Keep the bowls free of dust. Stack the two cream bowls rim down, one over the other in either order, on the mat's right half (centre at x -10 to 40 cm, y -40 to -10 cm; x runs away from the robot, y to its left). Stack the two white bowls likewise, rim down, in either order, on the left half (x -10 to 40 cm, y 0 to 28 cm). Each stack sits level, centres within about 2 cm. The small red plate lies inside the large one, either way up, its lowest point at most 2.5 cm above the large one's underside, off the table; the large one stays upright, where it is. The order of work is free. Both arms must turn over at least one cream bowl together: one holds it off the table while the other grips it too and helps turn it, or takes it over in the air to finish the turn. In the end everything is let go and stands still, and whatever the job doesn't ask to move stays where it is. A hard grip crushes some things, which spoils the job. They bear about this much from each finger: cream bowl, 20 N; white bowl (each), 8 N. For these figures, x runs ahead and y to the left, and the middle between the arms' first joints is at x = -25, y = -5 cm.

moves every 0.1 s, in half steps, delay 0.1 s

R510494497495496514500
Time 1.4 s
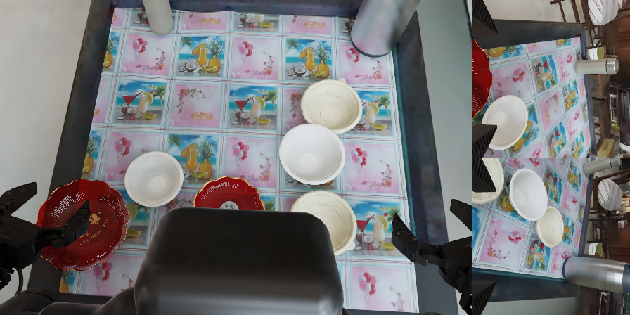C568 R581695305481558579597500524108e572646171 L416698314528557577594498467108e413655181

R520488495492492529500
R538488498484490539460e594500536
R536494496477488547460e619490553
R532506496469486544460
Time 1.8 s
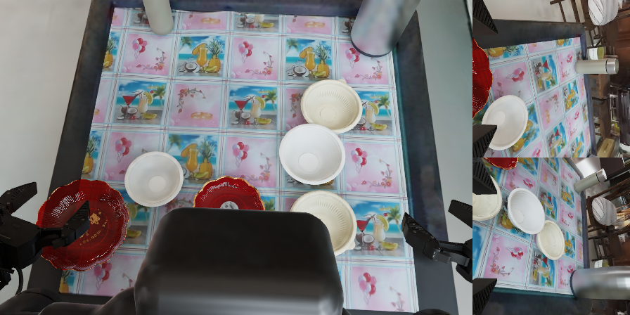C568 R583693304460558571592527529096e584647177 L416698314528557577594498467108e413655181

R522516497467486544460
R506528500460484540460
R496542498454484537463
R478556497452484533476
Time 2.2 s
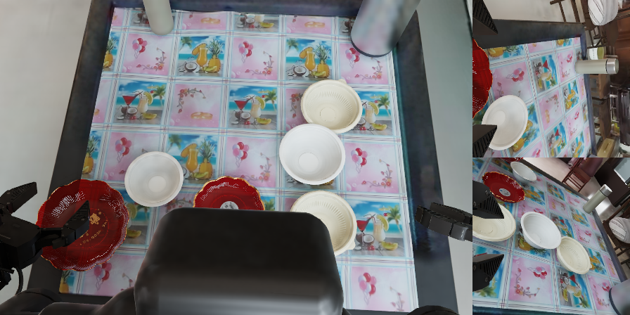C568 R585698302435557550574562526043e606644193 L416698314528557577594498467108e413655181

R468568496448484529489
R450586495445484521500
R440598498445484515500
R448584495459486511500
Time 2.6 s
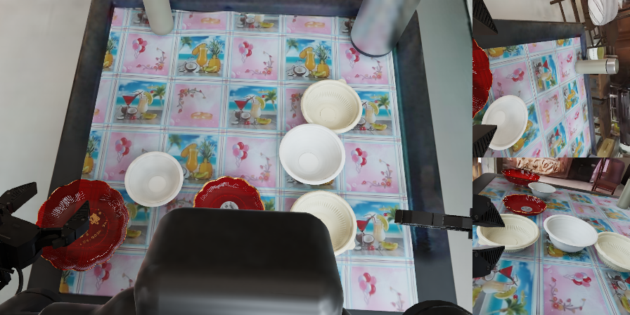C568 R576712302420556521558581506026e621640217 L416698314528557577594498467108e413655181

R466566496472490502500
R482534497486496501500
R500512498
hold
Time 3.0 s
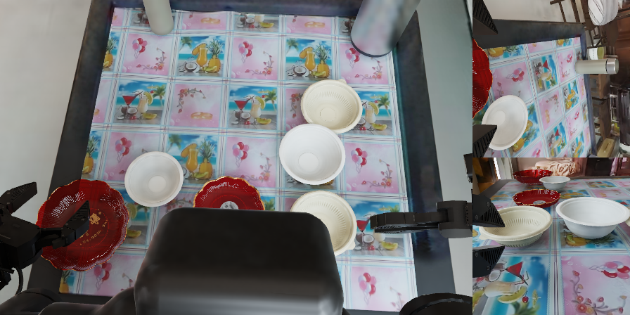C568 R569722301417556507555583496026e626635236 L416698314528557577594498467108e413655181

hold
hold
R484514505 L523494511500508498460
R466526508500500498500 L545488521500518494460
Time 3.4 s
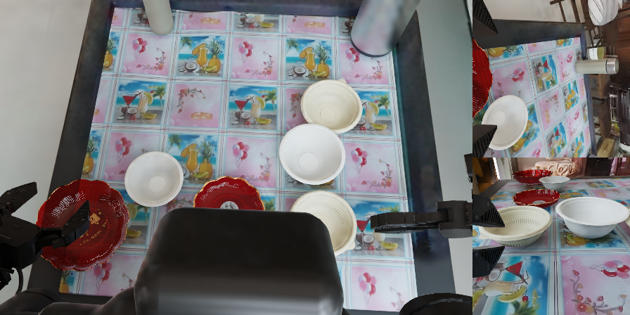C568 R569723301417556507556583495026e626635236 L417698314529557577594497466106e412655182

R458528505 L574478534500528492460e417510549
R456522505 L587474541497532490460e404518570
R464516504 L591474543498534492460
R470512504 L589472547498532492463
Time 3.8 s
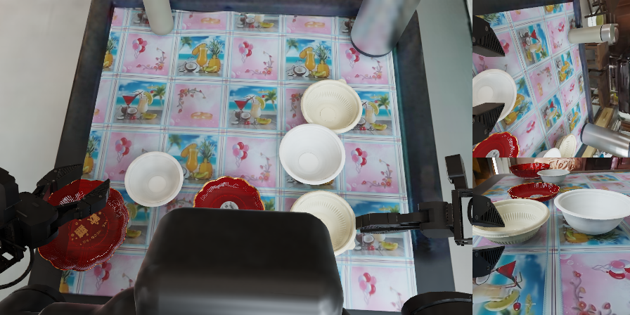C568 R562729302418557507557582495026e625640237 L432694320547556568585491449056e398659193

R484506503500500500480 L591472545497530490476
R492500498500500500480 L589470547497530490489
R492474506504498502486 L589470547496532492500e440518640
R491454515510498499500 L589470547496532494500e449506647
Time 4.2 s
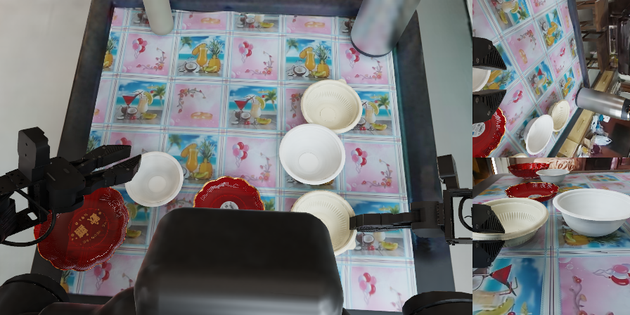C568 R559729303418557507556582496008e624642237 L451689329565554554571483432027e385666217

R481424545520496497500 L589472547496532494500
R470408564528494496500 L591474545494532492500
R459402587534494496500 L589476545494530494500
R455408591536494496500 L591478545494532494500
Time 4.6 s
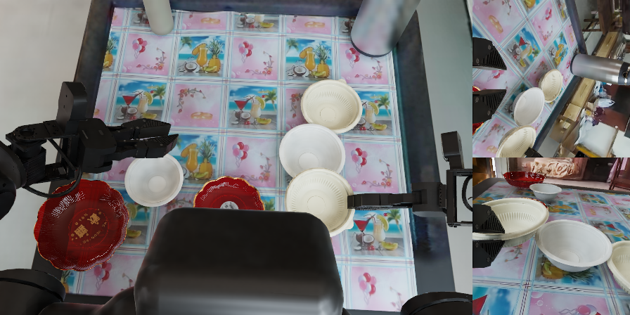C568 R555714313419557514558581510008e626637237 L469684337577553535553476419027e378666247

R452410595540494494500 L595478542492534494500
R448412595542494491500 L593482543492534496500
R440414594549490487500 L580486533492530496500
R435418592555490481500 L564492524494524496500
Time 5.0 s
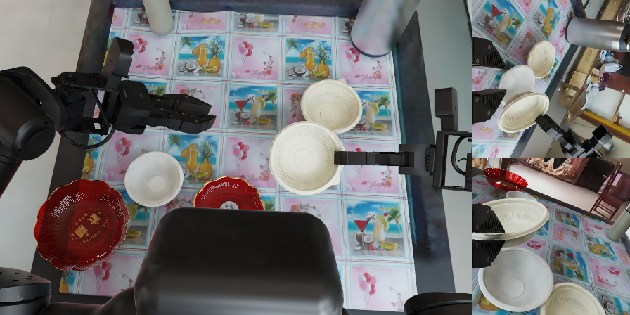C568 R546697333422556527562571534008e625637242 L487680345585551513532469410027e385665273

R434434562559490478500 L533498514496512498500
R436448536561488474500 L512498505
R452480495547490477500
R464498472533492482500
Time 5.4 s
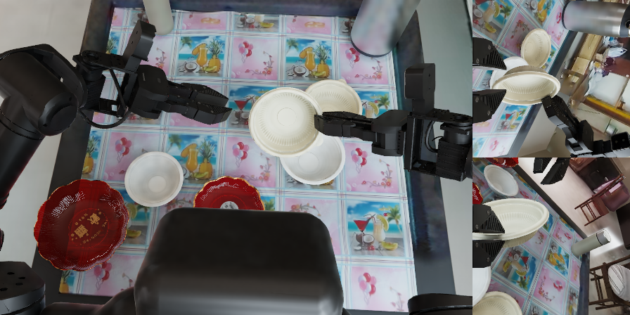C568 R535686345430555545569538561008e624641244 L493679347586550505524467409027e390664282

R482510473513496491500
R491504487
hold
hold
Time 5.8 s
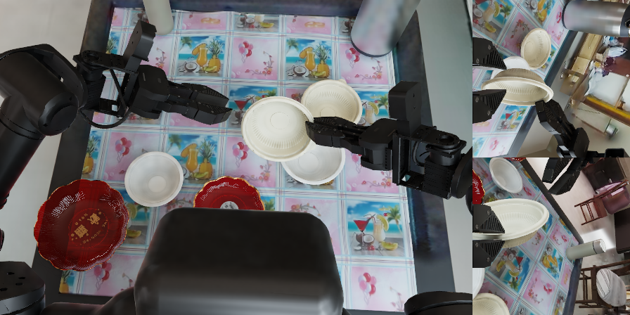C568 R532686342432554549570528566008e624642240 L493679347586550505524467409027e390665283

hold
L520510501496498502500
L542520503492498504500
L548522501494500502500
L540522502
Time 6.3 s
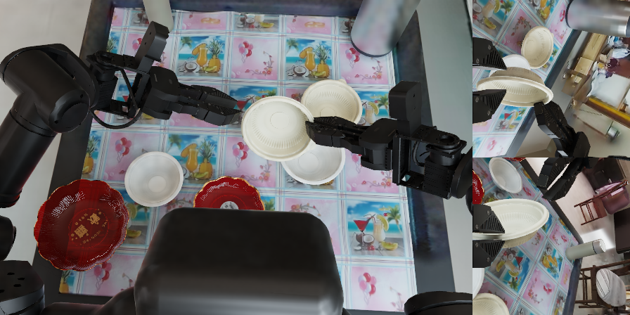C568 R532686342432554549570528566008e624642240 L499682347586552504526464410027e394666285

L530520502
L524516501
L512508501500500500480
L504502502500500500480
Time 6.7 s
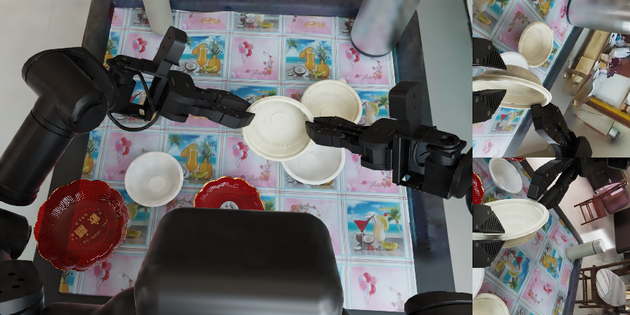C568 R532686342432554549570528566008e624642240 L505685348585552503526464410024e398668286

L500500502500498500485
hold
hold
hold
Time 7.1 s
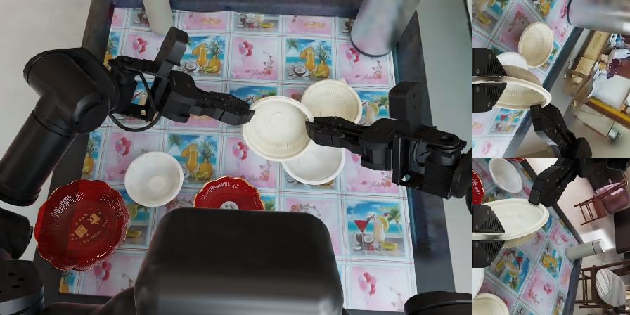C568 R532686342432554549570528566008e624642239 L505686348585552504526464411008e399669286

hold
R500498498514500497500 L498498498514500497500
R500496496526500494500 L498496496526500494500
R495500488538500492500 L497500488538502492500
R495500486547500489500 L497500488547500489500
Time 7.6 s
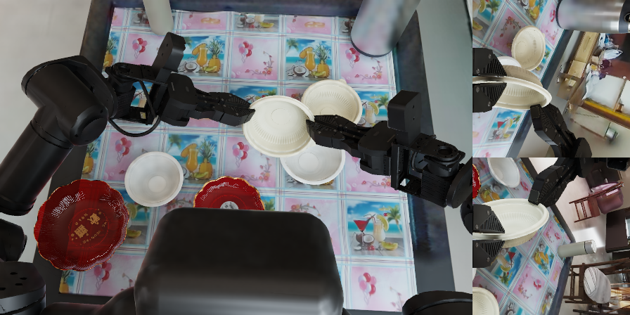C568 R532685343433548557570515570008e623645234 L505684348587548511525476406008e396670281

R495504478549500489500 L495504480551500489500
R495506478551500489500 L495504478553502489500
R495508478551500489500 L495508480553502489500
R495512480551500489500 L497510482553500487500
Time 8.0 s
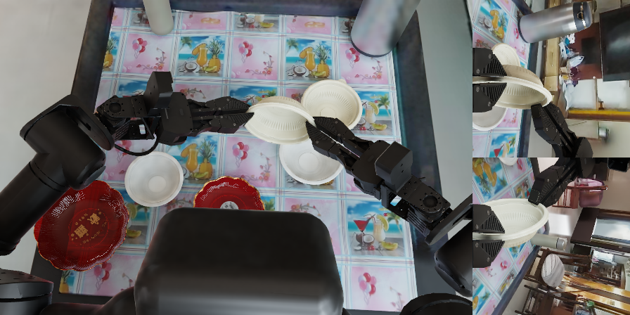C568 R532682341437528573570479568008e617652220 L504682346591532527524513404008e389673267

R495514482549500489500 L497512482549500487500
R495516484548500491500 L495514484547500489500
R498512492526500494526 L498510492528498492500
R498512498504500500526 L498510496
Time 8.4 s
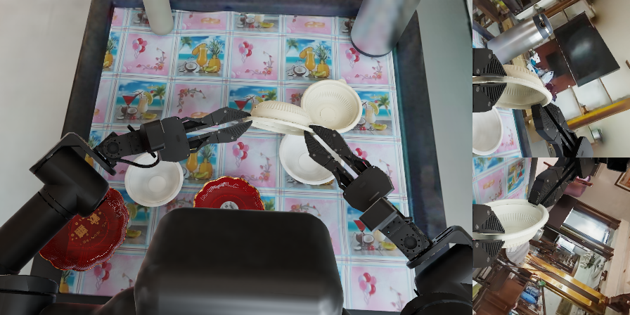C568 R531683338438505579567452556010e610659214 L504683343593513535527544414008e389676258

R500502502500500500520
R500504500500500500508
hold
hold
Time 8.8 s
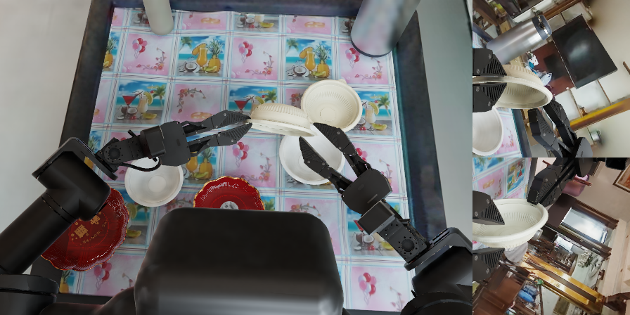C568 R531684338438504579567451556032e609660214 L504684343593512536527545415008e389677257

hold
hold
R517500481
R532496460
R547500443
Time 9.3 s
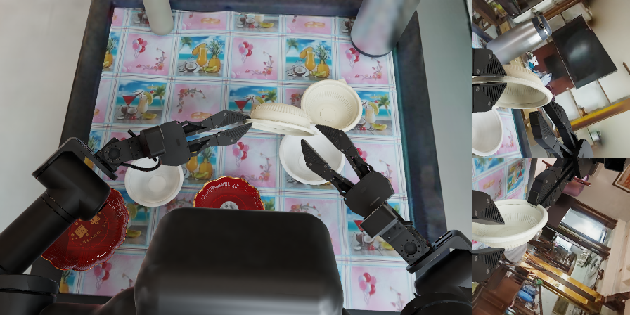C568 R533683335438504579567451555033e610658212 L504684343593512536528545415008e389677257

R550500435
R554506491490504499500
R553512551482510499500
R563506588478514499500 L519500489508506504500
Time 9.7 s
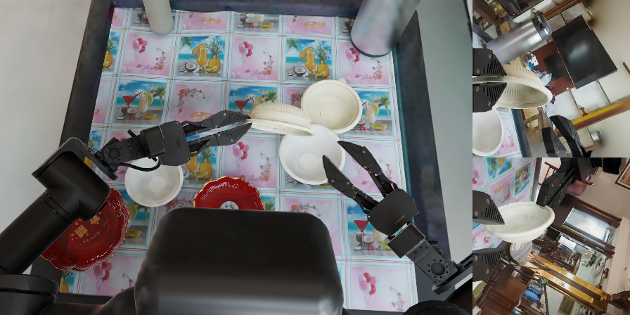C568 R543684330440508580569454556033e613650207 L504684343593512536528545415008e390677257

R574500600476514501500 L537500478519512509500
R588498599474516502500 L571508456533520510500
R598500594474518500500 L595518440545524513500
R607502582474520502500 L604530432545526511500
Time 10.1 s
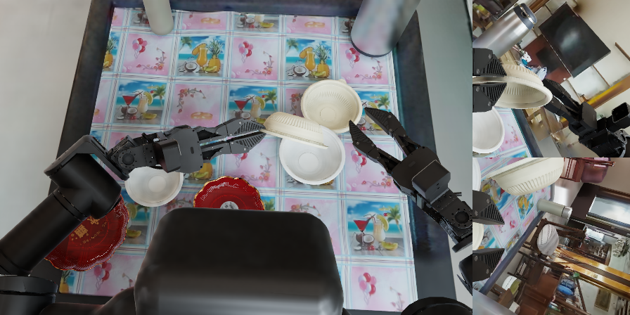C568 R559687349449524583576467556033e617648215 L513686337595512529516562423008e394679260

R615504573474520502500 L602534436545526509500e564532524
R625510545472522504500 L600544438543526509500e568530526
R630510524472524504500 L598546438542524505500
R599516488478520503500 L595550440544524505500
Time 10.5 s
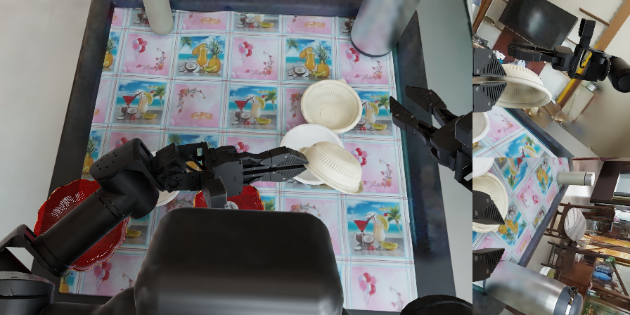C568 R583689361461540583585481549033e621645221 L534693324598512516498585448007e406684266

R566514464486512501500 L594556438544524505500
R530514468492506502500 L595556440546526503500
R509504487 L592558438546526501500
L571546454538522502500
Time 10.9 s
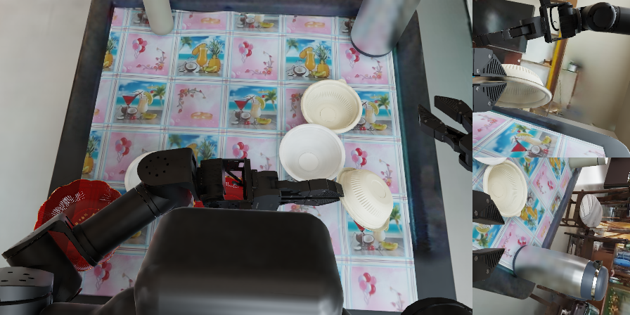C568 R595692356467547582589486543033e620644217 L552705311599511503489598482007e418687272

L550536465530518500500
L525518486516510499500
L510506493
hold
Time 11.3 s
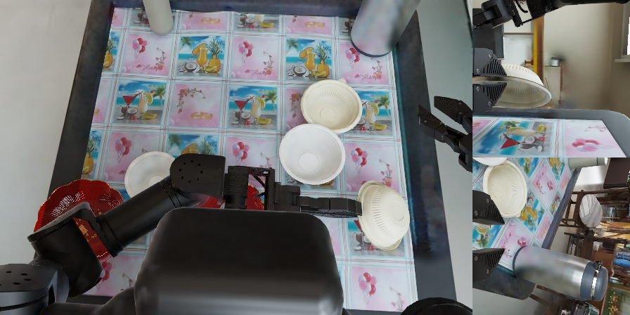C568 R595692356467547582589486544033e620644217 L561711306599512495488599500007e426686277

hold
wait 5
L502518502
L504538506502500502500
L502544504
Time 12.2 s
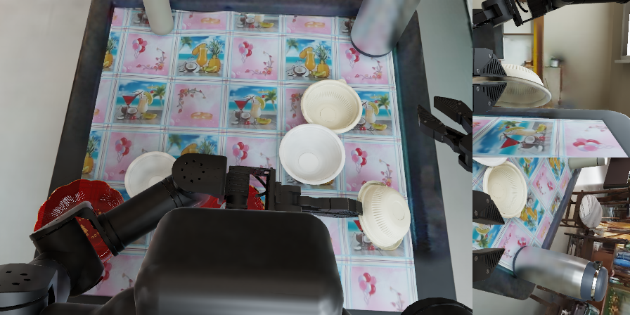C568 R594692356467547582589486544033e620644217 L561713306599511495489599500007e427686278

L500534502
L500518496500500506540
L500506492501500510540
L496512494501500514540
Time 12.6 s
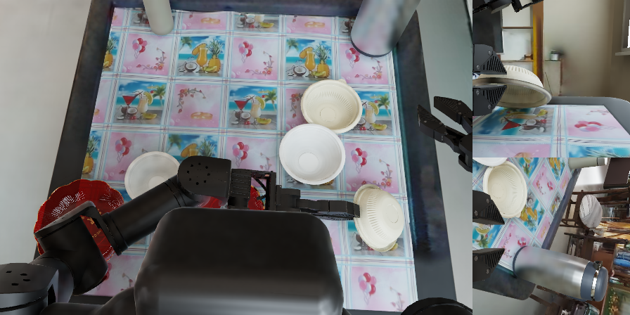C568 R594692356467547582589486544033e620644217 L562718306599515495485599501024e428686278

L490534501501500520530e489492513
L488544503502498526519e493490516
L490544501502500528510
L480520499501502516500
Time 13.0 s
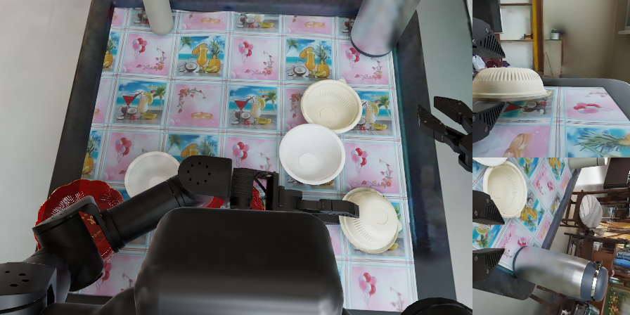C568 R594692356467547582589486544033e620644217 L560725306595530496470595501060e427685280

L468502504
L456498505
L452498505
R469508492496496506500 L443478515492486500500
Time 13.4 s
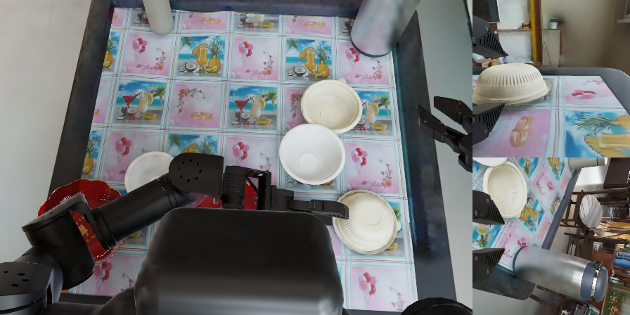C568 R594692356467547582589486544033e620644217 L554726306594535495465594502062e422684279

R439516484493494514500 L434460528484474503500
R400528474485490523492 L414454539480468501500
R378530471482488529492 L399454546478464499500
R366530474478484529494 L387466553476462501500
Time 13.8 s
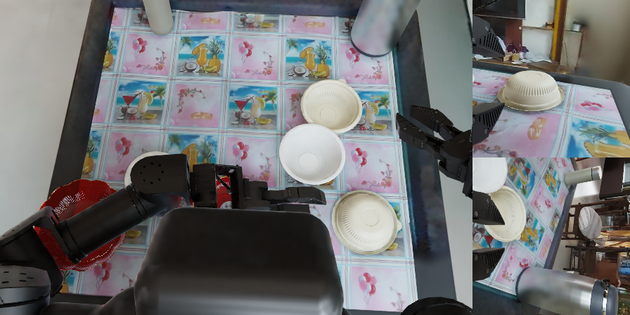C568 R580696352457548577588501548030e620645218 L539719313593536508466593484062e408683272

R366530476476484528500 L387466549476464499500
R368526478473484526500 L385468551478466499500
R366528476471484526500 L385472553478466499500
R369526480469484524500 L385474553480464497500e439464446
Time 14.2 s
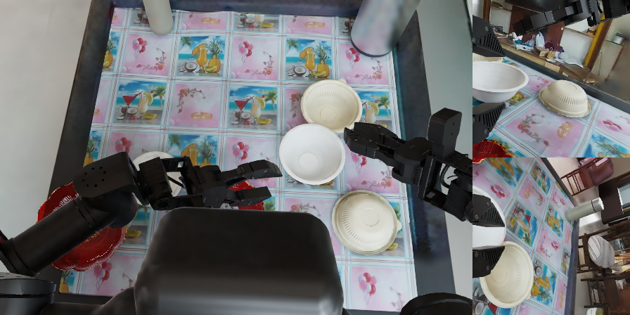C568 R553703346440550562579529554026e621647227 L516712323589538525474588459062e392677261

R371526482467484524500 L383476551480464497500e443460445
R371522488467486520500 L383478549478464495500
R367522490463486518500 L381476551480466495500
R365518492461486518500 L383478549482466495500
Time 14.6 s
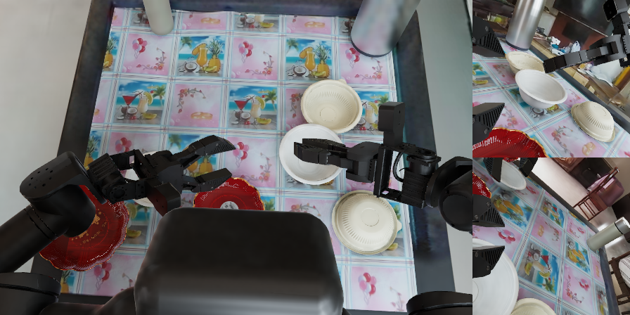C568 R527710340426554541567555550026e615658242 L493706334582540541490580441062e380668252

R367518494461486514500 L381478551482464495500
R367522492457484511500 L383480549482466493500
R365524492454484509500 L381480549481466491500e470452468
R367526494452484503500 L379482549481466491500e480462463
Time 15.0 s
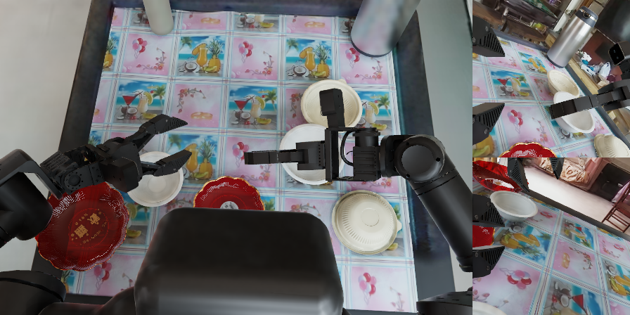C568 R500716336418555515557575535026e597671262 L470701345573541554512570430062e370656246

R367530492448484497500 L377484547483464491500
R394522496458488495500 L377484547483464491500
R422518499468490494500 L377482547483466489500
R464512502484496495500 L377480545485466489500
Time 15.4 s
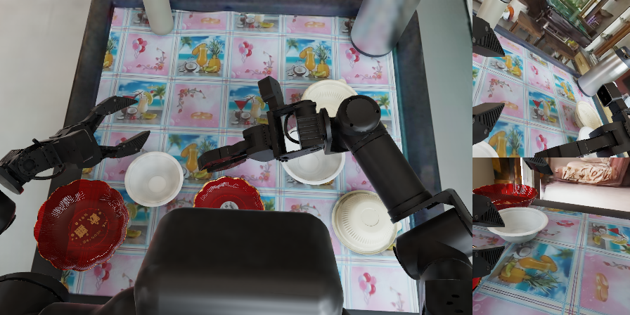C568 R476721334418557488555582514026e576673282 L445697354562544565535559427062e368651239

R488504505e499482522 L375480546485464489500
R504504504e517484511 L376480540485464487500
R508506504 L374480538487464487500
R502502502 L395484526491472489500
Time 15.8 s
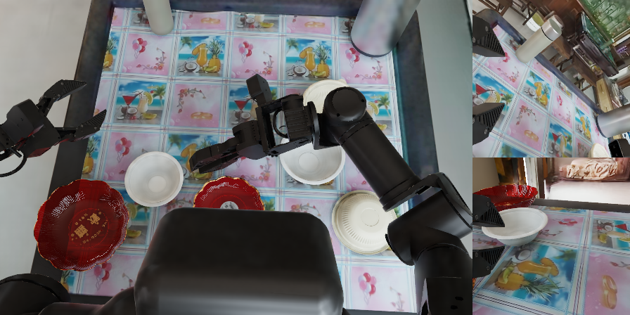C568 R473722334419557484556582511026e572670287 L421694363548546574559546433062e369652234

L417486515494480492500
L456494505496490496500
L484498501
hold
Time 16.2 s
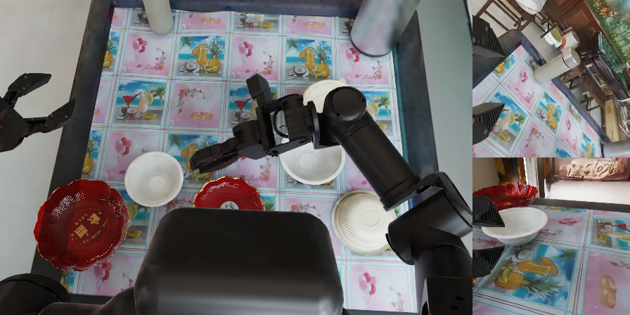C568 R473722334420557485556582511026e573670287 L407692366542547578568540439062e370653232

hold
hold
R482512499
R464524496
R455528491
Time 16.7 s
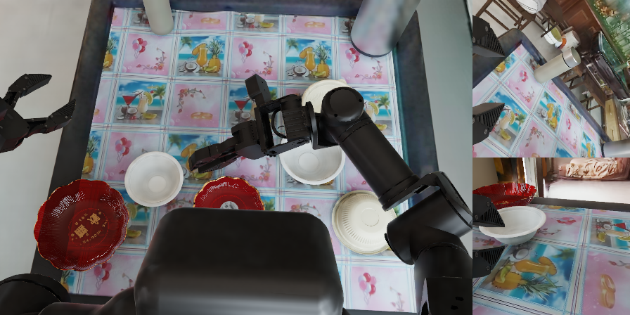C568 R472724334420558485556582511026e571670287 L407692366542547578568540439062e370653232

R459528490
R469524492
R475518491
R488510495498498500480e496494506
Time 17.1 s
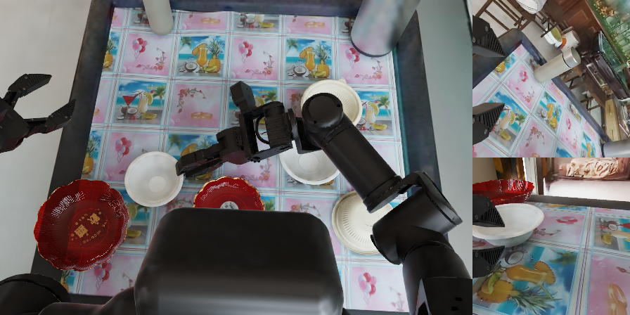C568 R464728333420558485556582512026e566671288 L407692366542547578568540439062e370653232

R496506494498498500480e502494506
R502504500500500498486
hold
hold
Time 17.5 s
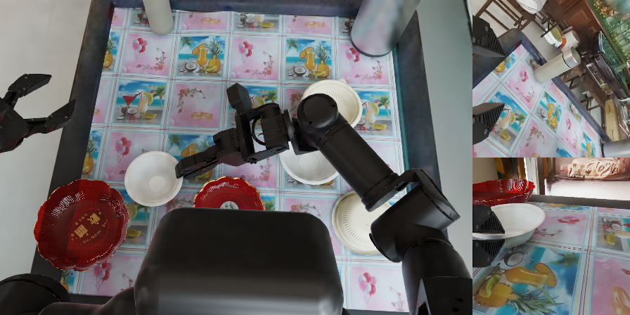C568 R463729333420557484556582511007e566670289 L407692366542547578568540439062e370653232

hold
hold
R502486502510494503500
R502472502520490507500
R504458506537480514500
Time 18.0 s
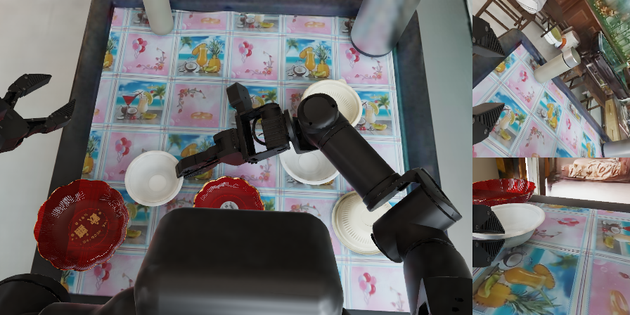C568 R463728333419557485555582516007e567670288 L407692366542547578568540439062e370653232

R506454508551474519500
R511460511557474519500
R508466508557474517500
R508476504555474515500
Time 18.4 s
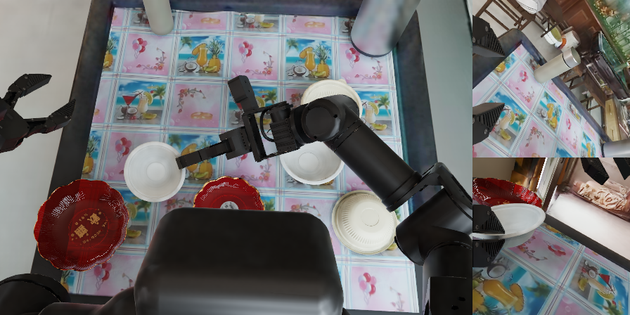C568 R465719336414551491539575554007e577668286 L407692366542547578568540439062e370653232

R508478504557476515500
R508480504557478515500
R506484502557478515500
R504486504559480512500
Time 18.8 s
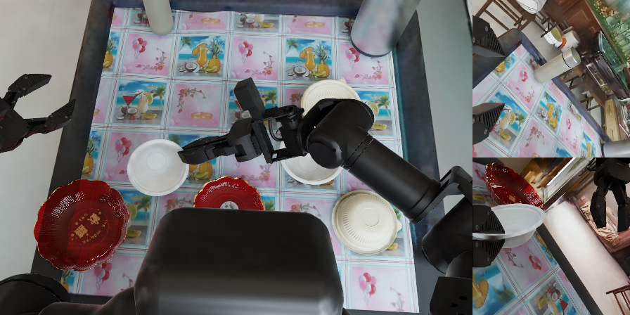C568 R466714338410544497520548586007e585667282 L407692366542547578568540439062e370653232

R504488504559482510500
R504490504557482509500e508518471
R504492506559484508500e500520472
R501490510559488510500
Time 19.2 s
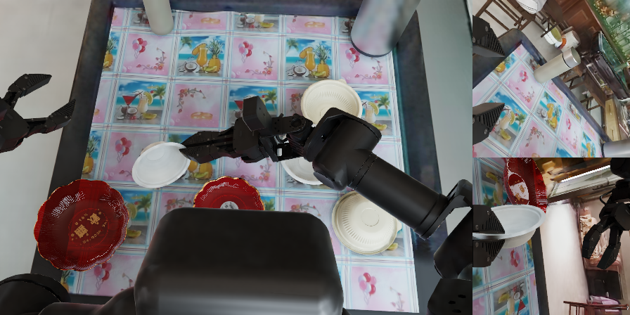C568 R467711340407538502505506600007e589669278 L407692366542547578568540439062e370653232

R501492510559488508500
R501498510558488505500
R499496512560490504500
R495496514560490504500
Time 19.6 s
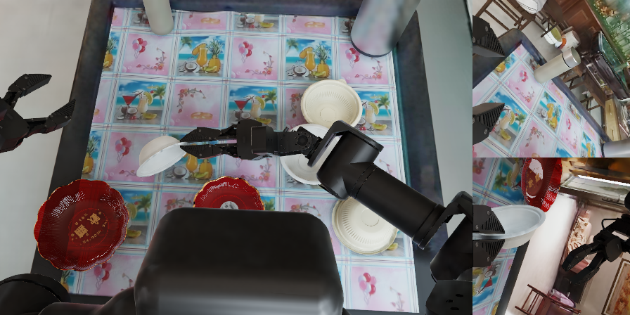C568 R468709342405530509497462592007e587671276 L407692366542547578568540439062e370653232

R493496514560492502500
R491496519562494500500e468512508
R489494519562494500500e469510510
R483494521560496502500
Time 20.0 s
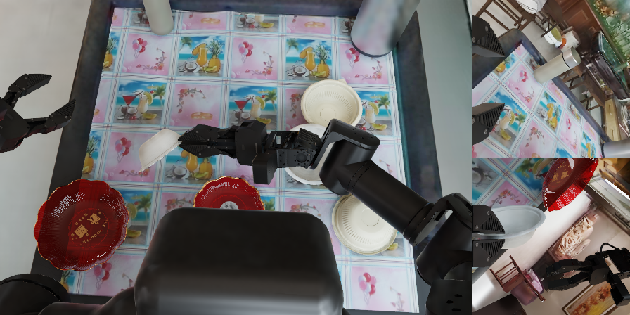C568 R466709345404523515492424565007e583673277 L407692366542547578568540439062e370653232

R481496519562496498500
R471496522562498496500
R461496522562500498500
R451502519550500499500
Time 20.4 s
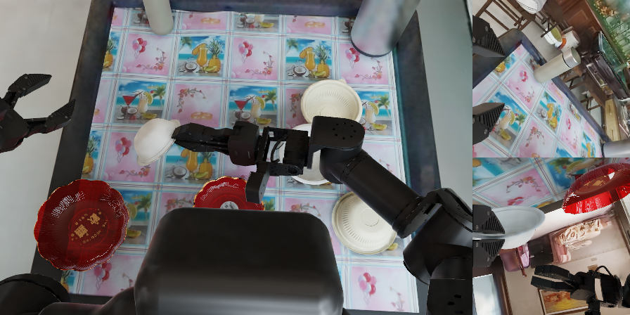C568 R462709348404516522490404525007e578673280 L407692366542547578568540439062e370653232

R447506513538500498500
R466502508520500499500
R488498503
R500498504
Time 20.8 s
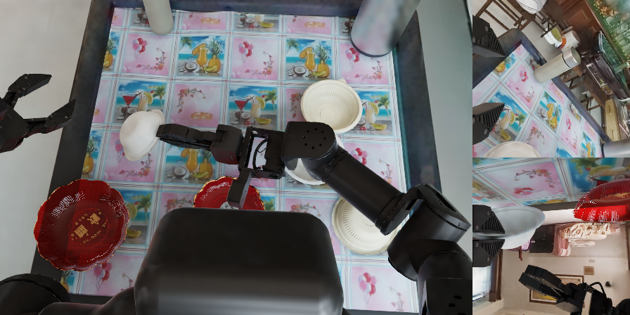C568 R454710350404512525489401503007e572674282 L407692366542547578568540439062e370653232

R500498504
R498498504
R498498504
hold
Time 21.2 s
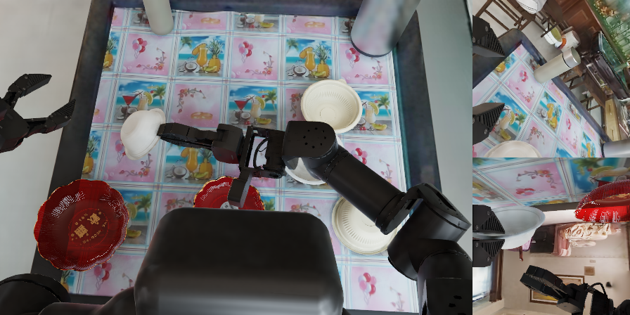C568 R454710351404512525489401503007e572673282 L407692366542547578568540439062e370653232

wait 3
R504522498
R510544495498500498500
R508550494
R502540498
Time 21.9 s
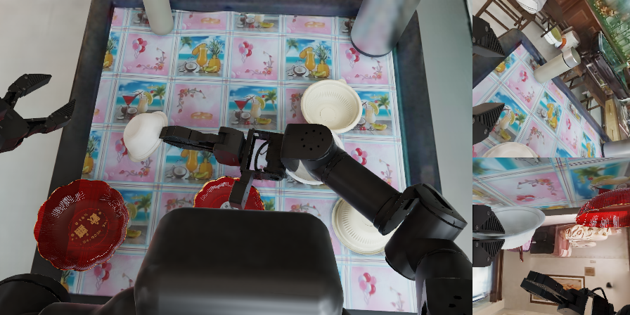C568 R455715350404512526488401503007e571674283 L407692366542547578568540439062e370653232

R498518498498500496540
R500500498498500492540
R506508498497500486540
R512532499495500480530
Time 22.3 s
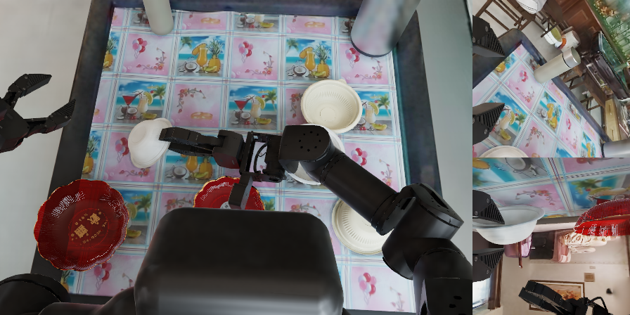C568 R455719350405517525483401504039e570674283 L407692366542547578568540439062e370653232

R512544497493500476519
R512544495492500474510
R522520493497500484500 L531506514502504504500
R532500492 L560512526504508506500
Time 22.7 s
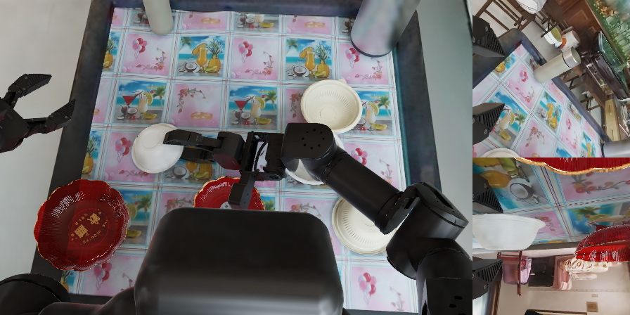C568 R458727349409533524468406509063e573673283 L408692366542547578568540439062e370653233

R544498491 L602520530505516512463
R545498487 L624528529505522516463
R558478495498508500500 L639528516507528518471
R568456502498514498500 L637530508509530519488
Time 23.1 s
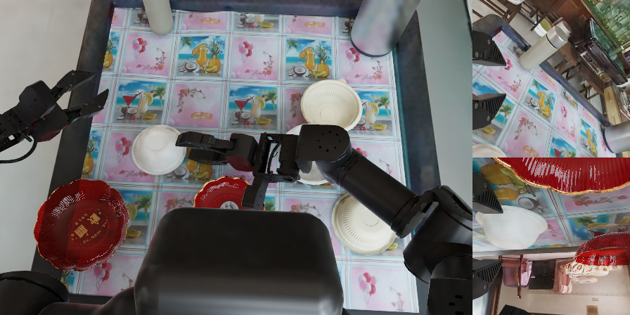C568 R466726348410535525466406509063e580672279 L428697372546548575557549434033e368651245

R595450510500518498500 L640528494509532519500
R611450513500518498500 L642524487511532519500
R625462515498518496500 L641524478513536521500
R625462515500518498500 L638524470515538521500
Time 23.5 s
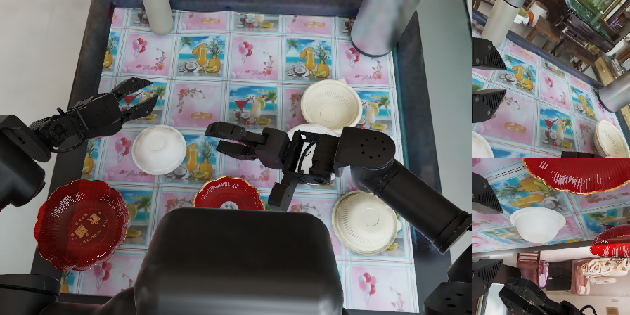C568 R485716350414536535467407514063e596668270 L454703371554551567532561428026e373657257

R627468514500520496500 L632524460515538521500
R627468512498520496500 L631526452517540521500
R627470510498518496500e559454446 L629526442519544523500e544540531
R627472512498518496500e551452449 L624528436519546523500e546538531
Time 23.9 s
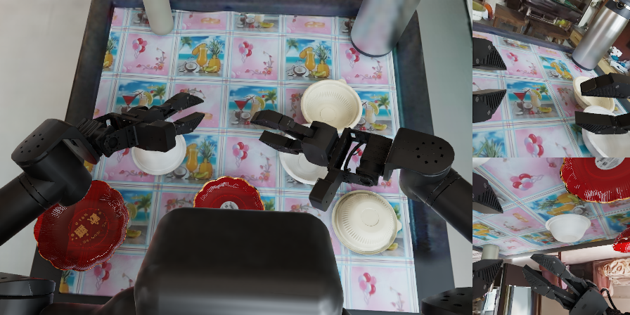C568 R510709354420538546467407519063e611659261 L481709362563553557500573432026e381666265

R627474510498520498500 L616528429521546523500
R629474510498520496500 L610528423523548523500
R629478508498522494500 L605528412525552523500
R629476508498522496500 L597528408529554522500
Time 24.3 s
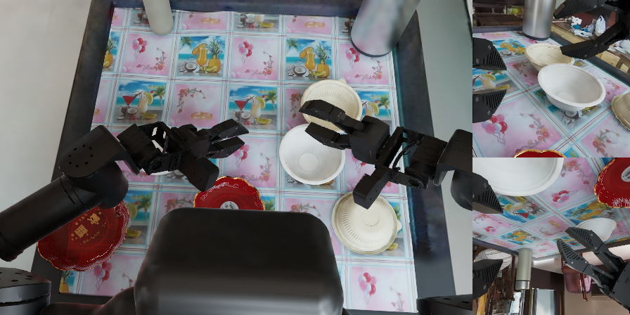C568 R536703357428540557469408525063e620647252 L504714347571556544466581451026e389671271

R626478504496522496500 L569522422523544517500
R631480506496524494500 L548516439517532513500
R630480502496526494500 L520510473508516508500
R628484498496526494500 L509502489
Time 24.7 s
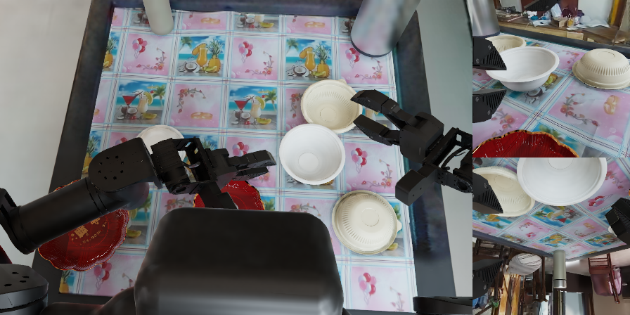C568 R562697359439541568473409531063e627629247 L517718333575558532447581476026e394673276

R628486492494530494500
R627488486494536494500
R601494480492534494500e489388511
R575500473492530496500e485408513
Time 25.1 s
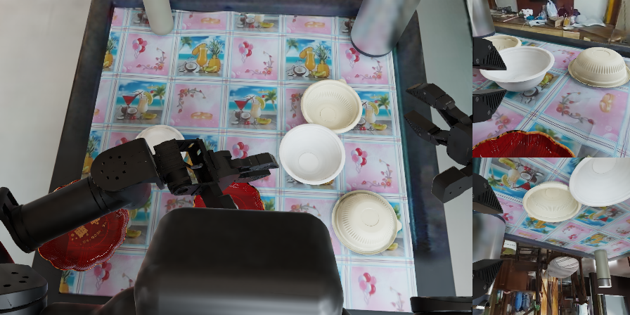C568 R588692359458544580480410539063e628609245 L517719333575558531446581477026e394673276

R533506478494514496500
R507510486496504498500
R498506496
R498504498
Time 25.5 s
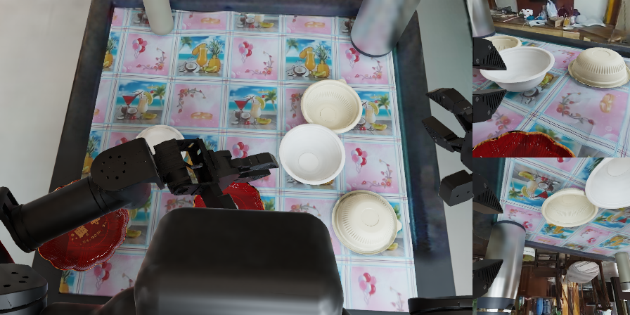C568 R595692357467546582482411543063e626599246 L517718333575558531446581477026e394673276

hold
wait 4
L516516505
L535532508502500500500
L543532509
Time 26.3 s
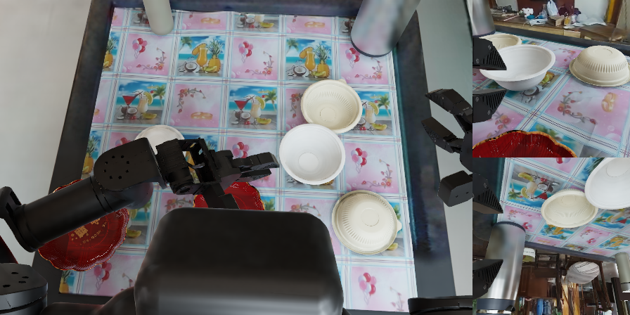C568 R595692356467547582483412543063e626599246 L519721334575559532446581477026e396674277

L537528512
L527520512
L523516509
L512508505500500500480
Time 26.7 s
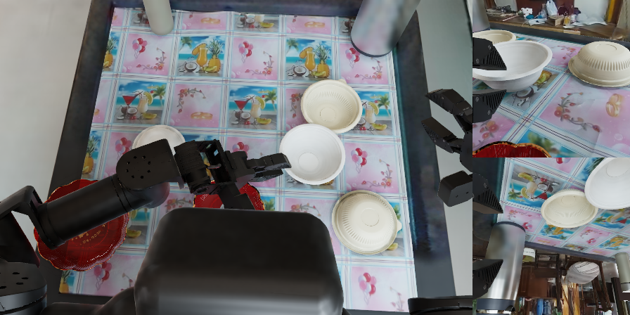C568 R595692356467547582483412543063e626599246 L526726336575558532446581477026e402677279

L506502502500500500480
L502500500500500500486
hold
hold
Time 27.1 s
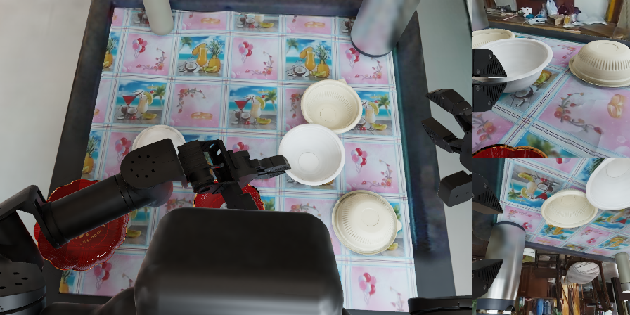C568 R595692356467547582483412543063e626599246 L526727336575559532446581477007e404677279

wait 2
L492482500492494494500
L484462503483488489500
L455448511469478480500
L433442516458470472500
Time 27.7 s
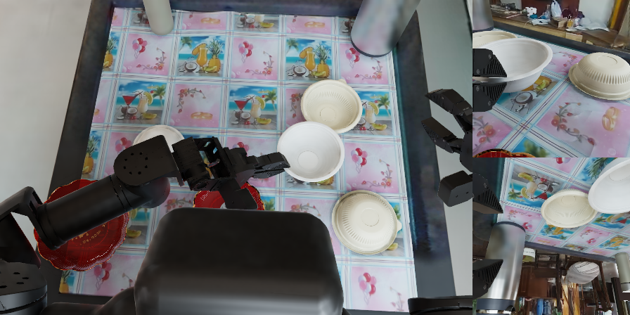C568 R595692356467547582483412543063e626599246 L525722336576557530453581466007e401676277

L415450523454468471500
L415454519454470471500
L409464521452470473500e455486451
L411468521450472471500e461488450
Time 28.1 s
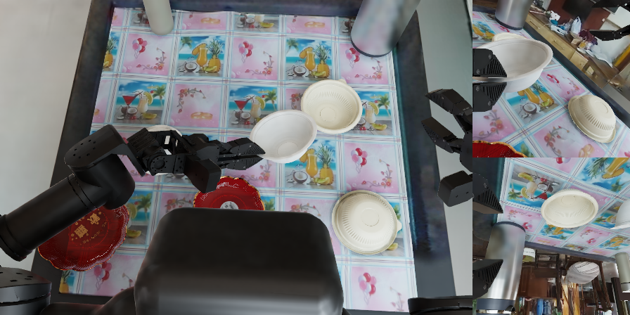C568 R595692356467547582483412543063e626599247 L509712339582550528480570431007e390673270

L411474519450474473500
L409478521450474475500
L413480521448476475500
L415484519446478475500
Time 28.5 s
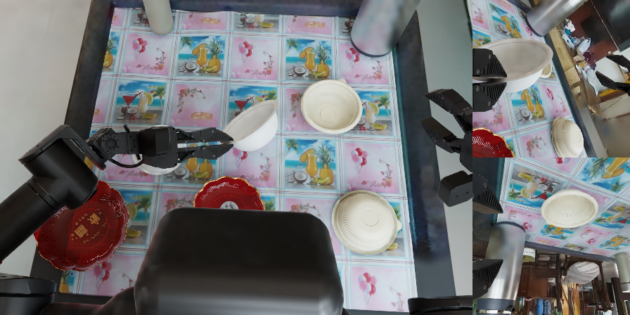C568 R595692356467547582483412543063e626599247 L492705342587543525507540409007e383670262

L417486521447478477500
L421488519447478477500
L425488517445480477500e491494483
L425492517445482477500e493496488
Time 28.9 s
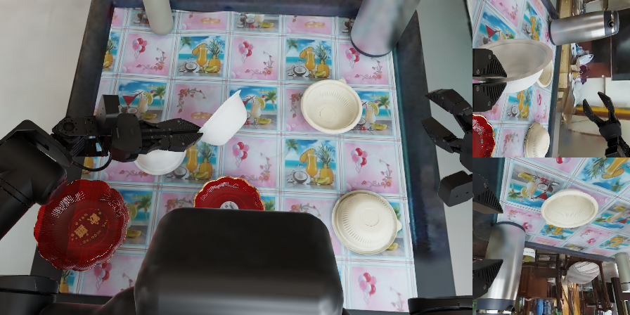C568 R595692356467547582483412543063e626599247 L477702345591536522524497403007e379666258

L431488518445484477500
L431492516443486479500
L435492518443486479500
L437494518443486481500
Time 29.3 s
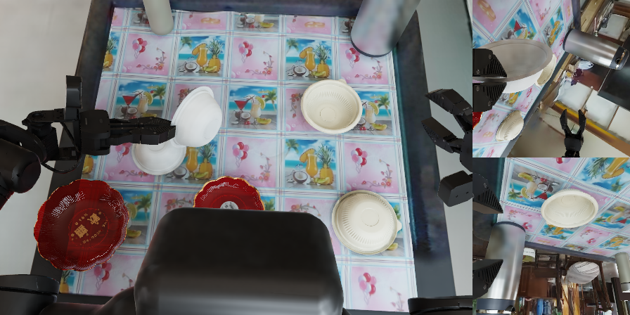C568 R595692356467547582483412543063e626599247 L464700347594528517530453417007e378664258

L443496515443488481500
L445496515443490481500
L451498515441490482500
L457500515439492484500e519502545
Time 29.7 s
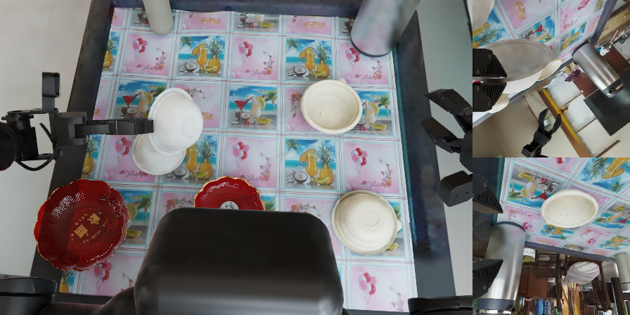C568 R595692356467547582483412543063e626599247 L453700349597522514526419448007e378662264

L463502512439494484500e525502553
L467500516441494482500
L475502514453496485500
L483502511463496490500
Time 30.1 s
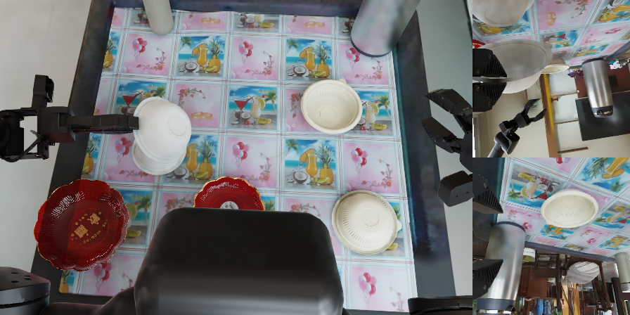C568 R595692356467547582483412543063e626599247 L445701350599515509516402488007e382662273

L490500507480498495500
L496498504494498498500
hold
hold
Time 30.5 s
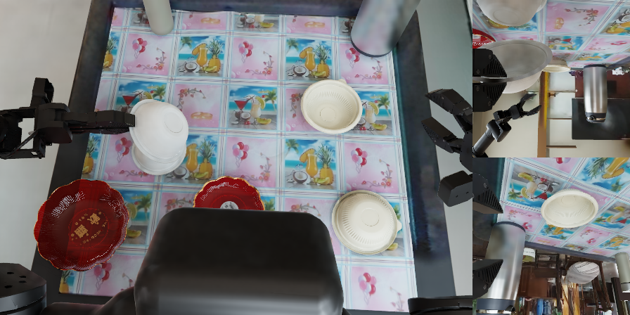C568 R595692356467547582483412543063e626599247 L444701351599513509513401501007e384661278

hold
hold
R483508521498504500500 L506528500
R464518542498506498500 L510558501
R427528550500512500462 L510564497
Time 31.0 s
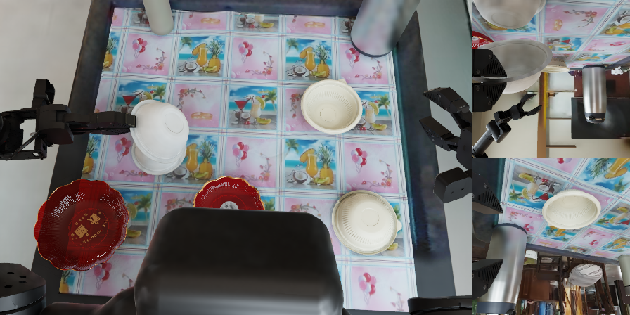C568 R593694359469548582482413545063e627604246 L444704352599512509512401500007e385662279

R405538550500520502462 L502550500
R383546525498524504471 L492526500500500504540
R382546507498528504488 L486506501498500508540
R383548481496532506500 L478522501499500516540
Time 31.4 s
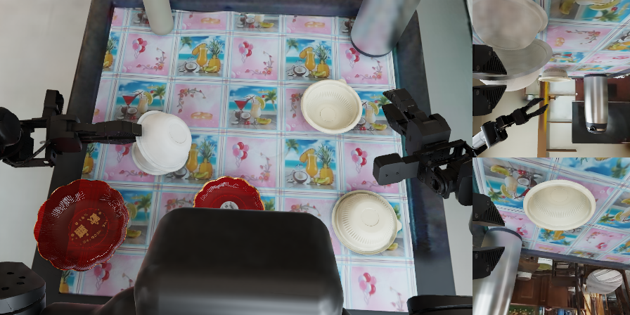C568 R577704366484551585487414549028e626632244 L445713351599514508514401501023e388664281

R386552465496534506500 L472548502499500522531
R392558444494534506500 L476566499498500526520
R402562432492534506500e380636505 L480570499498500528510
R426554436492526504500e398598496 L476538499499500516500
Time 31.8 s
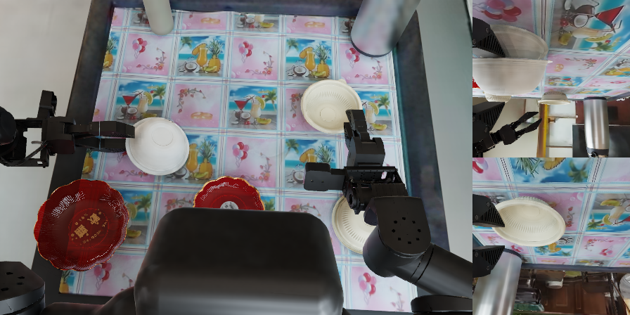C568 R559714358506553585502415553026e609665244 L440723351595530508530405502061e387662281

R451548445494522504500 L470508498e488482507
R480524471498512500500 L460498498e486478507
R487512489 L452502495
L478470495514506507500
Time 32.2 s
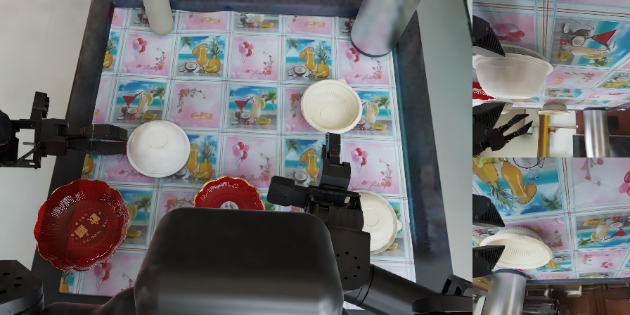C568 R550721350515556581510417555026e595678243 L434725351594533508533406502063e385660282

R504500502e493506480 L498438496531514510500
R504498502e491508479 L514428495547524511460
R502504498 L521440491555528515460
L525456488555530515465
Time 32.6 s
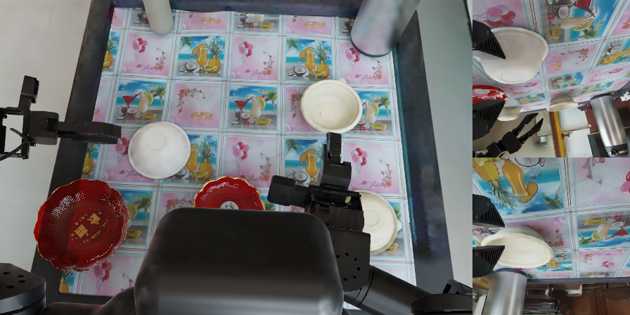C568 R550721350516556581510417555026e594679242 L434715350592539506539411475046e378655275

L525466488555532515483
L529476488553534515493
Re489508481 L525480488553534515500
Re489508479 L527484486553534513500
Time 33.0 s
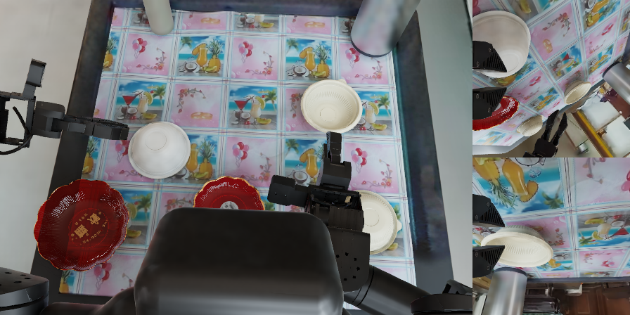C568 R550721350516555582510417554026e594679241 L439708349588547503537434434020e373651270

R502504498 L527490484551536511500
L527496484551538511500e501510490
L527500484551538511500e504514492
L531498484549538509500
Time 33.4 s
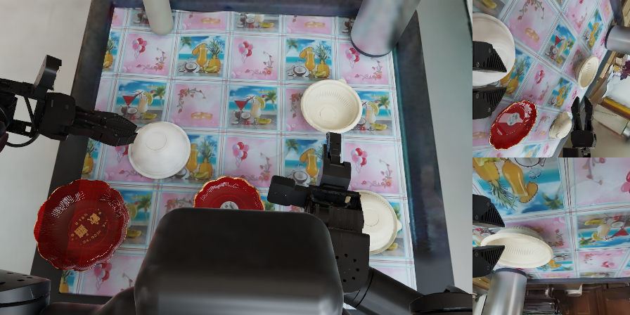C568 R551721350516556582510417555026e593680239 L444707346584555500520468407020e372651267

L529500484549538509500
L529504482549540509500
L529508480547542509500
Re493504486 L529510480545542507500
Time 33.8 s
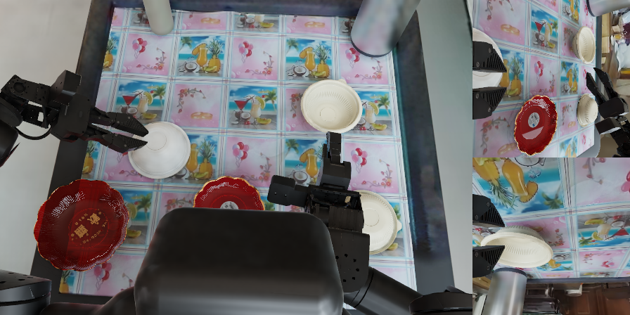C568 R550721350516556582510417555026e593680239 L449707343579561497493505400020e373653268

Re493504486 L527510480545542507500
L525512478545544507500
L527512476545544507500
L527516474545544507500
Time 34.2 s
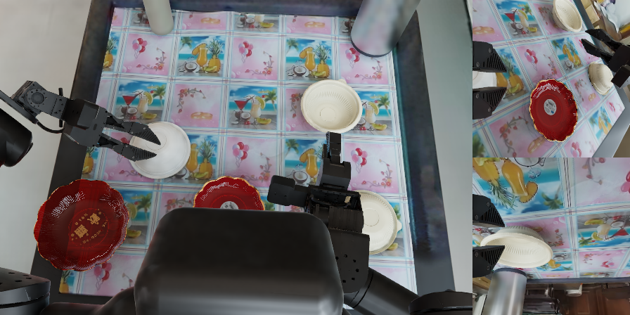C568 R550721350516556582510417555026e592680238 L455710339574568495462535414020e376657270

L526518472543546507500e523526511
L528520468540548506500e525528511
L528518468542546503500
L524522463540548506500
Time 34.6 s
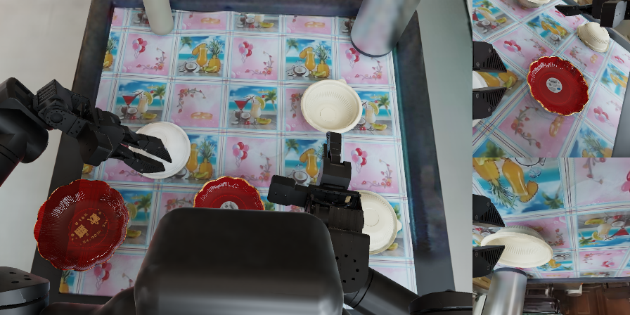C568 R551721350516556582510417555026e592680238 L460714332567574493435554447020e381661272

L525524454538550506500
L527526448538550504500
L526530440538552504500
L521524445530542504500
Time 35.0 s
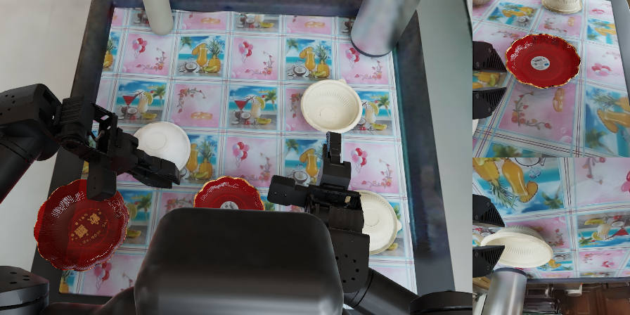C568 R550721350516556582510417555026e592680237 L465720323561579492421560491020e383664273

L517518455520530503500
L509508475510514499500
L505502490
hold
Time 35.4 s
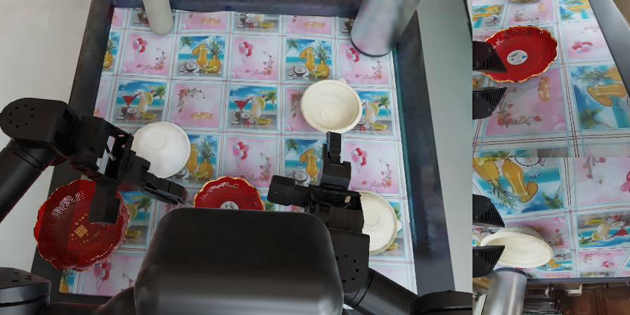C568 R550721350516556582510417555026e592681237 L468724315558581491420559512020e385666272

hold
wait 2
R501514518
R502528536500500502500
R507526544
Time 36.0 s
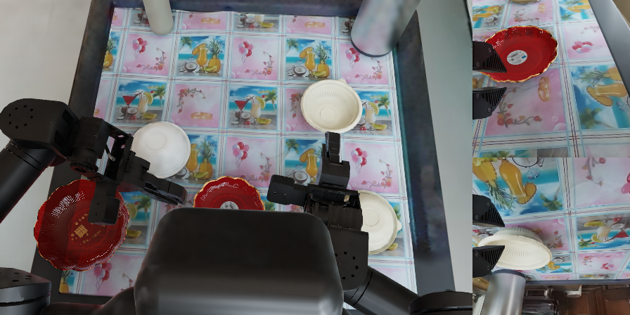C568 R550724352515556581510417555026e591681238 L467724315559581491420559512020e385667271

R511520541
R508516534
R506512526
R503504514500500500480
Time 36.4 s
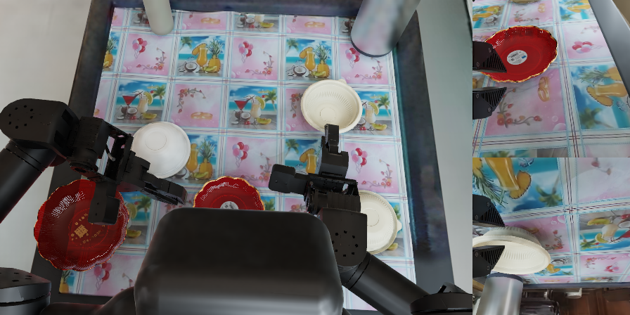C568 R551728359515556581511417555026e589682241 L467724315559581491420559512020e385667271

R502498506500500500480
R500498504500500500486
hold
hold
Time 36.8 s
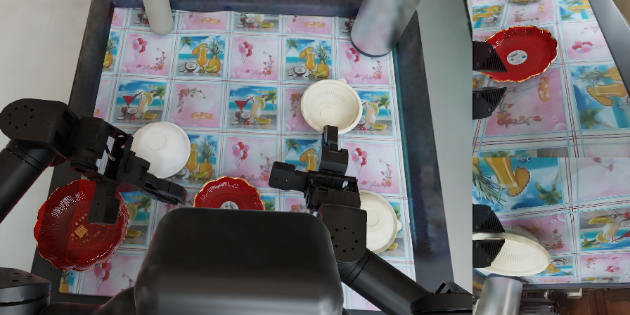C568 R552729360515556581511417555008e589682241 L467724315559581491420559512020e385667271

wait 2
R500482496505504512500
R499466490509506523500
R503452476515510543500
R506450462516514559500
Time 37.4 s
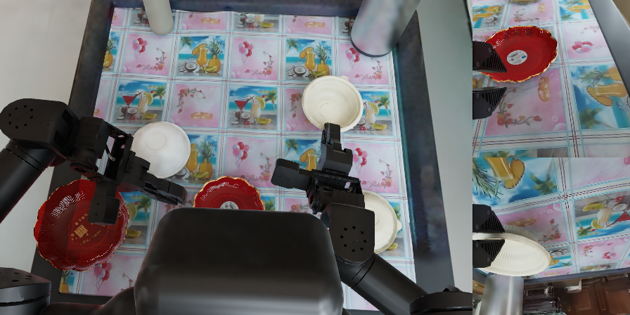C568 R551724359510554584523417551008e589682236 L467724315559581491420559512020e385667271

R513454453514516565500
R515462449510514566500
R521470449506512564500
R523470449506512564500
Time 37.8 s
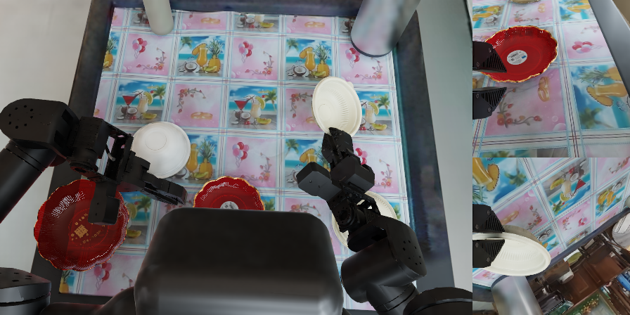C568 R550715351493547588563434541008e587679216 L467724315559581491420559512020e385667271

R525474448502512564500
R525478448498510566500
R525480450494508564500
R525482450492506565500
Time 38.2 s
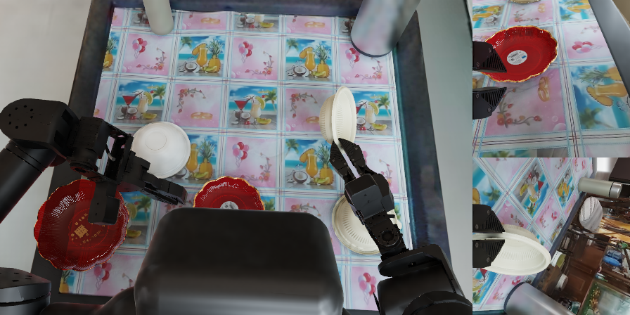C568 R552709341476539589589472536008e581673198 L467724315559581491420559512020e385667271

R525482450488504565500
R527484450486504563500e506466462
R527486450482502561500e526462470
R525490448478498559500
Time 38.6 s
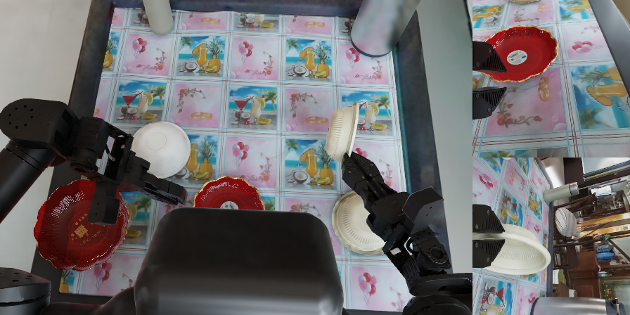C568 R554704332460530586591521535008e576668189 L467724315559581491420559512020e385667271

R527492448475498558500
R529490450473498558500
R531494450471496558500e550466495
R533494452469494556500e562464504
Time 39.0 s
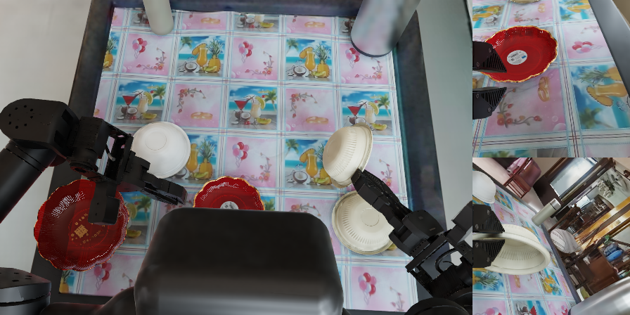C568 R558701321445523580570565530008e581663186 L467724315559581491420559512020e385667271

R535502448463490552500
R539500448463490552500
R549502449461490550500
R555508447459488551500
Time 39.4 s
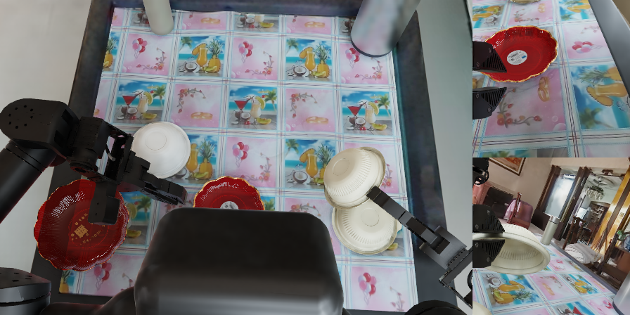C568 R564699311431516571535593513008e594656189 L467724315559581491420559512020e385667271

R557512454466490538500
R558520462472492528500
R535514480485496513500
R514508493494498502500
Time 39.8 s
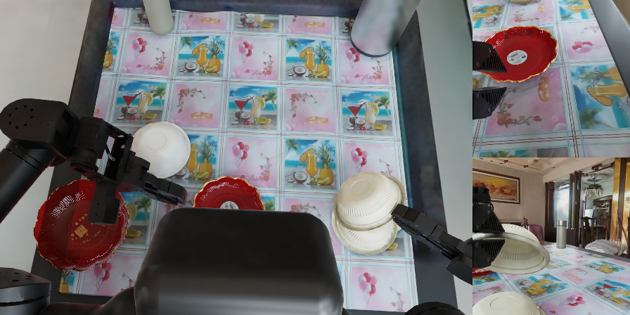C568 R574701303423512563510599494008e606650197 L467724315559581491420559512020e385667271

hold
hold
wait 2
R496532498
R494562498
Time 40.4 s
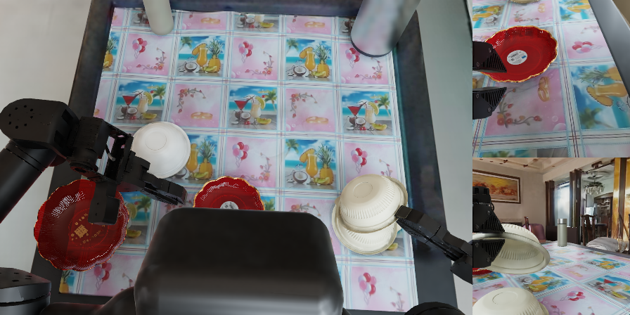C568 R575702302423512563509599493008e608650198 L467724315559581491420559512020e385667271

R494564500
R498550504
R506524500498500496540
R510504497494500492540
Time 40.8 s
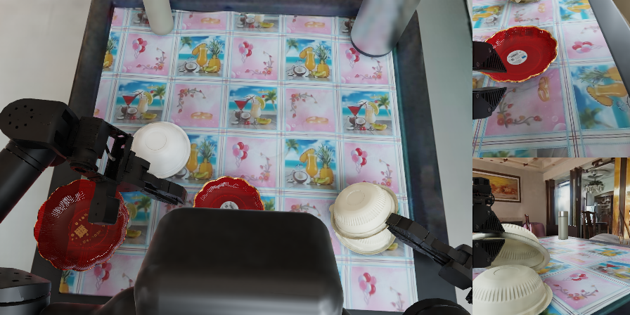C568 R574713302423513562510599492012e607653201 L467724315559581491420559512020e385667271

R516520493491500487540
R515546487487498483529
R513560487483500479518
R513560489483500479510
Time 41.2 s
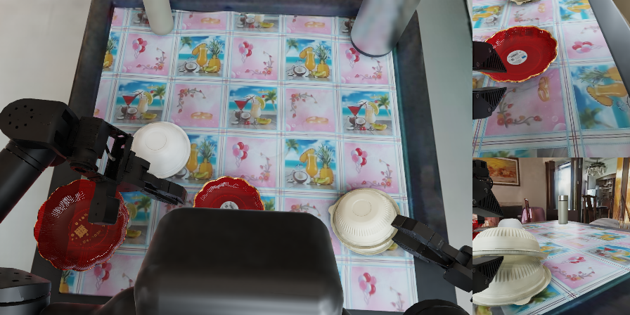C568 R577719300425525561520597484057e608652201 L467724315559581491420559512020e385667271

R517530485491500489500
R523506481
R531500476
R534498474
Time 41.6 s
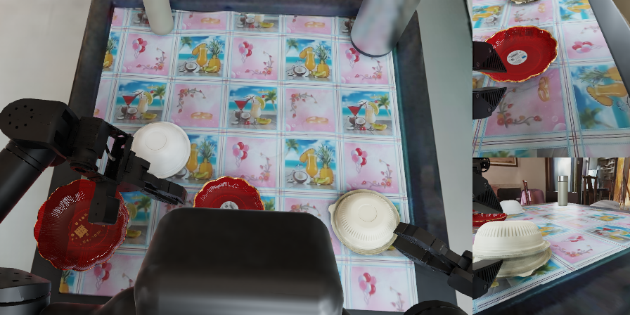C568 R581725297427534559526594479063e609651200 L467724315559581491420559512020e385667271

R523500483
R510502493
hold
hold
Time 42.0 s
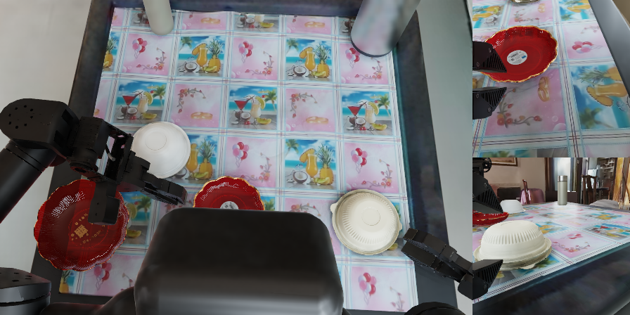C568 R585724294427534559526594478063e609648199 L467724315559581491420559512020e385667271

hold
R504472506498504498500 L510518497500502502500
R509442511498510498500 L522536495
R515414521500520496500 L532538492
R522406525498526496500 L530536492
R515418517498524496500 L524528495
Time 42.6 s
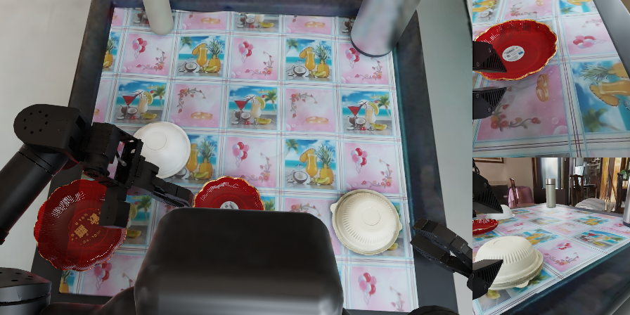C568 R587712298434537566525593473063e606645193 L471730315558581491420558513020e388670271

R507438512498520494500 L518522493
R500468502498510498500 L510512495498500500480
R500488500 L506504498498500500480
L502502500500500500487
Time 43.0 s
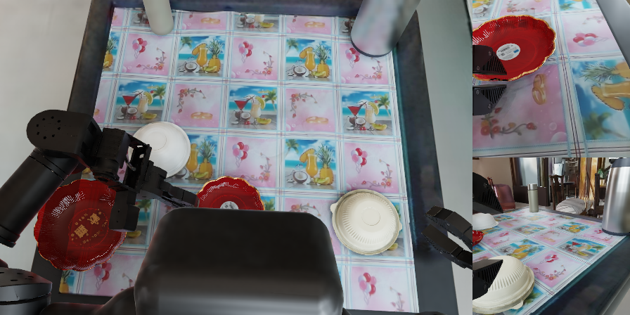C568 R588702300442539572524592469063e602641186 L474734314558581491420558513009e391673271

hold
hold
hold
L490480495500492500496
L475460489500482502496
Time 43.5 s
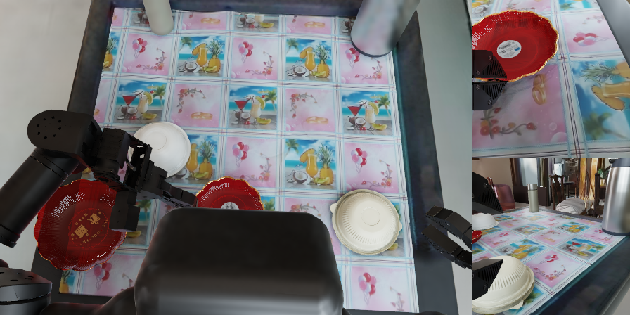C568 R588702300442539572524592469063e602641186 L474733314558581491420558512004e389671269

L430448474500466504496
L401444460500454504496
L387456455500456506496
L430476464500476504496
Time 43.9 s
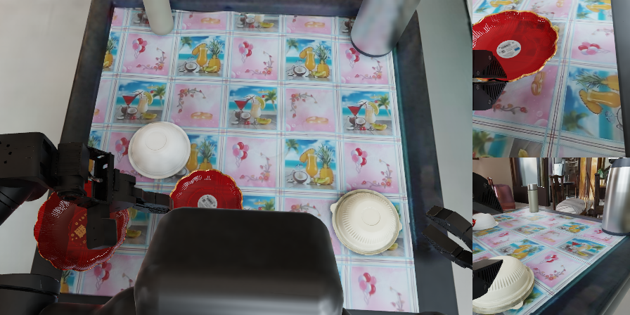C568 R588702300442539572524592469063e602641186 L459723310557582507418557490004e374660254

L436482468498478504496
L447484477498478502496
L414482469498470506496e515502383
L388478463498462504497
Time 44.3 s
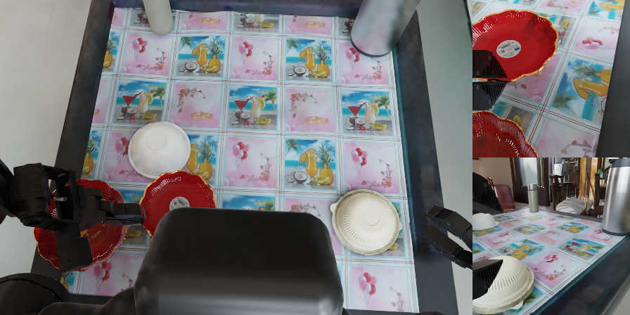C568 R588702300442539572524592469063e602641186 L446719304553584516420555476004e368649236

L367480462498458504497
L364482468498460506497
L360490472498466504497
L360496474498470504497
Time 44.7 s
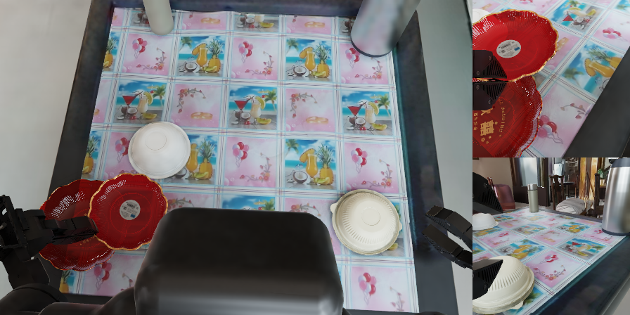C568 R588702300442539572524592469063e602641186 L421715297545585527428553455004e376650211

L383502483498478504497
L411504489500486502497
L454502497500494500497
L482500499
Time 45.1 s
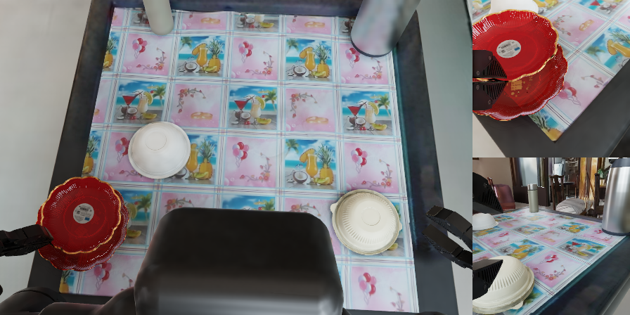C568 R588702300442539572524592469063e602641186 L401715293540586532434551445004e378648205

hold
hold
hold
L502528502498500504497
L504556500494498508497
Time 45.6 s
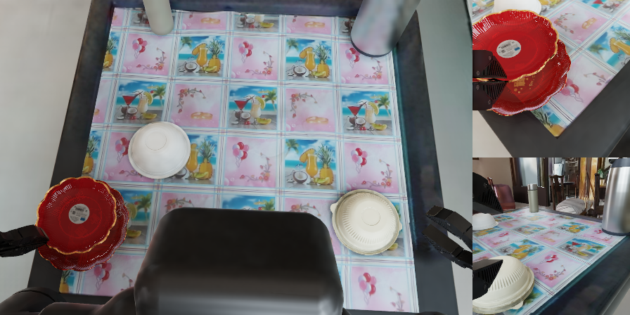C568 R588702300442539572524592469063e602641186 L399716293539586532434550445004e378648205

L508556500494498506497
L508544500
L508520506500500500514
L510504505500500500509
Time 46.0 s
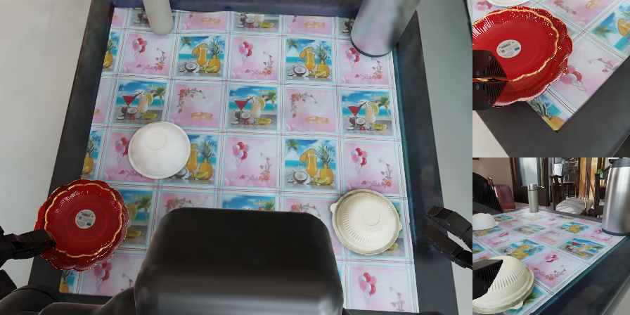C568 R588702300442539572524592469063e602641186 L400726293535589530432546443004e379651206

L504488502500500500506
L498480496
L483452489
L477428481
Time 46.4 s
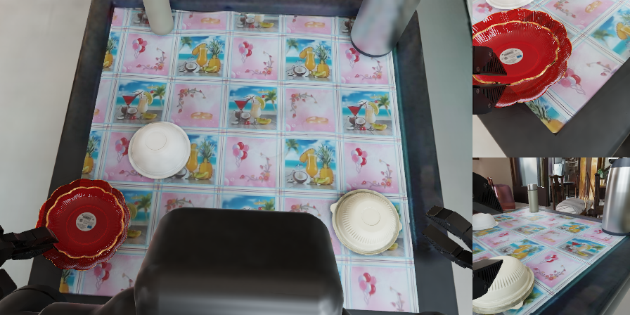C568 R588702300442539572524592469063e602641186 L400723293535589530433546442012e379650206

L482424497504496498500
L493430514508492494500
L500424536513486489500
L503416548517480485500
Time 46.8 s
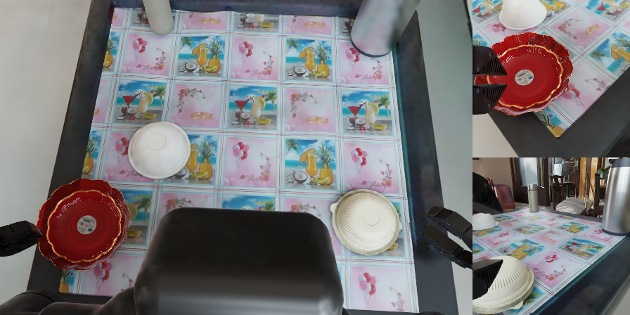C568 R588702300442539572524592469063e602641186 L399707294538586535437552442012e378644203

L507432542515480487500
L508452528513482489500
L507476514510490493500
L502492504
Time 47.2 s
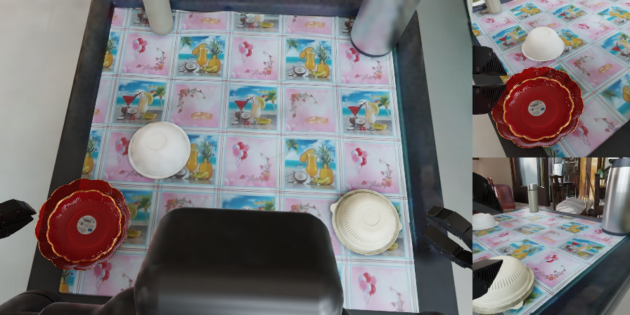C568 R588702300442539572524592469063e602641186 L400695301540578548450563440012e381645200

hold
Le496492500
Le496492500
hold
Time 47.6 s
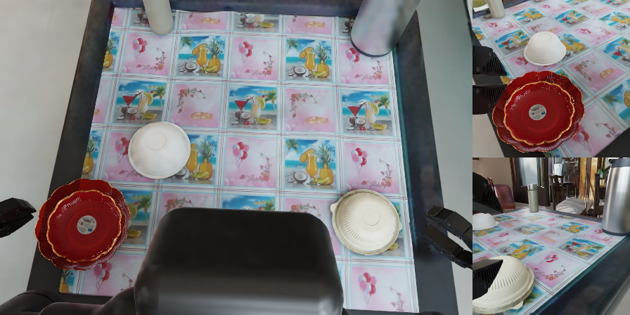C568 R588702300442539572524592469063e602641186 L400694302540577550451564441012e381645199

hold
hold
hold
hold
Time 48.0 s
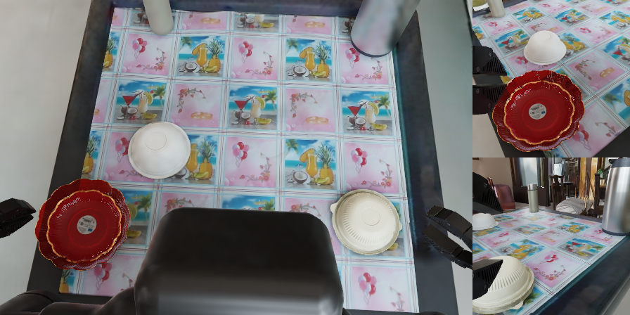C568 R588702300442539572524592469063e602641186 L400695301540577549451564441012e381645199

hold
hold
hold
hold
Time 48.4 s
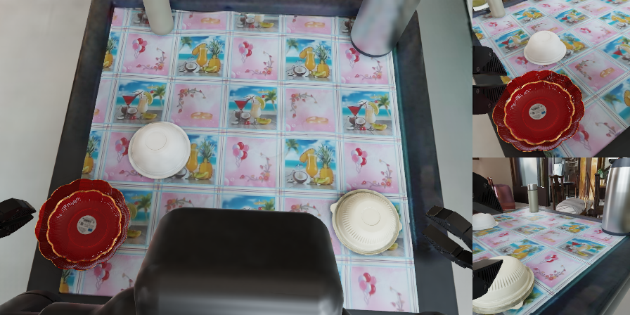C568 R588702300442539572524592469063e602641186 L400695301540577550451564441012e381644199

hold
hold
hold
hold
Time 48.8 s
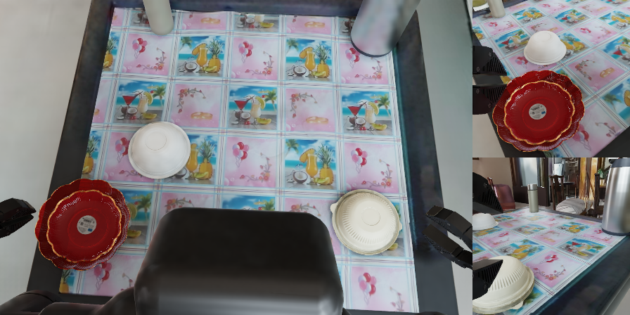C568 R588702300442539572524592469063e602641186 L400695301540577550451564441012e381644199

done
